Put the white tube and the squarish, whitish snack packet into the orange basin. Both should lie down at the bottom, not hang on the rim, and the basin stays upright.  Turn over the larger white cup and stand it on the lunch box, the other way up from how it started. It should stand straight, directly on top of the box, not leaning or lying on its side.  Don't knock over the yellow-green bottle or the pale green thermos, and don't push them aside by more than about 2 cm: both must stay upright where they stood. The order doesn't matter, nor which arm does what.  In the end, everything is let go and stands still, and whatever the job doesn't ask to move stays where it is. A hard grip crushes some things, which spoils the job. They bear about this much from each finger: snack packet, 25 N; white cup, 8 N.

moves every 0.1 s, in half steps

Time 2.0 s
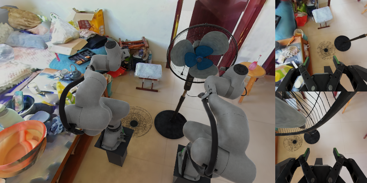C545 R645690438517587546595498469091e581649300 L473691497514587547594503467091e443649349

L476512495498496501460
L452526490498490501460
L428538483496486502462
L412546476496484502472
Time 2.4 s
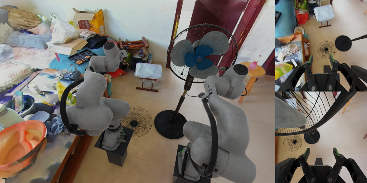C545 R645690438517587546595498469091e581649300 L468695496512588546596502471064e445650348

L409544473498484501482
L410544471499484503491
L411544468499484503500
L411544468499486503500
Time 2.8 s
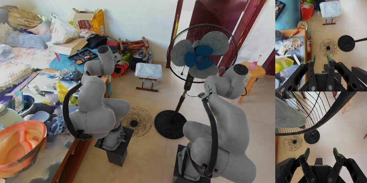C545 R645690438517587546595498469091e581649300 L455702493508589545598501480051e449652345

L435532475499490503500
L434532476499490503500
L432534477499488503500
L418540476499486503500
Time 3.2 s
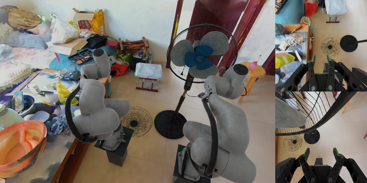C545 R645690438517587546595498469091e581649300 L445707490505590543599501487051e454654343

L438530481501490502500
L434532482501490502500
L430534482502490504500
L418540480500486504500
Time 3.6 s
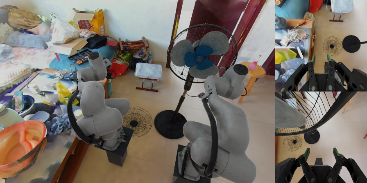C545 R645690438517587546595498469091e581649300 L435712487502591542600501494051e458654343

L436532486501490502500
L434534487499490503500e514490507
L427538487499488503500e511482515
L418544485497486503500
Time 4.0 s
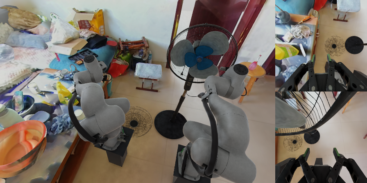C545 R645690438517587546595498469091e581649300 L425717485499591541600500501051e461653344

L435536490499490503500
L432538487496490502500
L426540488496488502500
L415546483496486502500
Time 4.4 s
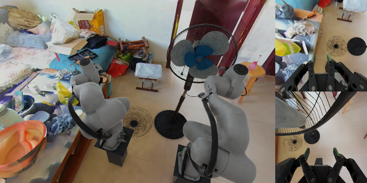C545 R645690438517587546595498469091e581649300 L416722482497592540600500507051e463649347

L430536488497490503500
L427536485497490503500
L420536486495488504500
L410540481494486502500
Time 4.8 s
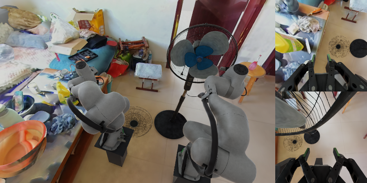C545 R645690438517587546595498469091e581649300 L407728480495592539599499514051e463644352

L425530486494490502500e478462540
L420530486494488502500e471460545
L416532485494488502500
L410534486496486502500
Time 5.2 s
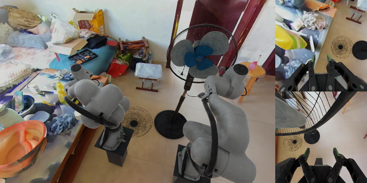C545 R645690438517587546595498469091e581649300 L396733477493593537598499521051e461639358

L411536485494486502500
L418536486494488502500
L428532489494490502500
L439526493494494502500
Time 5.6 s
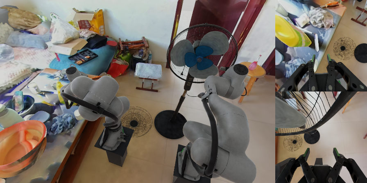C545 R645690438517587546595498469091e581649300 L387738474492593535596498529051e457634365

L452522499495496504500
L464520506
L472518510
L476516510
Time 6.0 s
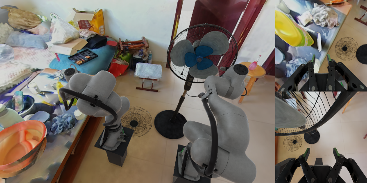C545 R645690438517587546595498469091e581649300 L382742474490594533595499531051e454631370

L478514509499502503500
L478514509
L478512509501500502500
L482508508e474498511
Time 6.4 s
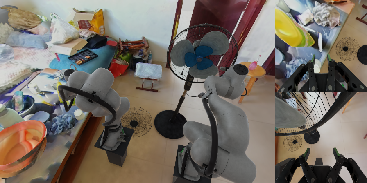C545 R645690438517587546595498469091e581649300 L381745474490594532595499531051e452629373

L486502508e480500504
L488498507
L490494508
L490494508
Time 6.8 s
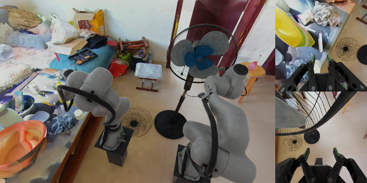C545 R645690438517587546595498469091e581649300 L380745474490594532595499531051e450629374

L492494508
L494496507
L495498504
hold
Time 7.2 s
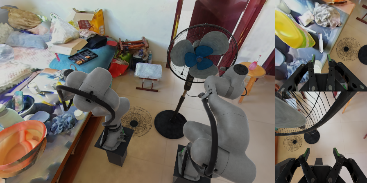C545 R645690438517587546595498469091e581649300 L379745475489594533595500530051e449629374

hold
hold
hold
L499528507490498496500
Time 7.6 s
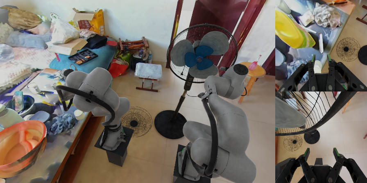C545 R645690438517587546595498469091e581649300 L379745475489594533595500531051e449629375

L495558515480496493500
L494558518480496493500
L490574522475496493500
L484584524475494493500
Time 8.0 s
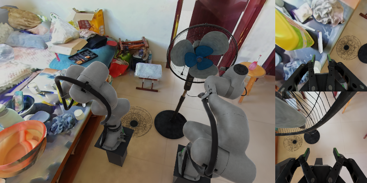C545 R645690438517587546595498469091e581649300 L380753478493597525595499532051e443626386

L483586522475494493500
L480592519476494495500
L478594516477496497500
L477578507480498500500
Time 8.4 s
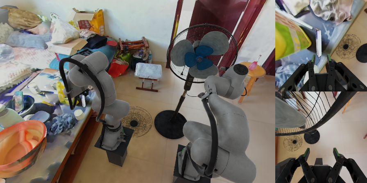C545 R645690438517587546595498469091e581649300 L380765482498599516593496536051e440624410

L476570504482502503500e568520719
L474564500485502506500
L479562496487504505500
L485550491490504502500
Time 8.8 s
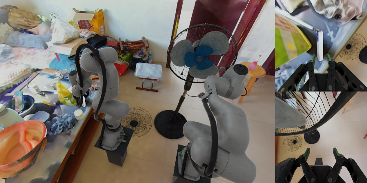C545 R645690438517587546595498469091e581649300 L378773483496599510593500536051e448626434

L489544489494502500500
L494536492
L498532496
L501530497
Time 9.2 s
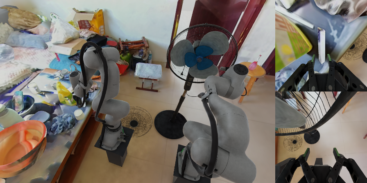C545 R645690438517587546595498469091e581649300 L376778483495600507593502536051e449629443

L503526497
L503526497
L503526497
L504524498
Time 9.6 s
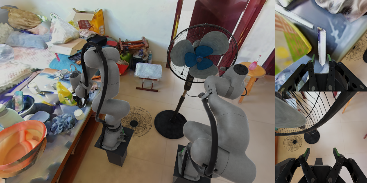C545 R645690438517587546595498469091e581649300 L376780483495600507593502536051e448631446

L505520496
L505514496
L505510496
L505508496
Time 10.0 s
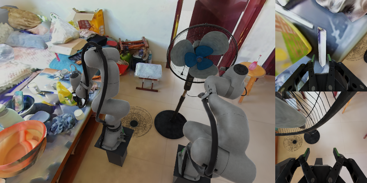C545 R645690438517587546595498469091e581649300 L376781483495600507593502536051e448632447

L507508497505500496500
L507508495
L506504498
L504502498
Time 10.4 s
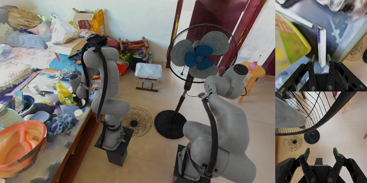C545 R645690438517587546595498469091e581649300 L376782483496600508593501536051e447632447

hold
hold
hold
hold
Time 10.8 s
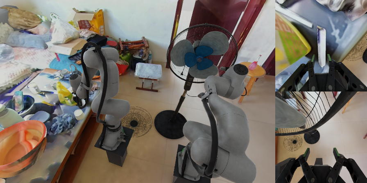C545 R645690438517587546595498469091e581649300 L376783483496600508593500536051e447632447

L502498499499500498460
L502498499499500498460
L502498499499500498460
L502498499499500498462
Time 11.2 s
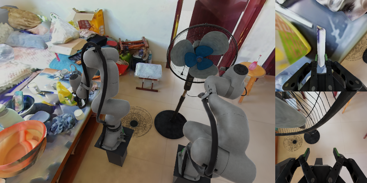C545 R645690438517587546595498469091e581649300 L376782483496600508593500536029e447632447

L502498499499500498471
L502500499499500498472
L502500499499500498472
hold
hold
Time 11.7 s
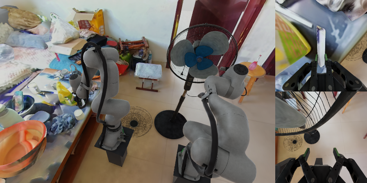C545 R645690438517587546595498469091e581649300 L376782483497600508593500536029e447632447

hold
hold
L502474495
L503448492
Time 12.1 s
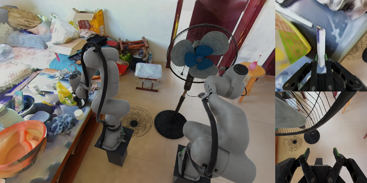C545 R645690438517587546595498469091e581649300 L376781482497600507594500535029e447631445

L508416477503498501490
L518396464507496501490
L530394438514492496490e419452161
L541394416519490494490e434476124
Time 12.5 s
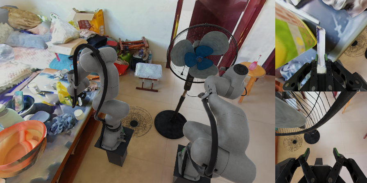C545 R645690438517587546595498469091e581649300 L374771476494600501594505535029e446626429

L531388392526486496490e472502111
L510372374530480500490e522528112
L499380405533482506490e544536176
L487382427534482510490e572546231
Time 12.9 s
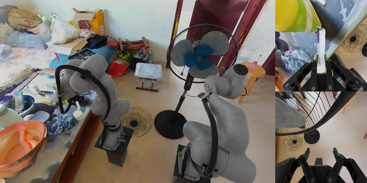C545 R645690438517587546595498469091e581649300 L374762457496600502591503541029e442625394

L485394450534484508490
L487416453524484505490
L492446471515490505490
L484456468510490504490
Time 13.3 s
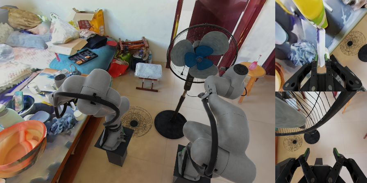C545 R645690438517587546595498469091e581649300 L370751448494599513587499549029e452631371

L477458460506490504490
L465454447506488504490
L468460459504492505490
L461456453505492507490
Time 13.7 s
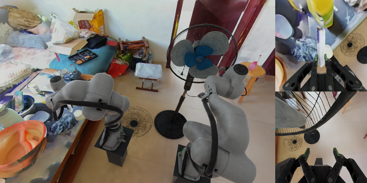C545 R645690438517587546595498469091e581649300 L367747441492599515584498555029e457633366

L457454449505492507490
L450450438505490507490
L458458452505492507490
L458456451505492507490
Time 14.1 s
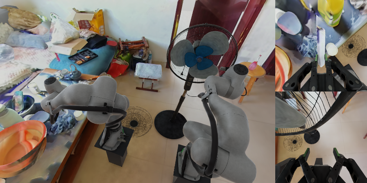C545 R645690438517587546595498469091e581649300 L361743432490598515580499560029e461635363

L456456447505492507490
L453456444505490507490
L458460452504492505490
L463464459504494505490
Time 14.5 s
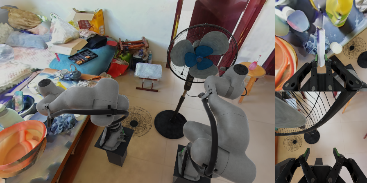C545 R645690438517587546595498469091e581649300 L356738423487598516576500565029e464637361

L466468466504496505490
L469470472504498505490
L473472477504498505490
L475474482
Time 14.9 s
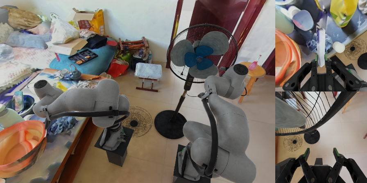C545 R645690438517587546595498469091e581649300 L353736418486598516574500567029e466637360

L479476485503500503490
L480478489503500503490
L480478489
L481478491503500503490
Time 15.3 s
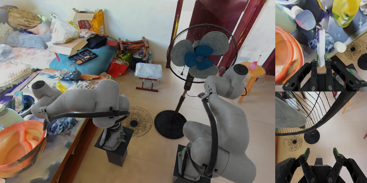C545 R645690438517587546595498469091e581649300 L351735416485598516573500568029e466638360

L484478492
L486482497
L489484500
L491484504
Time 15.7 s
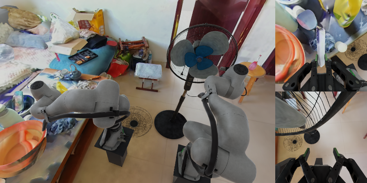C545 R645690438517587546595498469091e581649300 L350734414485598516573500569029e466638360

L492484506
L492484506
L492484506
L492486506
L497490508
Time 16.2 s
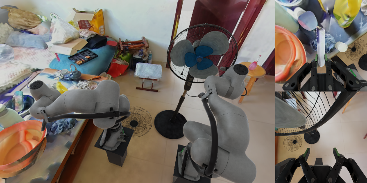C545 R645690438517587546595498469091e581649300 L349733414484597517573501568029e466638359

L499494509
L501498508
L500498506
L500498504
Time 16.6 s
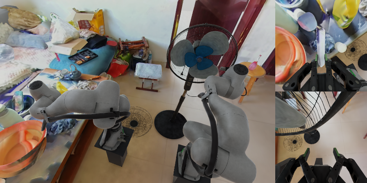C545 R645690438517587546595498469091e581649300 L349732415484597518574500568029e466638359

hold
hold
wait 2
L481500475497498499490
L464498450496500495490
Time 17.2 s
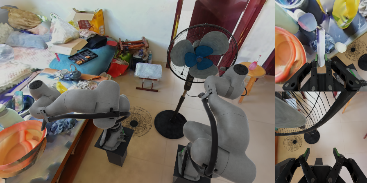C545 R645690438517587546595498469091e581649300 L348731414484597518574500568029e466638359

L460498445496500495490
L448500433493502494490
L444502428493502494490
L438502424492502492490
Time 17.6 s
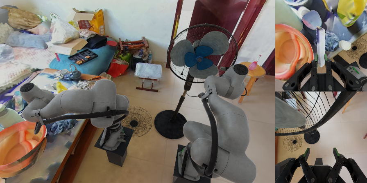C545 R645690438517587546595498469091e581649300 L342730405486598516574499567029e462637360

L436506419491502493490
L434510415491502493490
L434512415491502493490
L438520413491502493490
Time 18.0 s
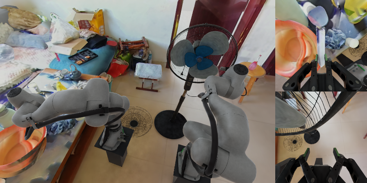C545 R645690438517587546595498469091e581649300 L334731394489598514575499566029e454637361

L440528413491500495490
L444534413491500495490
L449544415491500495490
L452550416492500497490
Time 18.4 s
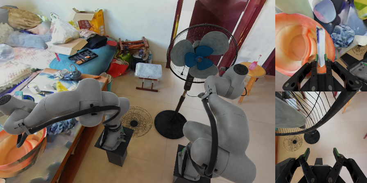C545 R645690438517587546595498469091e581649300 L326737383492599512575498566029e446638361

L455554417492502497490
L455560417490502498490
L455564417491502499490
L454568422492502501490
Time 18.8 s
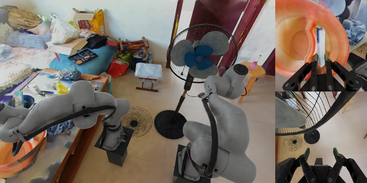C545 R645690438517587546595498469091e581649300 L322745372495599510575497567029e438641359

L453576429494502502490
L453582433495502504490
L452586438497502503490
L456592447498504505490
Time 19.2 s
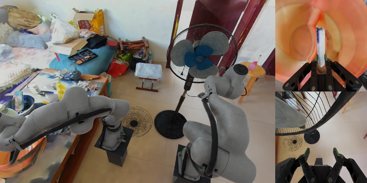C545 R645690438517587546595498469091e581649300 L318756364497600508575497566029e432647355

L460592456498504505490
L465584463496502506490
L469574472496502506490
L472562475496500506490
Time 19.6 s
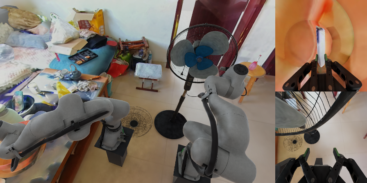C545 R645690438517587546595498469091e581649300 L316767361498600509576496565029e427653351

L474550478496500506490
L476542478494500507490
L476532480495498509490
L479528481495498509490
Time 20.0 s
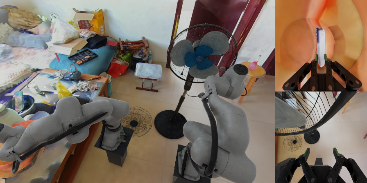C545 R645690438517587546595498469091e581649300 L316772360498600509576496565029e425657350

L481526480494498507490
L481526480494498507490
L482526482494498507490
L480528482494498507490
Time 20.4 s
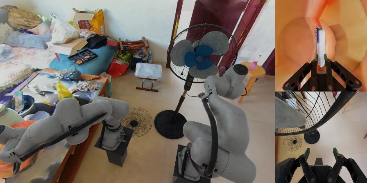C545 R645690438517587546595498469091e581649300 L316775360498600509576496564029e424658349

L482524482494498507490
L482518482494496507490
L482512482494496507490
L482510482494496507490
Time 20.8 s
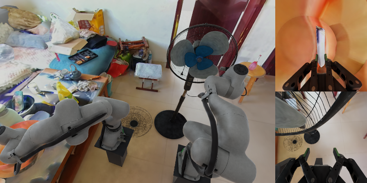C545 R645690438517587546595498469091e581649300 L316777360498600510576495565029e424659348

L482508482492498508490
L482508482492498508490
L486508486496498506490
L490506491
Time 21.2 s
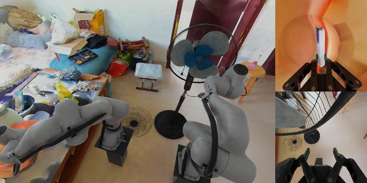C545 R645690438517587546595498469091e581649300 L314777358495600507576499565029e423660348

L494504496
hold
hold
hold
hold
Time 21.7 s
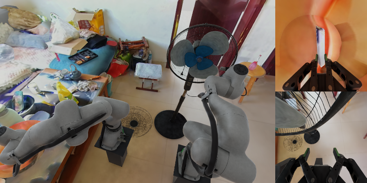C545 R645690438517587546595498469091e581649300 L313778358494600507575500566029e423660348

L503500501500500500514
L503500501500500500514
L503500501500500500514
L503500501500500500508
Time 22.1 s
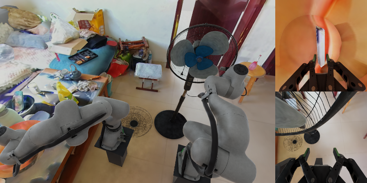C545 R645690438517587546595498469091e581649300 L313778358494600507575500566043e423660348

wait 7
L503470503
L503440507499502498500
L508398525497508499500
L519364540498512494500
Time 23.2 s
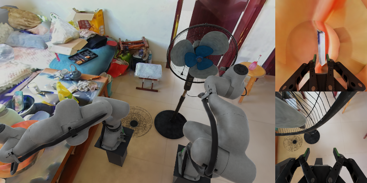C545 R645690438517587546595498469091e581649300 L311771360492599507576501565043e425658349

L536352565496518491500
L551356585493526488500
L560374603493532488500
L567392615492534486500
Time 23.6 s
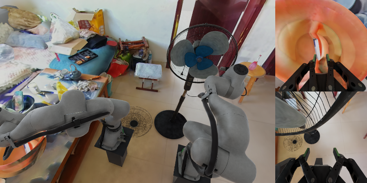C545 R645690438517587546595498469091e581649300 L312751373494600505583502556043e429648355

L570418605493532488500
L567438593493528488500
L561454574494524490500
L560464570495524489500
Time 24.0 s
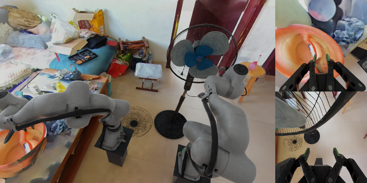C545 R645690438517587546595498469091e581649300 L318741388496600501589503545043e433641361

L561466572495524489500
L561466579495524489500
L555474564496520491500
L556478566496520491500
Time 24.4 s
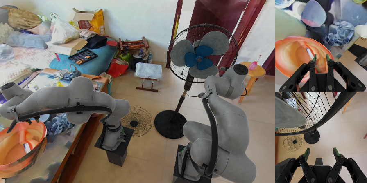C545 R645690438517587546595498469091e581649300 L322736399497600499593504536043e435638365

L557480569496522491500
L561480579496524491500
L555484564496520491500
L556488566494520492500
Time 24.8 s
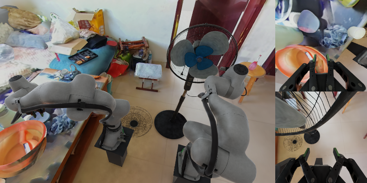C545 R645690438517587546595498469091e581649300 L327734410496600497596504527043e436636367

L557492569494522492500
L561492579494522492500e507486521
L555494564494518492500
L553496565494518492500
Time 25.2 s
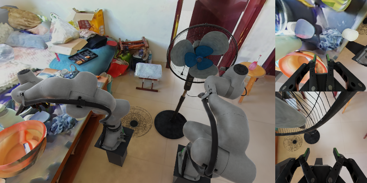C545 R645690438517587546595498469091e581649300 L332732421496600495598505517043e436634370

L555498568492518492500
L557500580492520492500
L550500568492518492500
L551502570492518492540
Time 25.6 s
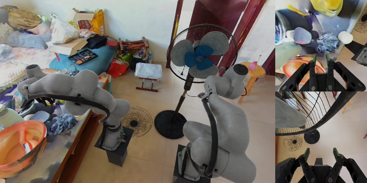C545 R645690438517587546595498469091e581649300 L336732432495600493600506507044e436633373

L550504572491518493540
L554504582491520495540
L547504567493516494537
L548506569491516495528
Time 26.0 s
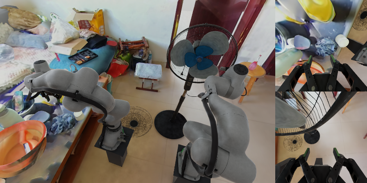C545 R645690438517587546595498469091e581649300 L341732444493599491600506497077e434632377

L547508571491518495518
L549510581491520495509
L544510568494516496500
L542510574494516496500
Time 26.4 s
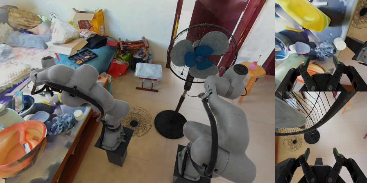C545 R645690438517587546595498469091e581649300 L345733453492599488599507488091e432630381

L541512576494516496500
L543514586494518496500
L536514570496516495500
L530514572494516496500
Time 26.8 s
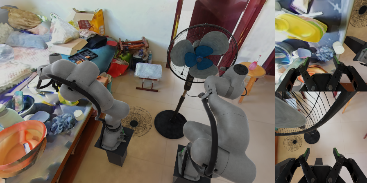C545 R645690438517587546595498469091e581649300 L351734466489599487597508478091e430629389

L525514574494516496500
L525514585494518496500
L519510570494516496500
L513508573492518497500
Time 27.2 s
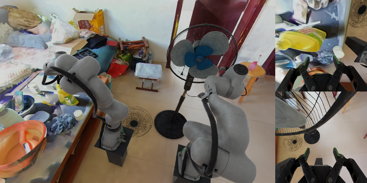C545 R645690438517587546595498469091e581649300 L354737478488598486595508471091e429627399

L507508575492520497500
L505510585493522499500
L505506569493518499500
L503506575495518498500
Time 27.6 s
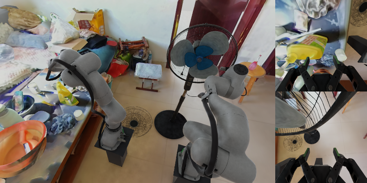C545 R645690438517587546595498469091e581649300 L355740490485598485592508462091e427628410

L497508577494520496500
L492514584493522494500
L496516569494518492500
L493524572494516490500
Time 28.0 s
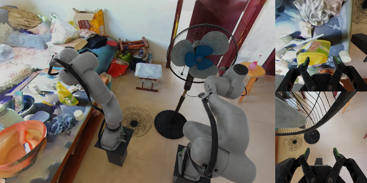C545 R645690438517587546595498469091e581649300 L354740502481597485587509452091e421631415

L486528575494514490500
L481532584494516490500
L485528573494512490500
L480530576494512490500
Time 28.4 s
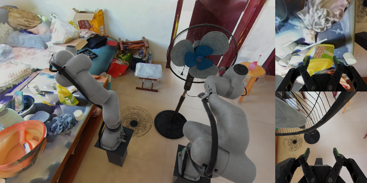C545 R645690438517587546595498469091e581649300 L352744512481597484583508445091e411638420

L471528577492512490500
L466528586492514490500
L474522567492512490500
L472526564492514490500
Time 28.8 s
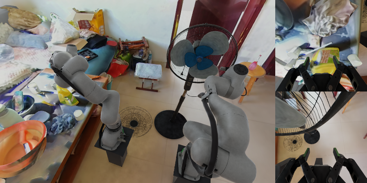C545 R645690438517587546595498469091e581649300 L349748523481597484581506441091e403646428

L470524554492514490500
L469522550492512492500
L472518546492512492500
L481512532493508494500
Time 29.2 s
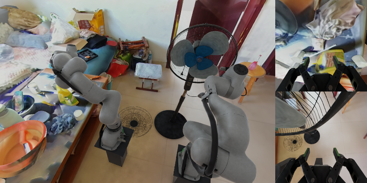C545 R645690438517587546595498469091e581649300 L345751530481597483578504438091e399653433

L483510522493508494500
L485510515493506494500
L483510511493506494500
L485510511493506494500
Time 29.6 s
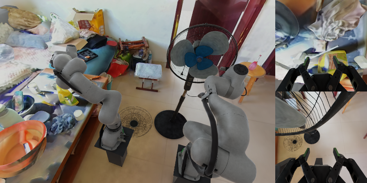C545 R645690438517587546595498469091e581649300 L343754533482597483577503436091e397657437

L487510510494506496500
L489510509494506496500
L489508509494508496500
L490504506494506496500
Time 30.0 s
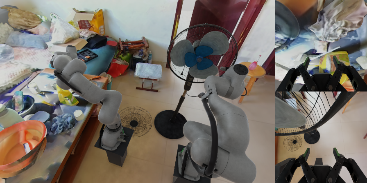C545 R645690438517587546595498469091e581649300 L342757534482597483576503435091e396659438

L493498503494506496500
L494494502494504496500
L496492500494504496500
L496490500494504496500
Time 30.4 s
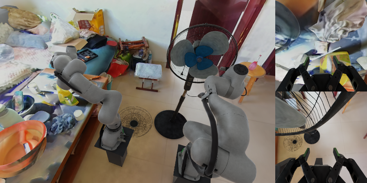C545 R645690438517587546595498469091e581649300 L342757535482597483576502435091e396661439

L497492497494504496500
L497494499495504498500
hold
hold
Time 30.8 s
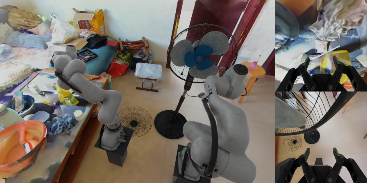C545 R645690438517587546595498469091e581649300 L341756535482596481575500434091e396661440

hold
hold
hold
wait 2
L495528493497500503500
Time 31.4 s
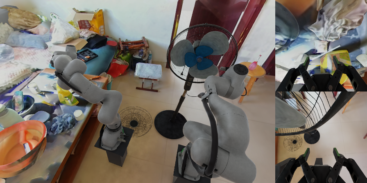C545 R645690438517587546595498469091e581649300 L341757535483596480575500433091e396662441

L491556489493500505500
L491560489494500507500
L489576489496500506500
L485582491497498508500
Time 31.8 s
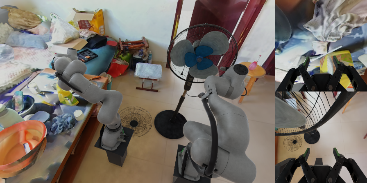C545 R645690438517587546595498469091e581649300 L340765532481595475574497433091e395665442

L484572494499498507500
L485570495502498506500
L485560500504498505500
L485552500505498507500
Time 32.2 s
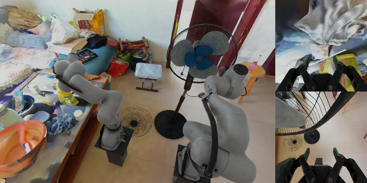C545 R645690438517587546595498469091e581649300 L338776529480594473574497433091e393669443

L486536504505498507500
L489530505506498504500
L492526506506498504500
L490524506506496504500
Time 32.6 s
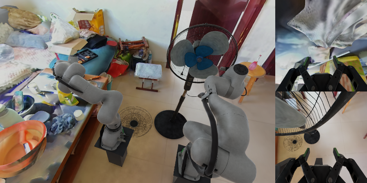C545 R645690438517587546595498469091e581649300 L337780528480594473574497433091e392672443

L490524506506496504500
L492520508506498504500
L492520508506498504500
L492520508506498504500
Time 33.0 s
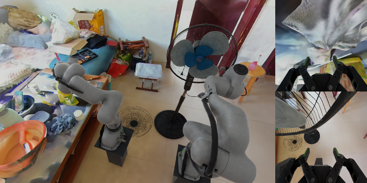C545 R645690438517587546595498469091e581649300 L336783527480594473574497433091e391673443

L492520508506498504500
L493514509506498504500
L493510509506498504500
L494506511507498506500
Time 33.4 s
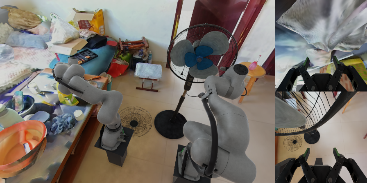C545 R645690438517587546595498469091e581649300 L336785527480594473574496433091e391674443

L494504511507498506500
L496502510506498504500
L499502507
L502502504
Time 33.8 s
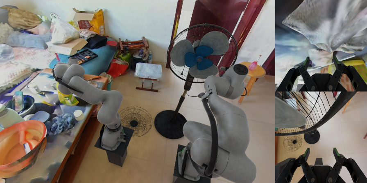C545 R645690438517587546595498469091e581649300 L335785528478594475574499433091e391674443

hold
hold
hold
hold
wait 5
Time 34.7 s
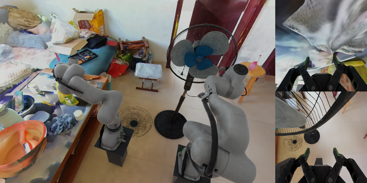C545 R645690438517587546595498469091e581649300 L335785529478594475574500433091e390674443

hold
L499498498500500500476
L499498498500500500476
L499498498500500500478
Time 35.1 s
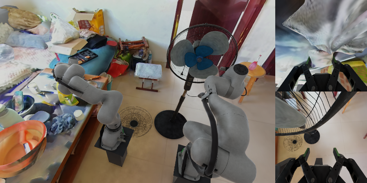C545 R645690438517587546595498469091e581649300 L335785529478594475574500433078e390674443

L499498498500500500489
L499500498500500500490
L499498498500500500490
L499498498500500500490
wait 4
L503492501
L503484501
L508464503500498500490
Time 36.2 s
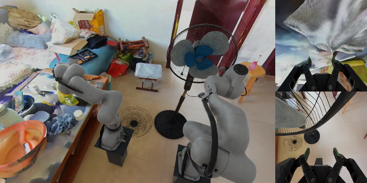C545 R645690438517587546595498469091e581649300 L335784528478594475574500433077e391674443

L513444505
L528416504500494500490
L541394500500490500490
L557374487499482498490
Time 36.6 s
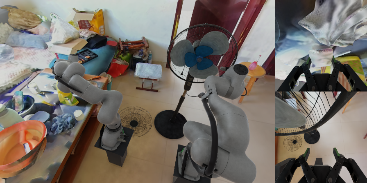C545 R645690438517587546595498469091e581649300 L336774531476594477576503435077e393668441

L571360477497478499490
L578356459498474501490
L581358445498470501490
L580368421496466502490
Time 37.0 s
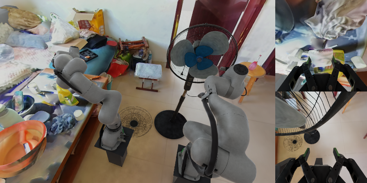C545 R645690438517587546595498469091e581649300 L345753528477594475583506444077e399655436

L577378403496464502490
L565402395496466502490
L553422393498470501490
L545438395498472501490
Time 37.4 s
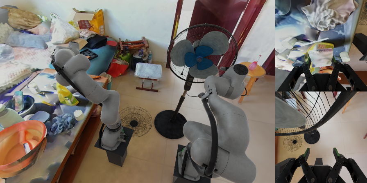C545 R645690438517587546595498469091e581649300 L352739514478593471591508458077e407642427

L535458423497480499490e546452450
L526468428499480498490e544458455
L523472430501480497490
L521470420503476497490
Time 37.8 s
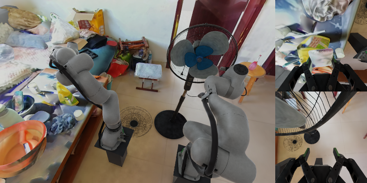C545 R645690438517587546595498469091e581649300 L354734501480592467594509468077e414635420

L516474439505482496490
L511474437504482498490
L507476434504482498490
L503476425504480498490
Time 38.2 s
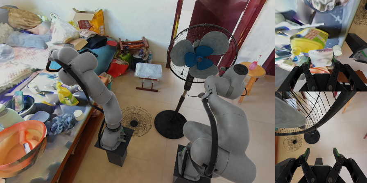C545 R645690438517587546595498469091e581649300 L354732489483592466597509478077e422630415

L503478445504486498490e551474481
L497480441503486497490e547478483
L497482441505486496490
L494484433507484495490
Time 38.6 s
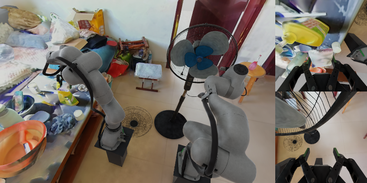C545 R645690438517587546595498469091e581649300 L352731477486592464599510488077e429627412

L493484451507488495490
L489486448505488496490
L487486449505486496490
L484486442507484495490
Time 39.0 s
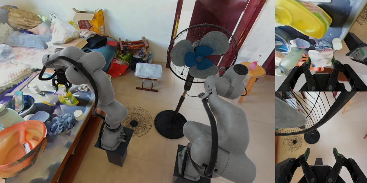C545 R645690438517587546595498469091e581649300 L349730465488591461599511496077e434625410

L488486460508488494490
L485488459510486494490
L481486456510486494490
L478486446510484494490
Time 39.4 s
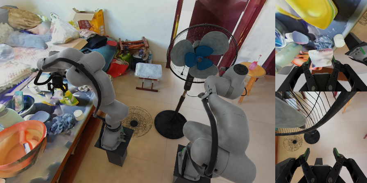C545 R645690438517587546595498469091e581649300 L345730454492591460599511505077e434625407

L483486464511488495490
L481486460511488495490
L477486455511486495490
L470486443511484495490
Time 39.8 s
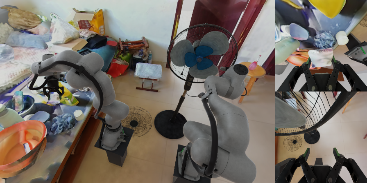C545 R645690438517587546595498469091e581649300 L342731443497592460598510514077e434625404

L476486458511488495490
L470486454511486495490
L465484452511486495490
L458484442509484496490
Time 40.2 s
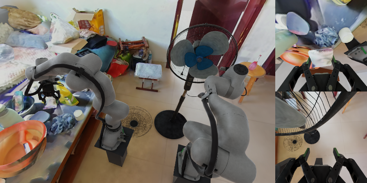C545 R645690438517587546595498469091e581649300 L339732432501592461597509524077e433625401

L463482459509488496490
L462484460509488496490
L458484457509488496490
L454486448509486496490
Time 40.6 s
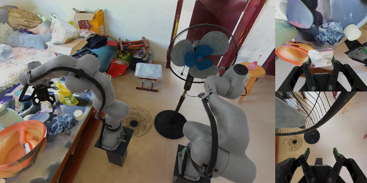C545 R645690438517587546595498469091e581649300 L334732421504592461594509532077e432626399

L461486464509490496490
L460490460510488494490
L458492457510486494490
L452494447510484494490
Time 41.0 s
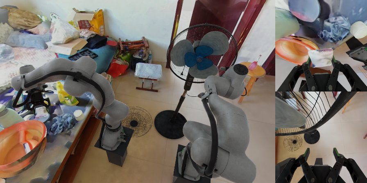C545 R645690438517587546595498469091e581649300 L330732411507592462591509539077e429628395

L459494463510488494490
L457498459510486494490
L454498457510484494490
L447500446510480494490
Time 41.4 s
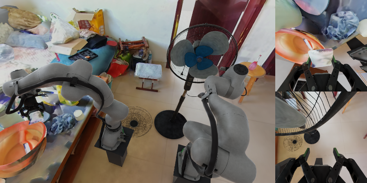C545 R645690438517587546595498469091e581649300 L325732401511593464588508547077e426630390

L453500461511484495490e448544437
L453502459511484495490
L450504454511482495490
L446504443508480494490
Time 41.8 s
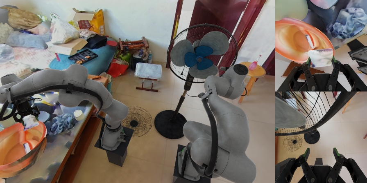C545 R645690438517587546595498469091e581649300 L321733390514593466584507554077e422634384

L452504457508484494490
L449506456508484494490
L446508453508482494490
L440508440508480494490
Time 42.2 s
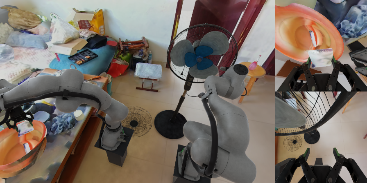C545 R645690438517587546595498469091e581649300 L316734380517593469579506561077e418638380

L449506456508484494490
L449510452510482494490
L448510448508482494490
L444510443508480494490
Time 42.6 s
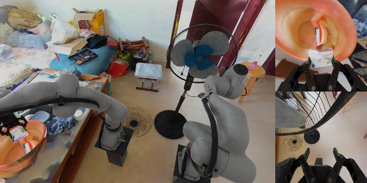C545 R645690438517587546595498469091e581649300 L311735370520594471573505568077e413643376

L450510454509484496490e444568469
L453510461509484496490
L459510469508486494490
L461508475508488494490
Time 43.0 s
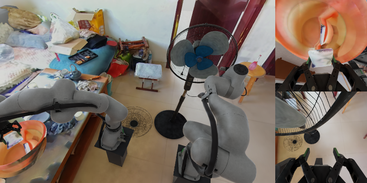C545 R645690438517587546595498469091e581649300 L307736362522594474568504573077e409649372

L464508480507490495490
L468506485507492495490
L473506487507492495490
L476504490507494495490
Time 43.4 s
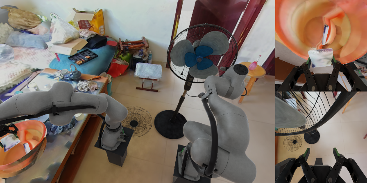C545 R645690438517587546595498469091e581649300 L304736358523594476565503576077e406652371

L476504490505494496490
L478504490505494496490
L479504491505496496490
L482504499504496494490
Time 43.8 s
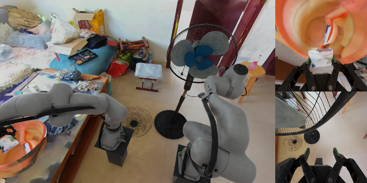C545 R645690438517587546595498469091e581649300 L302737356524594477564503577077e405654371

L486504502504498494490
L487504505504498494490
L488502507505500496490
L490502506505500496490
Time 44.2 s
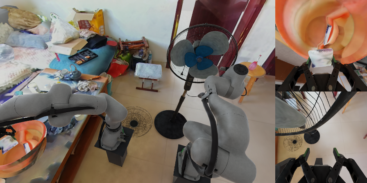C545 R645690438517587546595498469091e581649300 L302737356524594477563503577078e403655371

L490502506505500496490
L489500505
L487498501
L490494496
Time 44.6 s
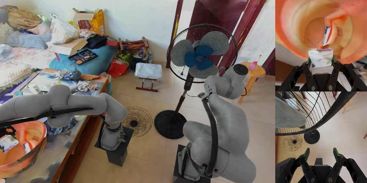C545 R645690438517587546595498469091e581649300 L301738357526594478563500578078e402657371

L493492494
L498492494
L501494497
hold
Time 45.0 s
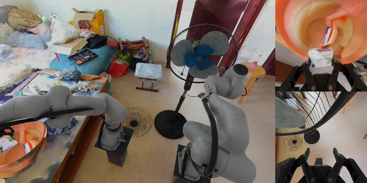C545 R645690438517587546595498469091e581649300 L300737356526594479563500578078e401658371

hold
hold
hold
hold
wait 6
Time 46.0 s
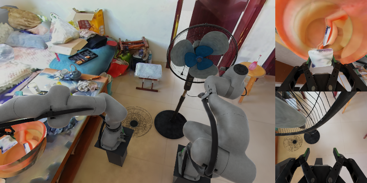C545 R645690438517587546595498469091e581649300 L300737357526594479563500577078e401658371

hold
hold
hold
hold
hold
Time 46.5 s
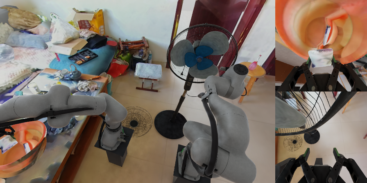C545 R645690438517587546595498469091e581649300 L301737356526594479563500577078e401658371

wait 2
L496502502
L496502502
L491528495
L488554488
L484580478
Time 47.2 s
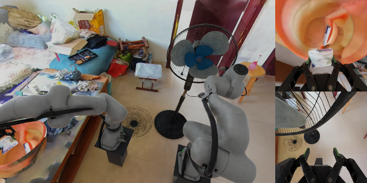C545 R645690438517587546595498469091e581649300 L301739356526594478564500577078e401658371

L479600470
L479602470
L478604472
L475604476
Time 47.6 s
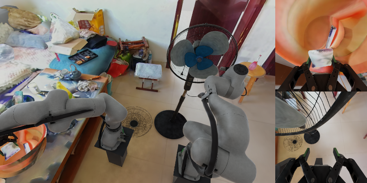C545 R645690438517587546595498469091e581649300 L300753352526594479564499577078e399664368

L474594480
L476594484
L476588488
L476578490
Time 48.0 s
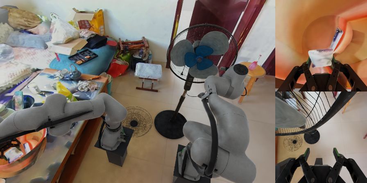C545 R645690438517587546595498469091e581649300 L300765350526594480564499577078e397669366

L477568492
L477558492
L477550492
L477544492
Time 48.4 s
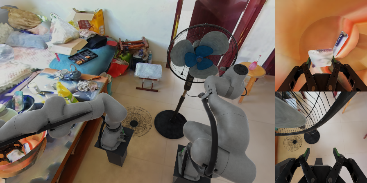C545 R645690438517587546595498469091e581649300 L299773350526594480564499577078e396673365

L479536491
L479532491
L480530493
L480532493
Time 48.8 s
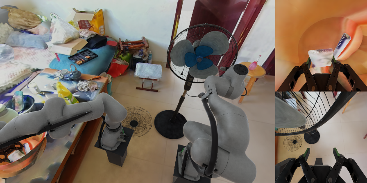C545 R645690438517587546595498469091e581649300 L299776350526594480564499577078e395675365

L480534493
L482534492
L482528492
L482522492
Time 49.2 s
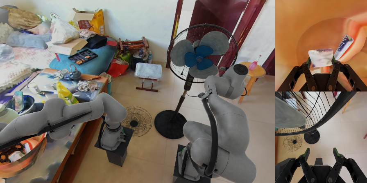C545 R645690438517587546595498469091e581649300 L299778350526594480564498577078e395676365

L482516492
L482514492
L482512494
L488510496
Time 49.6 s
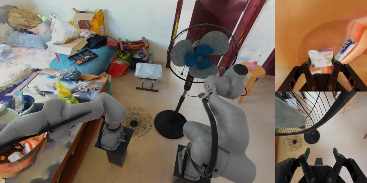C545 R645690438517587546595498469091e581649300 L297780349526594479564500577078e394678366

L492506497
L497500497
hold
L504500498
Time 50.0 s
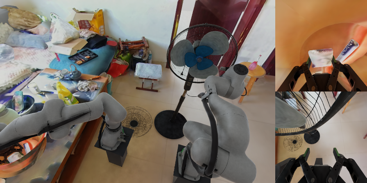C545 R645690438517587546595498469091e581649300 L296780349525594479563501578078e393679366

L504500500
L504498500
L504498500
L504498500
L504498500
L504498500
L504498500
L504498500501500497514
L504498500501500497514
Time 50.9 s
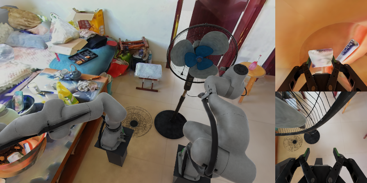C545 R645690438517587546595498469091e581649300 L296780349526594479563500578082e393679366

L503498501500500500514
L501498502500500500505
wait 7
L502472504501502502500
L502444506
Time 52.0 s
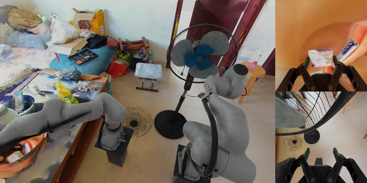C545 R645690438517587546595498469091e581649300 L296779349526594479563500578091e393678366

L515404515506508504500
L529376527509514507500
L554370547515524511500
L576374562519532514500
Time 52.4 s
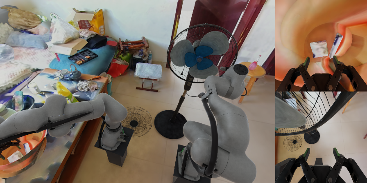C545 R645690438517587546595498469091e581649300 L296763353520596481569500573091e399668364

L593394576522538517500
L604412582525542518500
L611428588527544517500e648390475
L614438591527544517500e646406482
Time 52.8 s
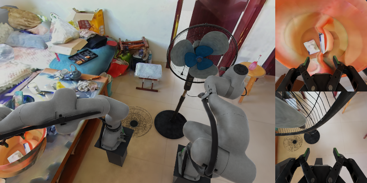C545 R645690438517587546595498469091e581649300 L306746365508599491583499556091e417652360

L605452586525538513500
L597464581524534512500
L582476572522530510500
L576482572524528510500
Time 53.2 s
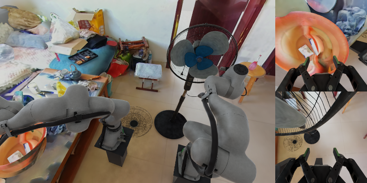C545 R645690438517587546595498469091e581649300 L317739375502600500591498542091e431645358

L573486576524528510500
L569488573524526510500
L569492577525526509491
L570496584530528509491
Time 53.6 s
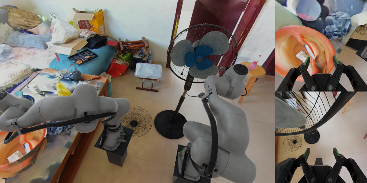C545 R645690438517587546595498469091e581649300 L328736385499600509597498526085e443643355

L565498583532526508493
L567504587535526507500
L567508589537528506500
L565510588535526507500
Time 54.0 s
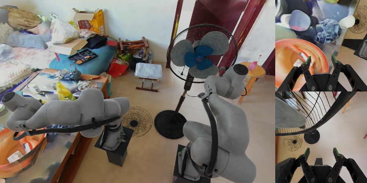C545 R645690438517587546595498469091e581649300 L338737395501598519599497511082e450645351

L567516589537526506500
L567520589537526506500
L567520587536526504500
L569524586536526504500
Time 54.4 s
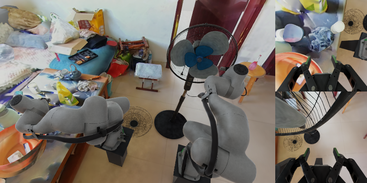C545 R645690438517587546595498469091e581649300 L347741405504595530600497496082e454652345

L569528586538526502500
L567530583538524502500
L566538581537524500500
L566542581538524497500
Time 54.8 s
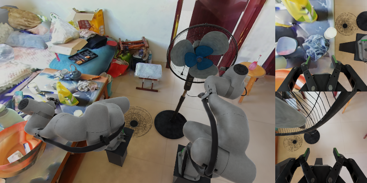C545 R645690438517587546595498469091e581649300 L357746414510591540598497481082e456659340

L563542578538522497500
L562544580537524495500
L559542579534524494500
L554540577533522495500
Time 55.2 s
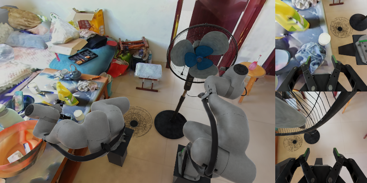C545 R645690438517587546595498469091e581649300 L366754422519585549595498468082e456666336

L539528566526516496500
L530524557523510497500
L521522550519506499500
L519522544516504498500
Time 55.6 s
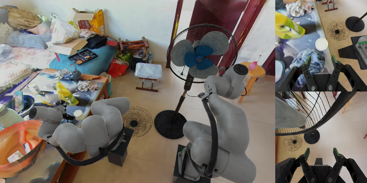C545 R645690438517587546595498469091e581649300 L371758428525581554592498460082e454670333

L514522540513502499500
L511520537511502500500
L509516533511502500500
L508516529509500501500
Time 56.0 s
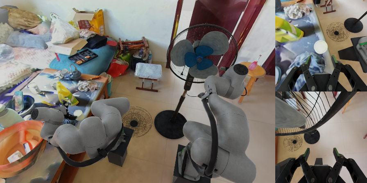C545 R645690438517587546595498469091e581649300 L374760431527579555591498458082e452672333

L507516527509500501500
L507516527509500501500
L504514526507500501500
L501510523507498501500
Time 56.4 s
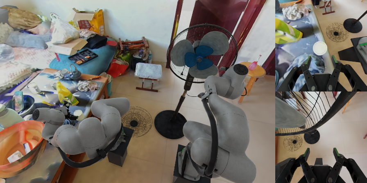C545 R645690438517587546595498469091e581649300 L375762432529578556590498457082e451673333

L498506520505498502500
L497506519505496502500
L496504517505496502500
L498504516505496502500
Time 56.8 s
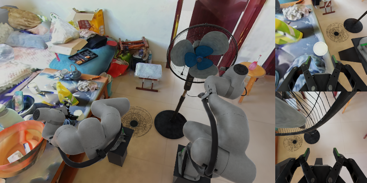C545 R645690438517587546595498469091e581649300 L375763433528578556590499457082e451673332

L499504513
L500502511
L499500507
hold
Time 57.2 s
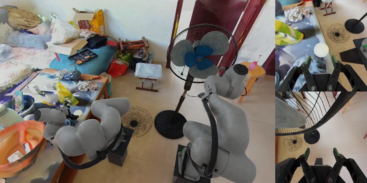C545 R645690438517587546595498469091e581649300 L375763435527576559590500457082e451675332

hold
hold
hold
hold
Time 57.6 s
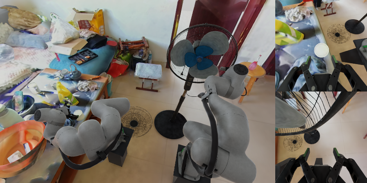C545 R645690438517587546595498469091e581649300 L375763435527576559591500458082e451676332

L503508503500492500500
L508516510500484500500
L517530519500480500500
L525542524500478500500
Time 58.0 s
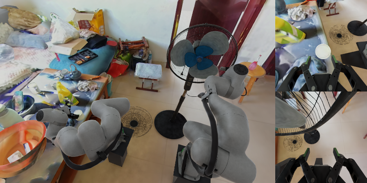C545 R645690438517587546595498469091e581649300 L375765438523576561593500464082e451676331

L528546525497482499500
L525546524497488499500
L520542518496492500500
L513532510496496500500
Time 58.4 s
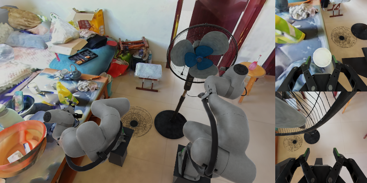C545 R645690438517587546595498469091e581649300 L378771443519575564596501471082e450677331

L509528505494498500500
L505526502494500500500
L506526500494500500500
L506526500494500500500
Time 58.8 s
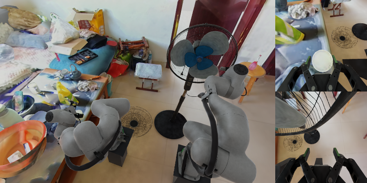C545 R645690438517587546595498469091e581649300 L379773445519575564596501471082e447677331

L506522498
L506522498
L506522498
L505522496
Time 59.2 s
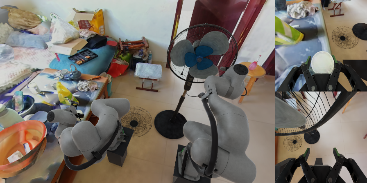C545 R645690438517587546595498469091e581649300 L379775447518575563596501471082e445678332

L506518493e492490506
L504514490e495490504
L502510488
L502506488
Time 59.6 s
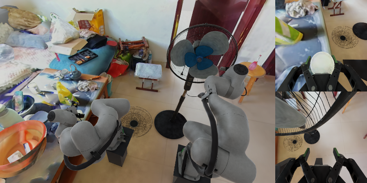C545 R645690438517587546595498469091e581649300 L380776447518576563596501471082e444678332

L502506490
L502506490
L501506491
L501504493
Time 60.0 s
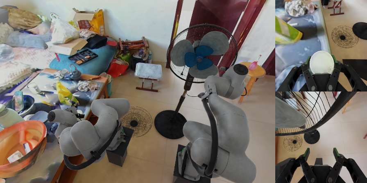C545 R645690438517587546595498469091e581649300 L380777446518576562596500471082e444677332

L500502496
hold
hold
hold
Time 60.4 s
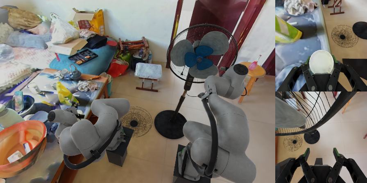C545 R645690438517587546595498469091e581649300 L380777446518577561596500471082e444676332

L501498502502500499479
L501498502502500499479
L501498502502500499481
L500498500502500499491
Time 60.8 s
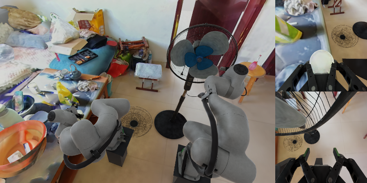C545 R645690438517587546595498469091e581649300 L380777446518577561596500471061e444676332

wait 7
L501480502500500500500
L501462502498500501500
L500448504490500502500
L502442504482500503500
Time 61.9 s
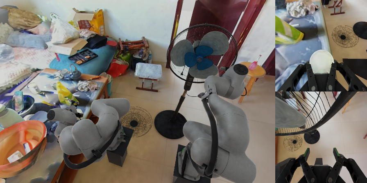C545 R645690438517587546595498469091e581649300 L379773446517577561596502472061e446674333

L504458505470500506500
L506476504459502506500
L507496501448502511500
L502508499439504515500
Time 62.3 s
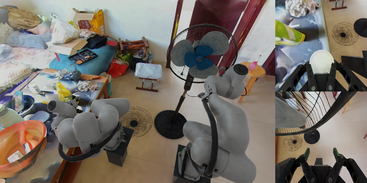C545 R645690438517587546595498469091e581649300 L379768448514585550596501472061e444666337

L496514502435504516500e431364609
L491514504434504519500e428366623
L486512504435504521500
L483510501434502523500
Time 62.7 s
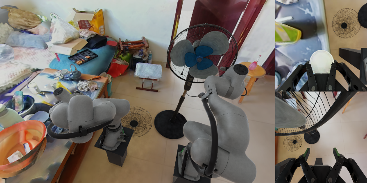C545 R645690438517587546595498469091e581649300 L380769450509596526596499471061e436651350

L478510498434502523500
L472508496434502523500
L469504498435504525500
L465500499435504525500
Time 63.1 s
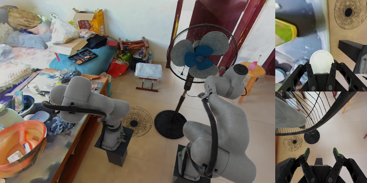C545 R645690438517587546595498469091e581649300 L380770451502600499595497470061e429638369

L464498502435504527500
L466496506435504527500
L467494509437504526500
L467490509437502526500
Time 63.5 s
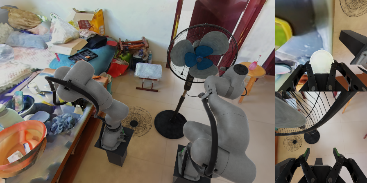C545 R645690438517587546595498469091e581649300 L378772452494595471595497468061e424631392

L463484511440502527500
L465480515442502528500
L471478519448502526500
L474484522454502524500
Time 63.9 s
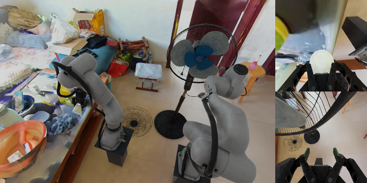C545 R645690438517587546595498469091e581649300 L376770452482581444595498468061e420631411

L476498521462502518500
L479512522467502514500
L481528523476500510500
L483536522482500508500
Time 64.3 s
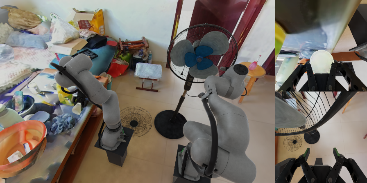C545 R645690438517587546595498469091e581649300 L375771452477569431595499467061e412637418

L486536523488500507500
L485530521490500506500
L483524522494502507500
L484518524496502506500
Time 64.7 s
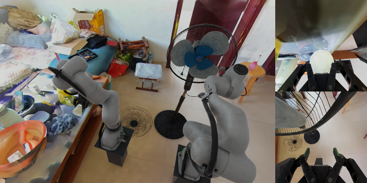C545 R645690438517587546595498469091e581649300 L375776452478566428595498468061e404643421

L484516524497502508500
L483514522497504508500
L483508522499504507500
L485502521499504507500
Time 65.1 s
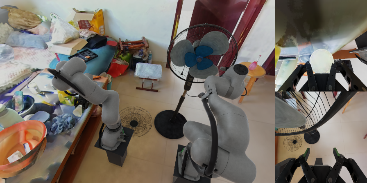C545 R645690438517587546595498469091e581649300 L375779452478565428595497469061e402645422

L484498520499504507500
L484496520499504507500
L484494520499504507500
L484494520499504507500
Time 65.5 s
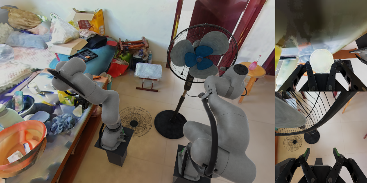C545 R645690438517587546595498469091e581649300 L374779453477565428595498468061e402646422

L488496518499502507500
L492498512
L496500506
hold
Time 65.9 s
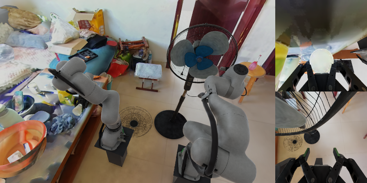C545 R645690438517587546595498469091e581649300 L373778455474564427594500467061e401647424

hold
hold
hold
hold
hold
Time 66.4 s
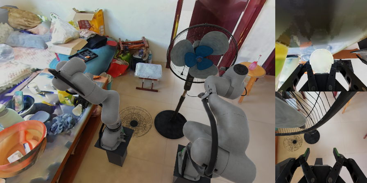C545 R645690438517587546595498469091e581649300 L373779455475564427595500467061e401647424

L500498500502500499516
L500498500502500499516
L500498500502500499514
hold
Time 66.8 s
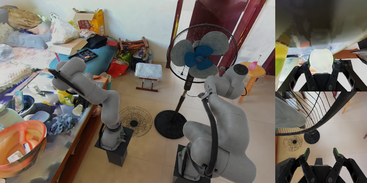C545 R645690438517587546595498469091e581649300 L373779455475564427595500468077e401647424

hold
hold
hold
hold
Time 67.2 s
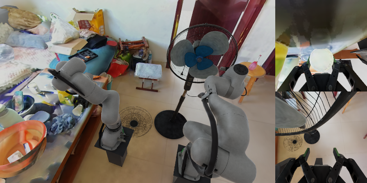C545 R645690438517587546595498469091e581649300 L372778454475564427595501468077e401647423

hold
hold
hold
L503502501515502494500
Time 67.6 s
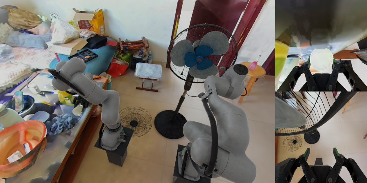C545 R645690438517587546595498469091e581649300 L373779455475565428595501468077e401646422

L503504501528502488500
L504502498541502485500
L501498491545500483500
L504496488547500483500
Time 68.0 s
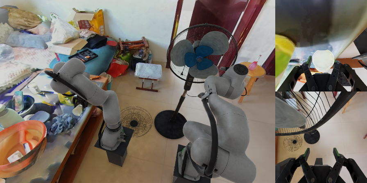C545 R645690438517587546595498469091e581649300 L372780458480581444594501467077e405642413

L510498487547500483500
L516498491546500481500
L519500494546500481500
L521500498546500481500
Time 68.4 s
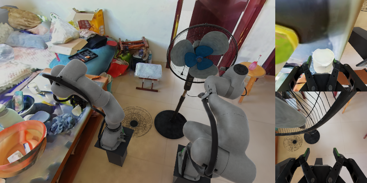C545 R645690438517587546595498469091e581649300 L371780458487594467594501466077e412636400

L522502500546498481500
L521502504548498480500
L520504507550498479500e510524394
L522504510551498477500e501542378
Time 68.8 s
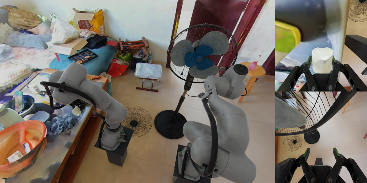C545 R645690438517587546595498469091e581649300 L371780457493599489594503466077e417636388

L523504519555498475500
L524504527558498472500
L524502531560498473500
L525500533562498472500
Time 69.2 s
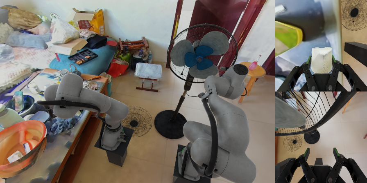C545 R645690438517587546595498469091e581649300 L372780457502599513594503466077e418643372

L525500535562498472500
L525500535562498472500
L524500536560498473500
L522498536555500475500
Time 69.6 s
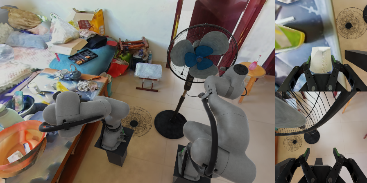C545 R645690438517587546595498469091e581649300 L373780457511592537594502467077e420656354

L520496537551500477500
L518498532535500481500
L515500526524500484500
L513504521512500488500
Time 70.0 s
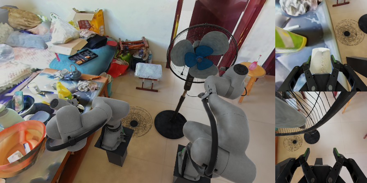C545 R645690438517587546595498469091e581649300 L374779460515584552595503468077e423667344

L511506517506502489500
L509508511502502490500
L510510509502502490500
L506508508503500492500
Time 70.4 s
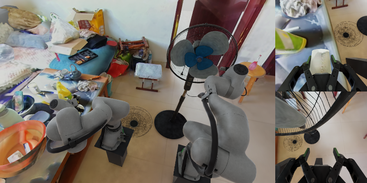C545 R645690438517587546595498469091e581649300 L375779461517583553595502467077e423669343

L505508507502500495500
L502506506
L501504502
hold
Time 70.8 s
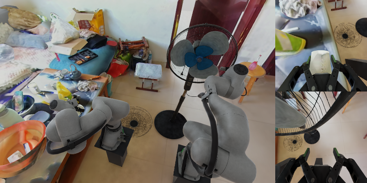C545 R645690438517587546595498469091e581649300 L375780462519582554595500467077e421671343

hold
hold
hold
L501500497498500501483
L501500497498500501483
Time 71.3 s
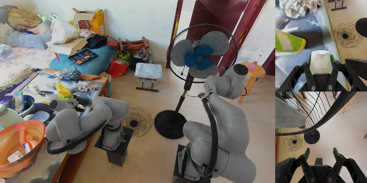C545 R645690438517587546595498469091e581649300 L375780462519582554595500467069e421671343

L501500497498500501485
L501500497498500501495
hold
hold
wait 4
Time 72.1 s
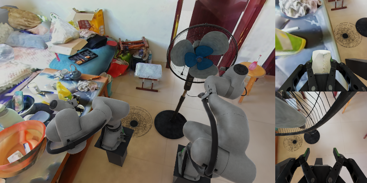C545 R645690438517587546595498469091e581649300 L375780462518582554595500467060e421671343

hold
L500478500
L498458501498502501500
L487438499492504501500
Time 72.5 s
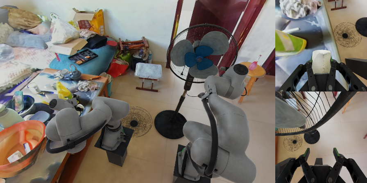C545 R645690438517587546595498469091e581649300 L375777462519583553594500466060e422669343

L478428494486506504500
L460436488477510507500
L444448485470514512500
L422462480463516515500
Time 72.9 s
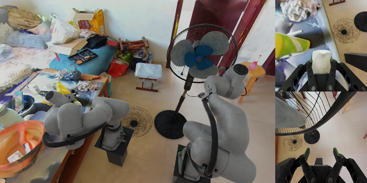C545 R645690438517587546595498469091e581649300 L370768461518588543592501460060e422663347

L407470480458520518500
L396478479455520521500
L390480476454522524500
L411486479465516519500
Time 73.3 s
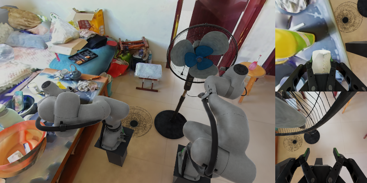C545 R645690438517587546595498469091e581649300 L358765460513596524587500450060e416655357

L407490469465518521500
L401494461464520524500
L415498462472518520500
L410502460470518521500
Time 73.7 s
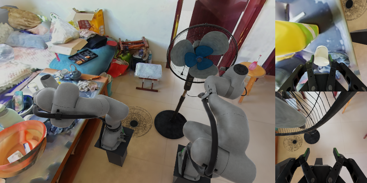C545 R645690438517587546595498469091e581649300 L347763457505600508582501443060e413649367

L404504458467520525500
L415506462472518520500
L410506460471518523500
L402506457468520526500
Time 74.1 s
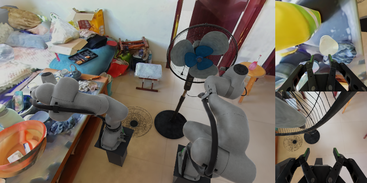C545 R645690438517587546595498469091e581649300 L337763453494600495576501435060e410647374

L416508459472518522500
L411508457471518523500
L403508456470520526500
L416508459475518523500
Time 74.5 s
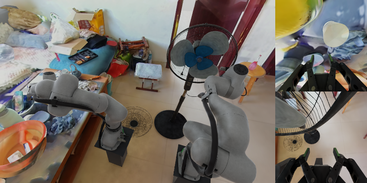C545 R645690438517587546595498469091e581649300 L326764449481597483570501428060e407646380

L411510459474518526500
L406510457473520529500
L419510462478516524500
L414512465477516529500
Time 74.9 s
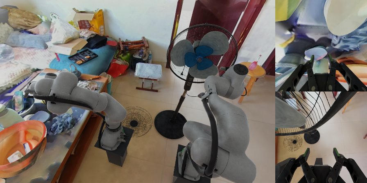C545 R645690438517587546595498469091e581649300 L316764445469592475563500422060e405646384

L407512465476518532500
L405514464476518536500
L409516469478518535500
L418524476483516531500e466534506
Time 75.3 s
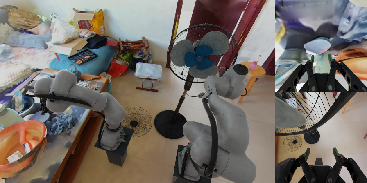C545 R645690438517587546595498469091e581649300 L303764440450580467554499416060e402648387

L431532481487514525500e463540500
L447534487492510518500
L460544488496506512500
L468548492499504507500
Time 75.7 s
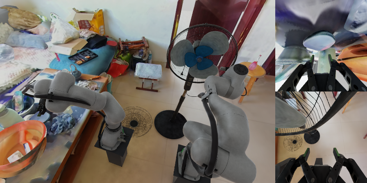C545 R645690438517587546595498469091e581649300 L297766438440573466549499413060e400650388

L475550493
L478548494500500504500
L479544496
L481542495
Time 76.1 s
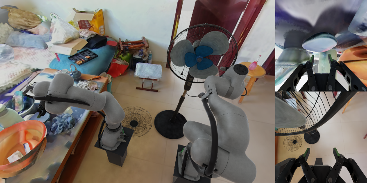C545 R645690438517587546595498469091e581649300 L296770438439572466548500412060e398652388

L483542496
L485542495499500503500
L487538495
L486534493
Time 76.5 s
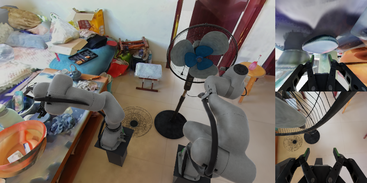C545 R645690438517587546595498469091e581649300 L295772438439572466548500412060e396654388

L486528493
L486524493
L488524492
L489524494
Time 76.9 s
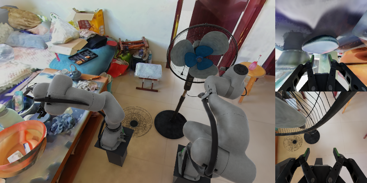C545 R645690438517587546595498469091e581649300 L295773437438571466548500412060e396655388

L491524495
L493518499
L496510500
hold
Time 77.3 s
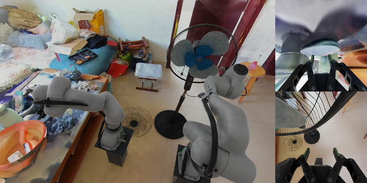C545 R645690438517587546595498469091e581649300 L294776437439571466548500412060e394657387

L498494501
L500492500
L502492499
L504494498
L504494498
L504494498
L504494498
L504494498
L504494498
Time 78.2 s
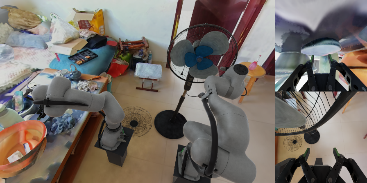C545 R645690438517587546595498469091e581649300 L293776437438571466548500413060e394658388

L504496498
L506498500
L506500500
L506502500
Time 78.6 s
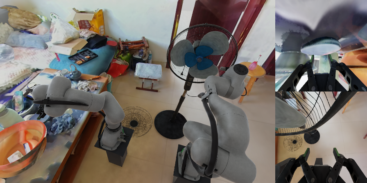C545 R645690438517587546595498469091e581649300 L293775437438571466548500412060e394657388

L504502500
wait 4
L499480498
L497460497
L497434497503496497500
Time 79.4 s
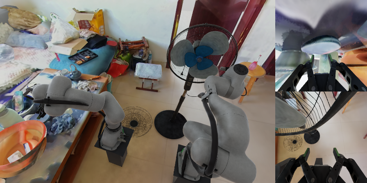C545 R645690438517587546595498469091e581649300 L293773437438570466549500413060e395655388

L500416494504494494500
L508414494505492487500
L517422493508490482500
L531446496513486475500
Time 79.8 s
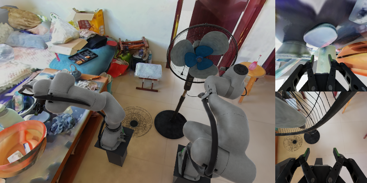C545 R645690438517587546595498469091e581649300 L294760437444574464554501416060e400650388

L540466498518480471500
L550484501523476467525
L555494501526474463525
L557498502528472464523
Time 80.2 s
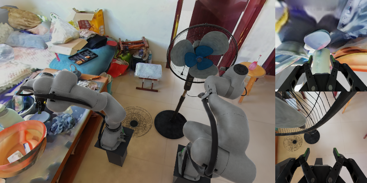C545 R645690438517587546595498469091e581649300 L302757437460586467565501424076e404646386

L556498505531470465513
L557498507532470467500e507518449
L558498510534470468500e507520443
L562500513539472469500
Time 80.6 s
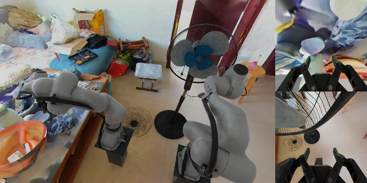C545 R645690438517587546595498469091e581649300 L311756438479594474577500437085e407646382

L563502515542470470500
L564502514544470471500
L565500516545470473500
L566498518548468474500
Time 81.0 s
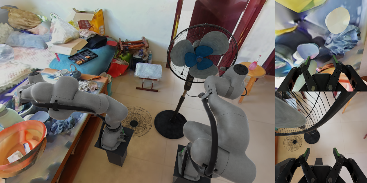C545 R645690438517587546595498469091e581649300 L321756438495599488586499449085e410647374

L566496522549468477500
L565494525551466481500
L562490528553464482500
L560488529555464486500
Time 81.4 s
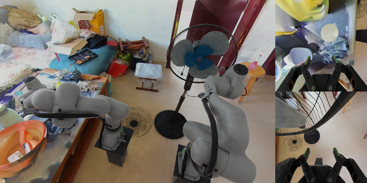C545 R645690438517587546595498469091e581649300 L332756439506600507593497464085e416649364

L558486530556464488500
L539486527544474492500
L536484528543476495500
L530480531540476496500
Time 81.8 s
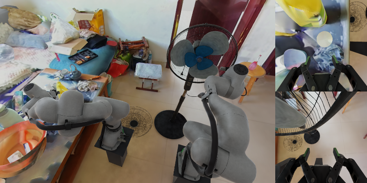C545 R645690438517587546595498469091e581649300 L340756439509597524597497476085e423652355

L528478532538476497500
L520478526532480500500
L514478522530484500500
L509478522529484501500
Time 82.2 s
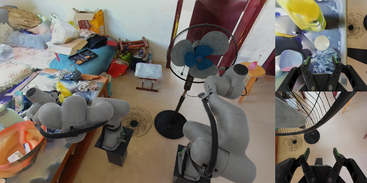C545 R645690438517587546595498469091e581649300 L345756441508593535599498483085e428655349

L508476520529484501500
L508476518527484502500
L508476518527486502500
L507474517527486502500
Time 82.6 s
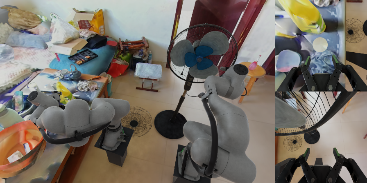C545 R645690438517587546595498469091e581649300 L348756442506591542599498488085e432658346

L501474517522488502500
L494474516520490500500
L489476515516492502500
L485476515514494503500
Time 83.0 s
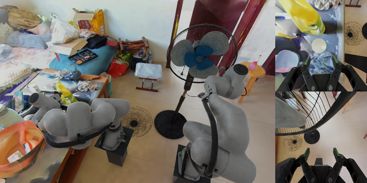C545 R645690438517587546595498469091e581649300 L350756442506589545600498490085e434659343

L484476513512494504500
L483478511512494504500
L486480508510496502500
L491488504507496501500
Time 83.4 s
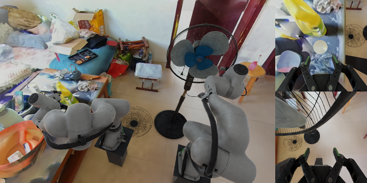C545 R645690438517587546595498469091e581649300 L349754444504587549600500492085e435661342

L494492502
L496496502
hold
hold
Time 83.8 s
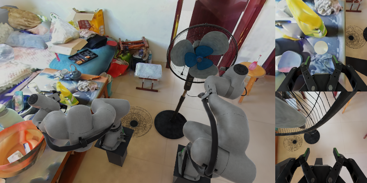C545 R645690438517587546595498469091e581649300 L348753444503586551600500493085e436662341

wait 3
L499504498
L499504498
L499504498
L499504498
L506508489502494499500
L511510480506488500500
L520516466513478499500
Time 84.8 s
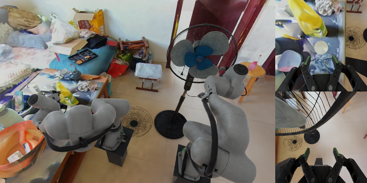C545 R645690438517587546595498469091e581649300 L348753443502586551600499496085e437662341

L529522455518470501500
L539524447522462502500
L542522450523462503500
L536516466519472505500
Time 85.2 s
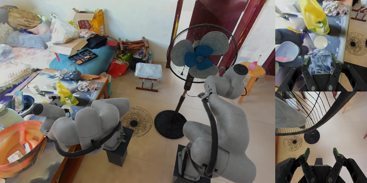C545 R645690438517587546595498469091e581649300 L352756435493581558599498514085e448663338

L531510476518476506500
L524506486516478508500
L519506488516480508500
L518504490514484507500
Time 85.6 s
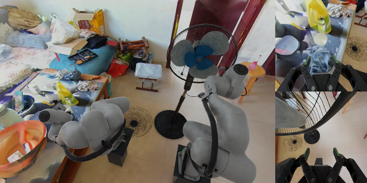C545 R645690438517587546595498469091e581649300 L355758430486578561597498525085e457664336

L516502491512486508500
L515500494512488508500
L513500495512488508500
L515500494511488506500
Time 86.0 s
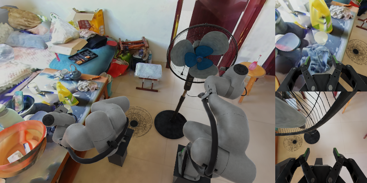C545 R645690438517587546595498469091e581649300 L357759428481575563595498531085e462665336

L513498495511488506500
L510496498509492507500
L508494503508494508500
L505494507505498507500
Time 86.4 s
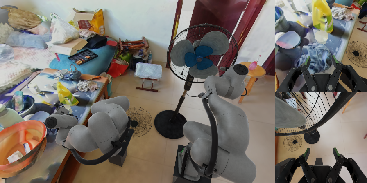C545 R645690438517587546595498469091e581649300 L358760426478574564594498535085e465666336

L504494509505498507500
L501494508505500507500e514528488
L501494508504500505500
L503494507504500505500
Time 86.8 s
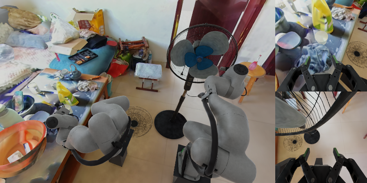C545 R645690438517587546595498469091e581649300 L358760427476573564594499535085e466667335

L502494506
L501496502
hold
hold
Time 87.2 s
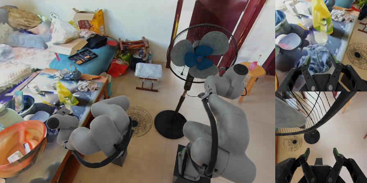C545 R645690438517587546595498469091e581649300 L358759428475571566593500536085e467669334

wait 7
Le486466514
Le477442529
Le469418541
Le464400554
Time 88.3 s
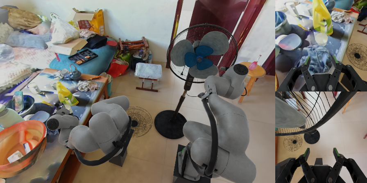C545 R645690438517587546595498469091e581649300 L358758428475570567593499536085e466664337

L502506499493500499500e462394564
L503508497493500499500e463398567
L503508497e467406570
L502506495
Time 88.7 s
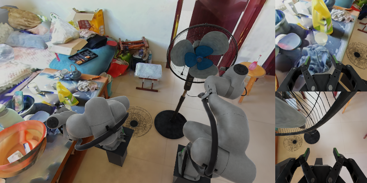C545 R645690438517587546595498469091e581649300 L358759428476572565593499535085e461651345

L500502496
hold
L496490506510498502500
L496486510510498502500
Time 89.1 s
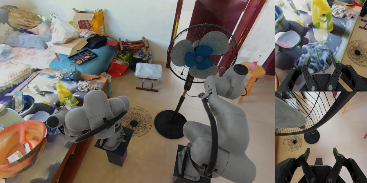C545 R645690438517587546595498469091e581649300 L358761426476575562594500535085e459646350

L496486510510498502500
L496486510508500503500
L497490508505500502500
L498492505
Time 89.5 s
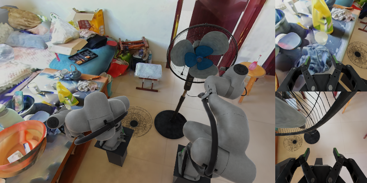C545 R645690438517587546595498469091e581649300 L358759428475572565593500536085e459647348

hold
hold
L503502497
L503502497
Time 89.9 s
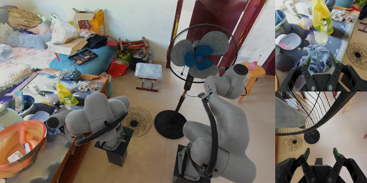C545 R645690438517587546595498469091e581649300 L358759428475572565593500536085e459648348

L503502497
hold
L504502498
L502504499
L502504499
L502504499
hold
L491506515497512499500
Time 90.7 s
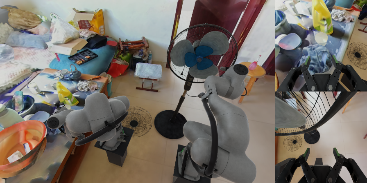C545 R645690438517587546595498469091e581649300 L358759428475572565593500536085e459648348

L483508531497522499500
L469516556495536498500
L457524572492544497500
L460522556494536496500
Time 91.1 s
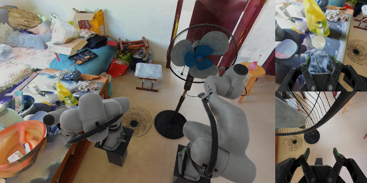C545 R645690438517587546595498469091e581649300 L356760436485572568598501521085e450648348

L459532556492534497500
L461542553492534497500
L469542541493528499500
L472548542495524498500
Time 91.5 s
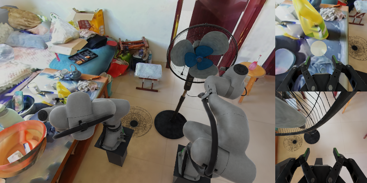C545 R645690438517587546595498469091e581649300 L352763445495574567600500508085e436649351

L478550540495518498500
L482552536495516498500
L482542525496512500500
L482538520498508501500
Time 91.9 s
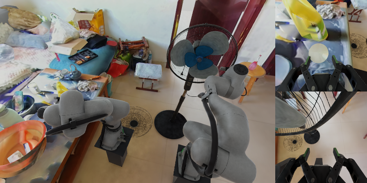C545 R645690438517587546595498469091e581649300 L351769451501575566600499499085e425651354

L483534516
L485534515
L485532517
L484528518
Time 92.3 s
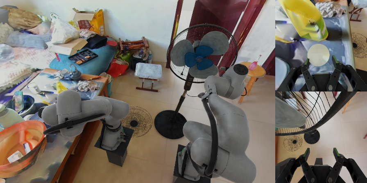C545 R645690438517587546595498469091e581649300 L351773453502576565600499498085e422652356

L484528518
L483526516
L485528515
L484524513
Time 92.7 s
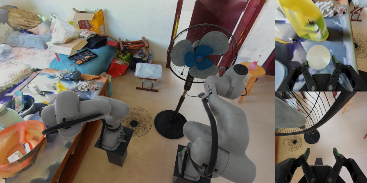C545 R645690438517587546595498469091e581649300 L351775455502576565600499498085e419654356

L485518511
L485514506
L484512504
L484512502
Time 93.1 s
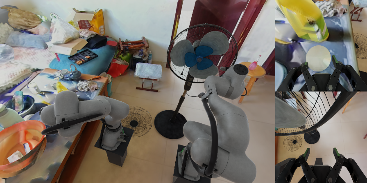C545 R645690438517587546595498469091e581649300 L351776455502576565600499498085e418655356

L484512502
L487512505
L492508506
L496504506
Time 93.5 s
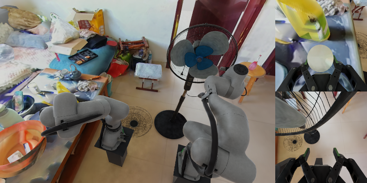C545 R645690438517587546595498469091e581649300 L349777456502575566600500497085e416656356

hold
hold
L501498497
L501498497
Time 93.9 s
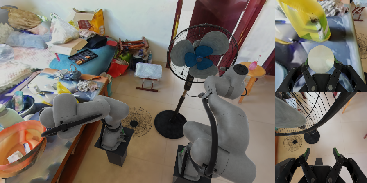C545 R645690438517587546595498469091e581649300 L349777456502575566600500498085e416657355

L501498497
L501498497
L501498497
L501498497
L501498497
L501498497
L501498497498502501476
L501498497498502501476
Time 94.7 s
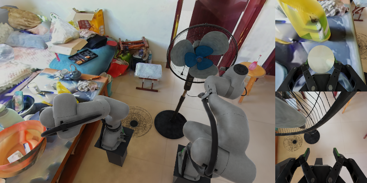C545 R645690438517587546595498469091e581649300 L349777456502575566600500498077e416657356

L501498497498502501478
L502498499500502500488
hold
hold
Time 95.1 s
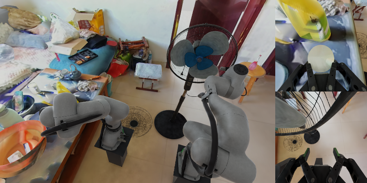C545 R645690438517587546595498469091e581649300 L349777456501575566600500498061e416657356

L504500500
L504500500
L504500500
L504500500
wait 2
L502496499
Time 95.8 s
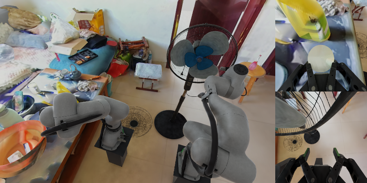C545 R645690438517587546595498469091e581649300 L349777456502575566600500497061e416657356

L499494498
L499486498
L499480498
L499474498
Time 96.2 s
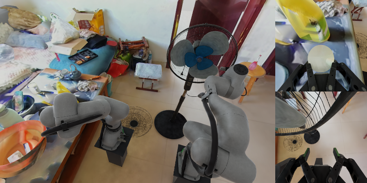C545 R645690438517587546595498469091e581649300 L349775456502575566600500496061e417656355

L500470496
L502470495
L503472497
L505482496
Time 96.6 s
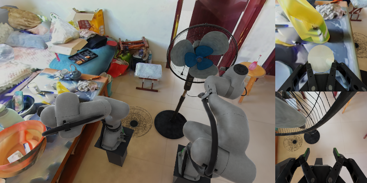C545 R645690438517587546595498469091e581649300 L348771456502575566600501495061e419655355

L506490498
L506496500
L506498500
L506498500
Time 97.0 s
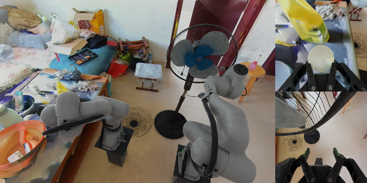C545 R645690438517587546595498469091e581649300 L349770456502575566600501496061e420654355

L504498498
hold
hold
hold
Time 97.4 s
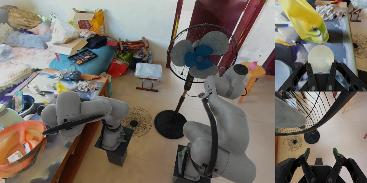C545 R645690438517587546595498469091e581649300 L349770456502575566600500497061e421653355

hold
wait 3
L495494504500498500500
L493488505500494500500
L484484509500490500500
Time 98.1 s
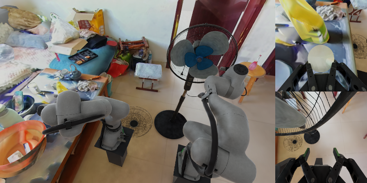C545 R645690438517587546595498469091e581649300 L349769456502575566600499498061e421653356

L477482512498484501500
L469484513498478501500
L463488515498472501500
L453490513498468501500
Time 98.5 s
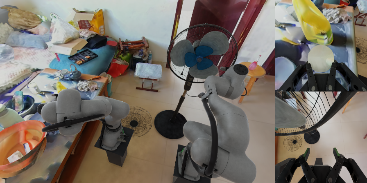C545 R645690438517587546595498469091e581649300 L344766457494575566600499509061e421651357

L446492512498464501500
L435494501498458501500
L428496493498454501500
L421500481497450499500
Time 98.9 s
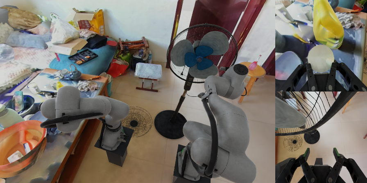C545 R645690438517587546595498469091e581649300 L336764458480574564595499530061e418650361

L418504474497448499500
L413506467496446500500
L407506465496446500500
L407504463496446500500
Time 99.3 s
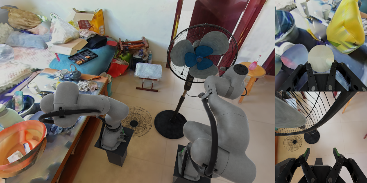C545 R645690438517587546595498469091e581649300 L325764453464575556584499555061e415648367

L406504466497446499500
L409504464498450501500
L413504467498452501500
L419506467498454501500
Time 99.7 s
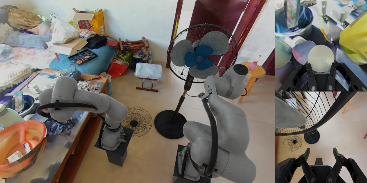C545 R645690438517587546595498469091e581649300 L314765447452575545567499574061e410646375

L422508470498456501500
L428508474498460501500
L432508477499464503500
L439508478499468503500
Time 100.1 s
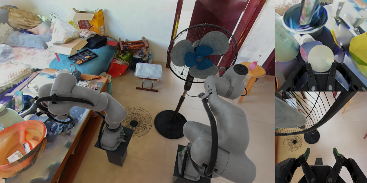C545 R645690438517587546595498469091e581649300 L306766443444576534551499586061e405646383

L443510478499470503500
L448514480498472501500
L452516483498476501500
L461514490499484503500
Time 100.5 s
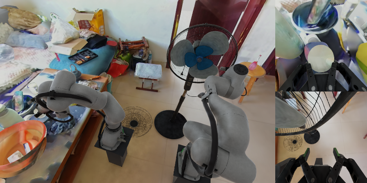C545 R645690438517587546595498469091e581649300 L300767440441576526539499592061e402647389

L467516494499488503500
L474520494499490503500
L475526493499490503500
L475526497499492503500
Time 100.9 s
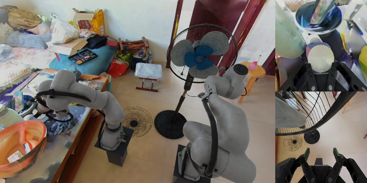C545 R645690438517587546595498469091e581649300 L299768439439576523535500594061e400648391

L477530501501494502500
L477532501
L478530500e475524513
L480526500e478522514
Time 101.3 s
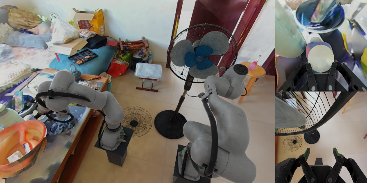C545 R645690438517587546595498469091e581649300 L298771439439576522533499594061e399650391

L480518504
L481512506
L482508508
L483508505
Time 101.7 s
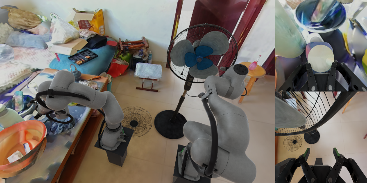C545 R645690438517587546595498469091e581649300 L298771439439576522533499595061e398650393

L484508504
L488510503
L493508503
L496506502
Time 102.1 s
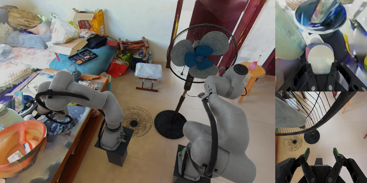C545 R645690438517587546595498469091e581649300 L296772439438575522533500594061e397651393

hold
hold
hold
hold
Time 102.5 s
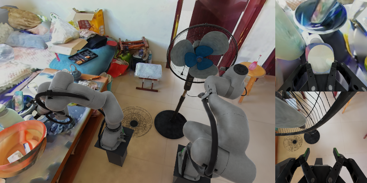C545 R645690438517587546595498469091e581649300 L296773439438575522533500594061e396652393

L502500499500500500526
L502500499500500500526
L502500499500500500524
L502498499500500500514
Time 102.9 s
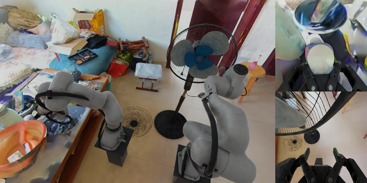C545 R645690438517587546595498469091e581649300 L296773439438575522533500594081e396652393

L502496499500500500505
hold
hold
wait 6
L511470495
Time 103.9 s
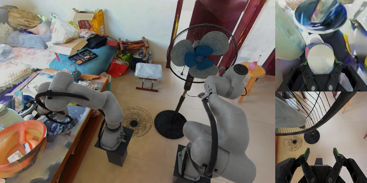C545 R645690438517587546595498469091e581649300 L296773439438575522533500594086e397651393

L523442493
L538410486
L554390484
L563390480498500494500
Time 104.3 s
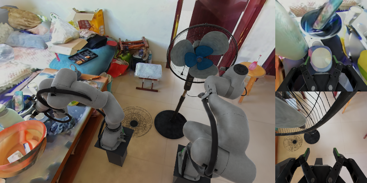C545 R645690438517587546595498469091e581649300 L297760439435573523533500594086e404644393

L567398479497500493500
L558436482496498491500
L547470487496498491500
L536496492499498492500
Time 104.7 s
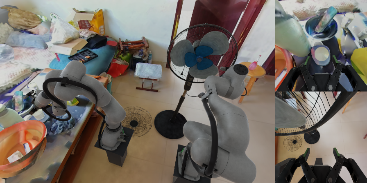C545 R645690438517587546595498469091e581649300 L302749437436574522533501594086e416634395

L525506498501498491500
L519510499501498493500
L513508499501498493500
L510504498
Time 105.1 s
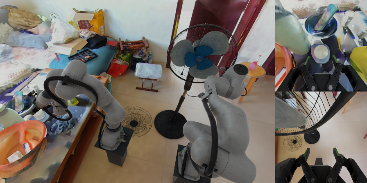C545 R645690438517587546595498469091e581649300 L304750436438575521533500595086e417633396

L506502500
hold
hold
hold
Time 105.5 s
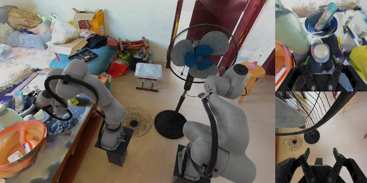C545 R645690438517587546595498469091e581649300 L305750436438576521532500595086e418633397

hold
hold
hold
hold
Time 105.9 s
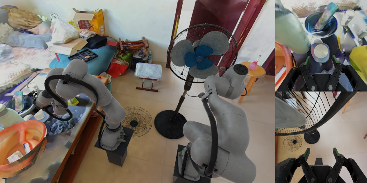C545 R645690438517587546595498469091e581649300 L305750436438576521532500595086e418633397

hold
hold
hold
hold
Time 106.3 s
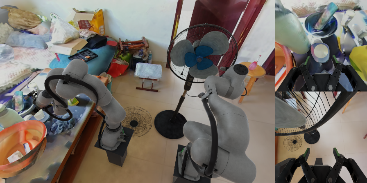C545 R645690438517587546595498469091e581649300 L305750436438576521532500595086e418633397

hold
hold
hold
hold
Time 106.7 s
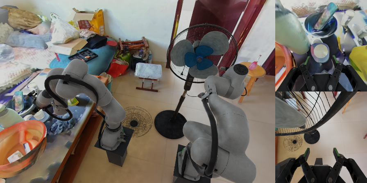C545 R645690438517587546595498469091e581649300 L305750436438576521532500595086e418633397

done
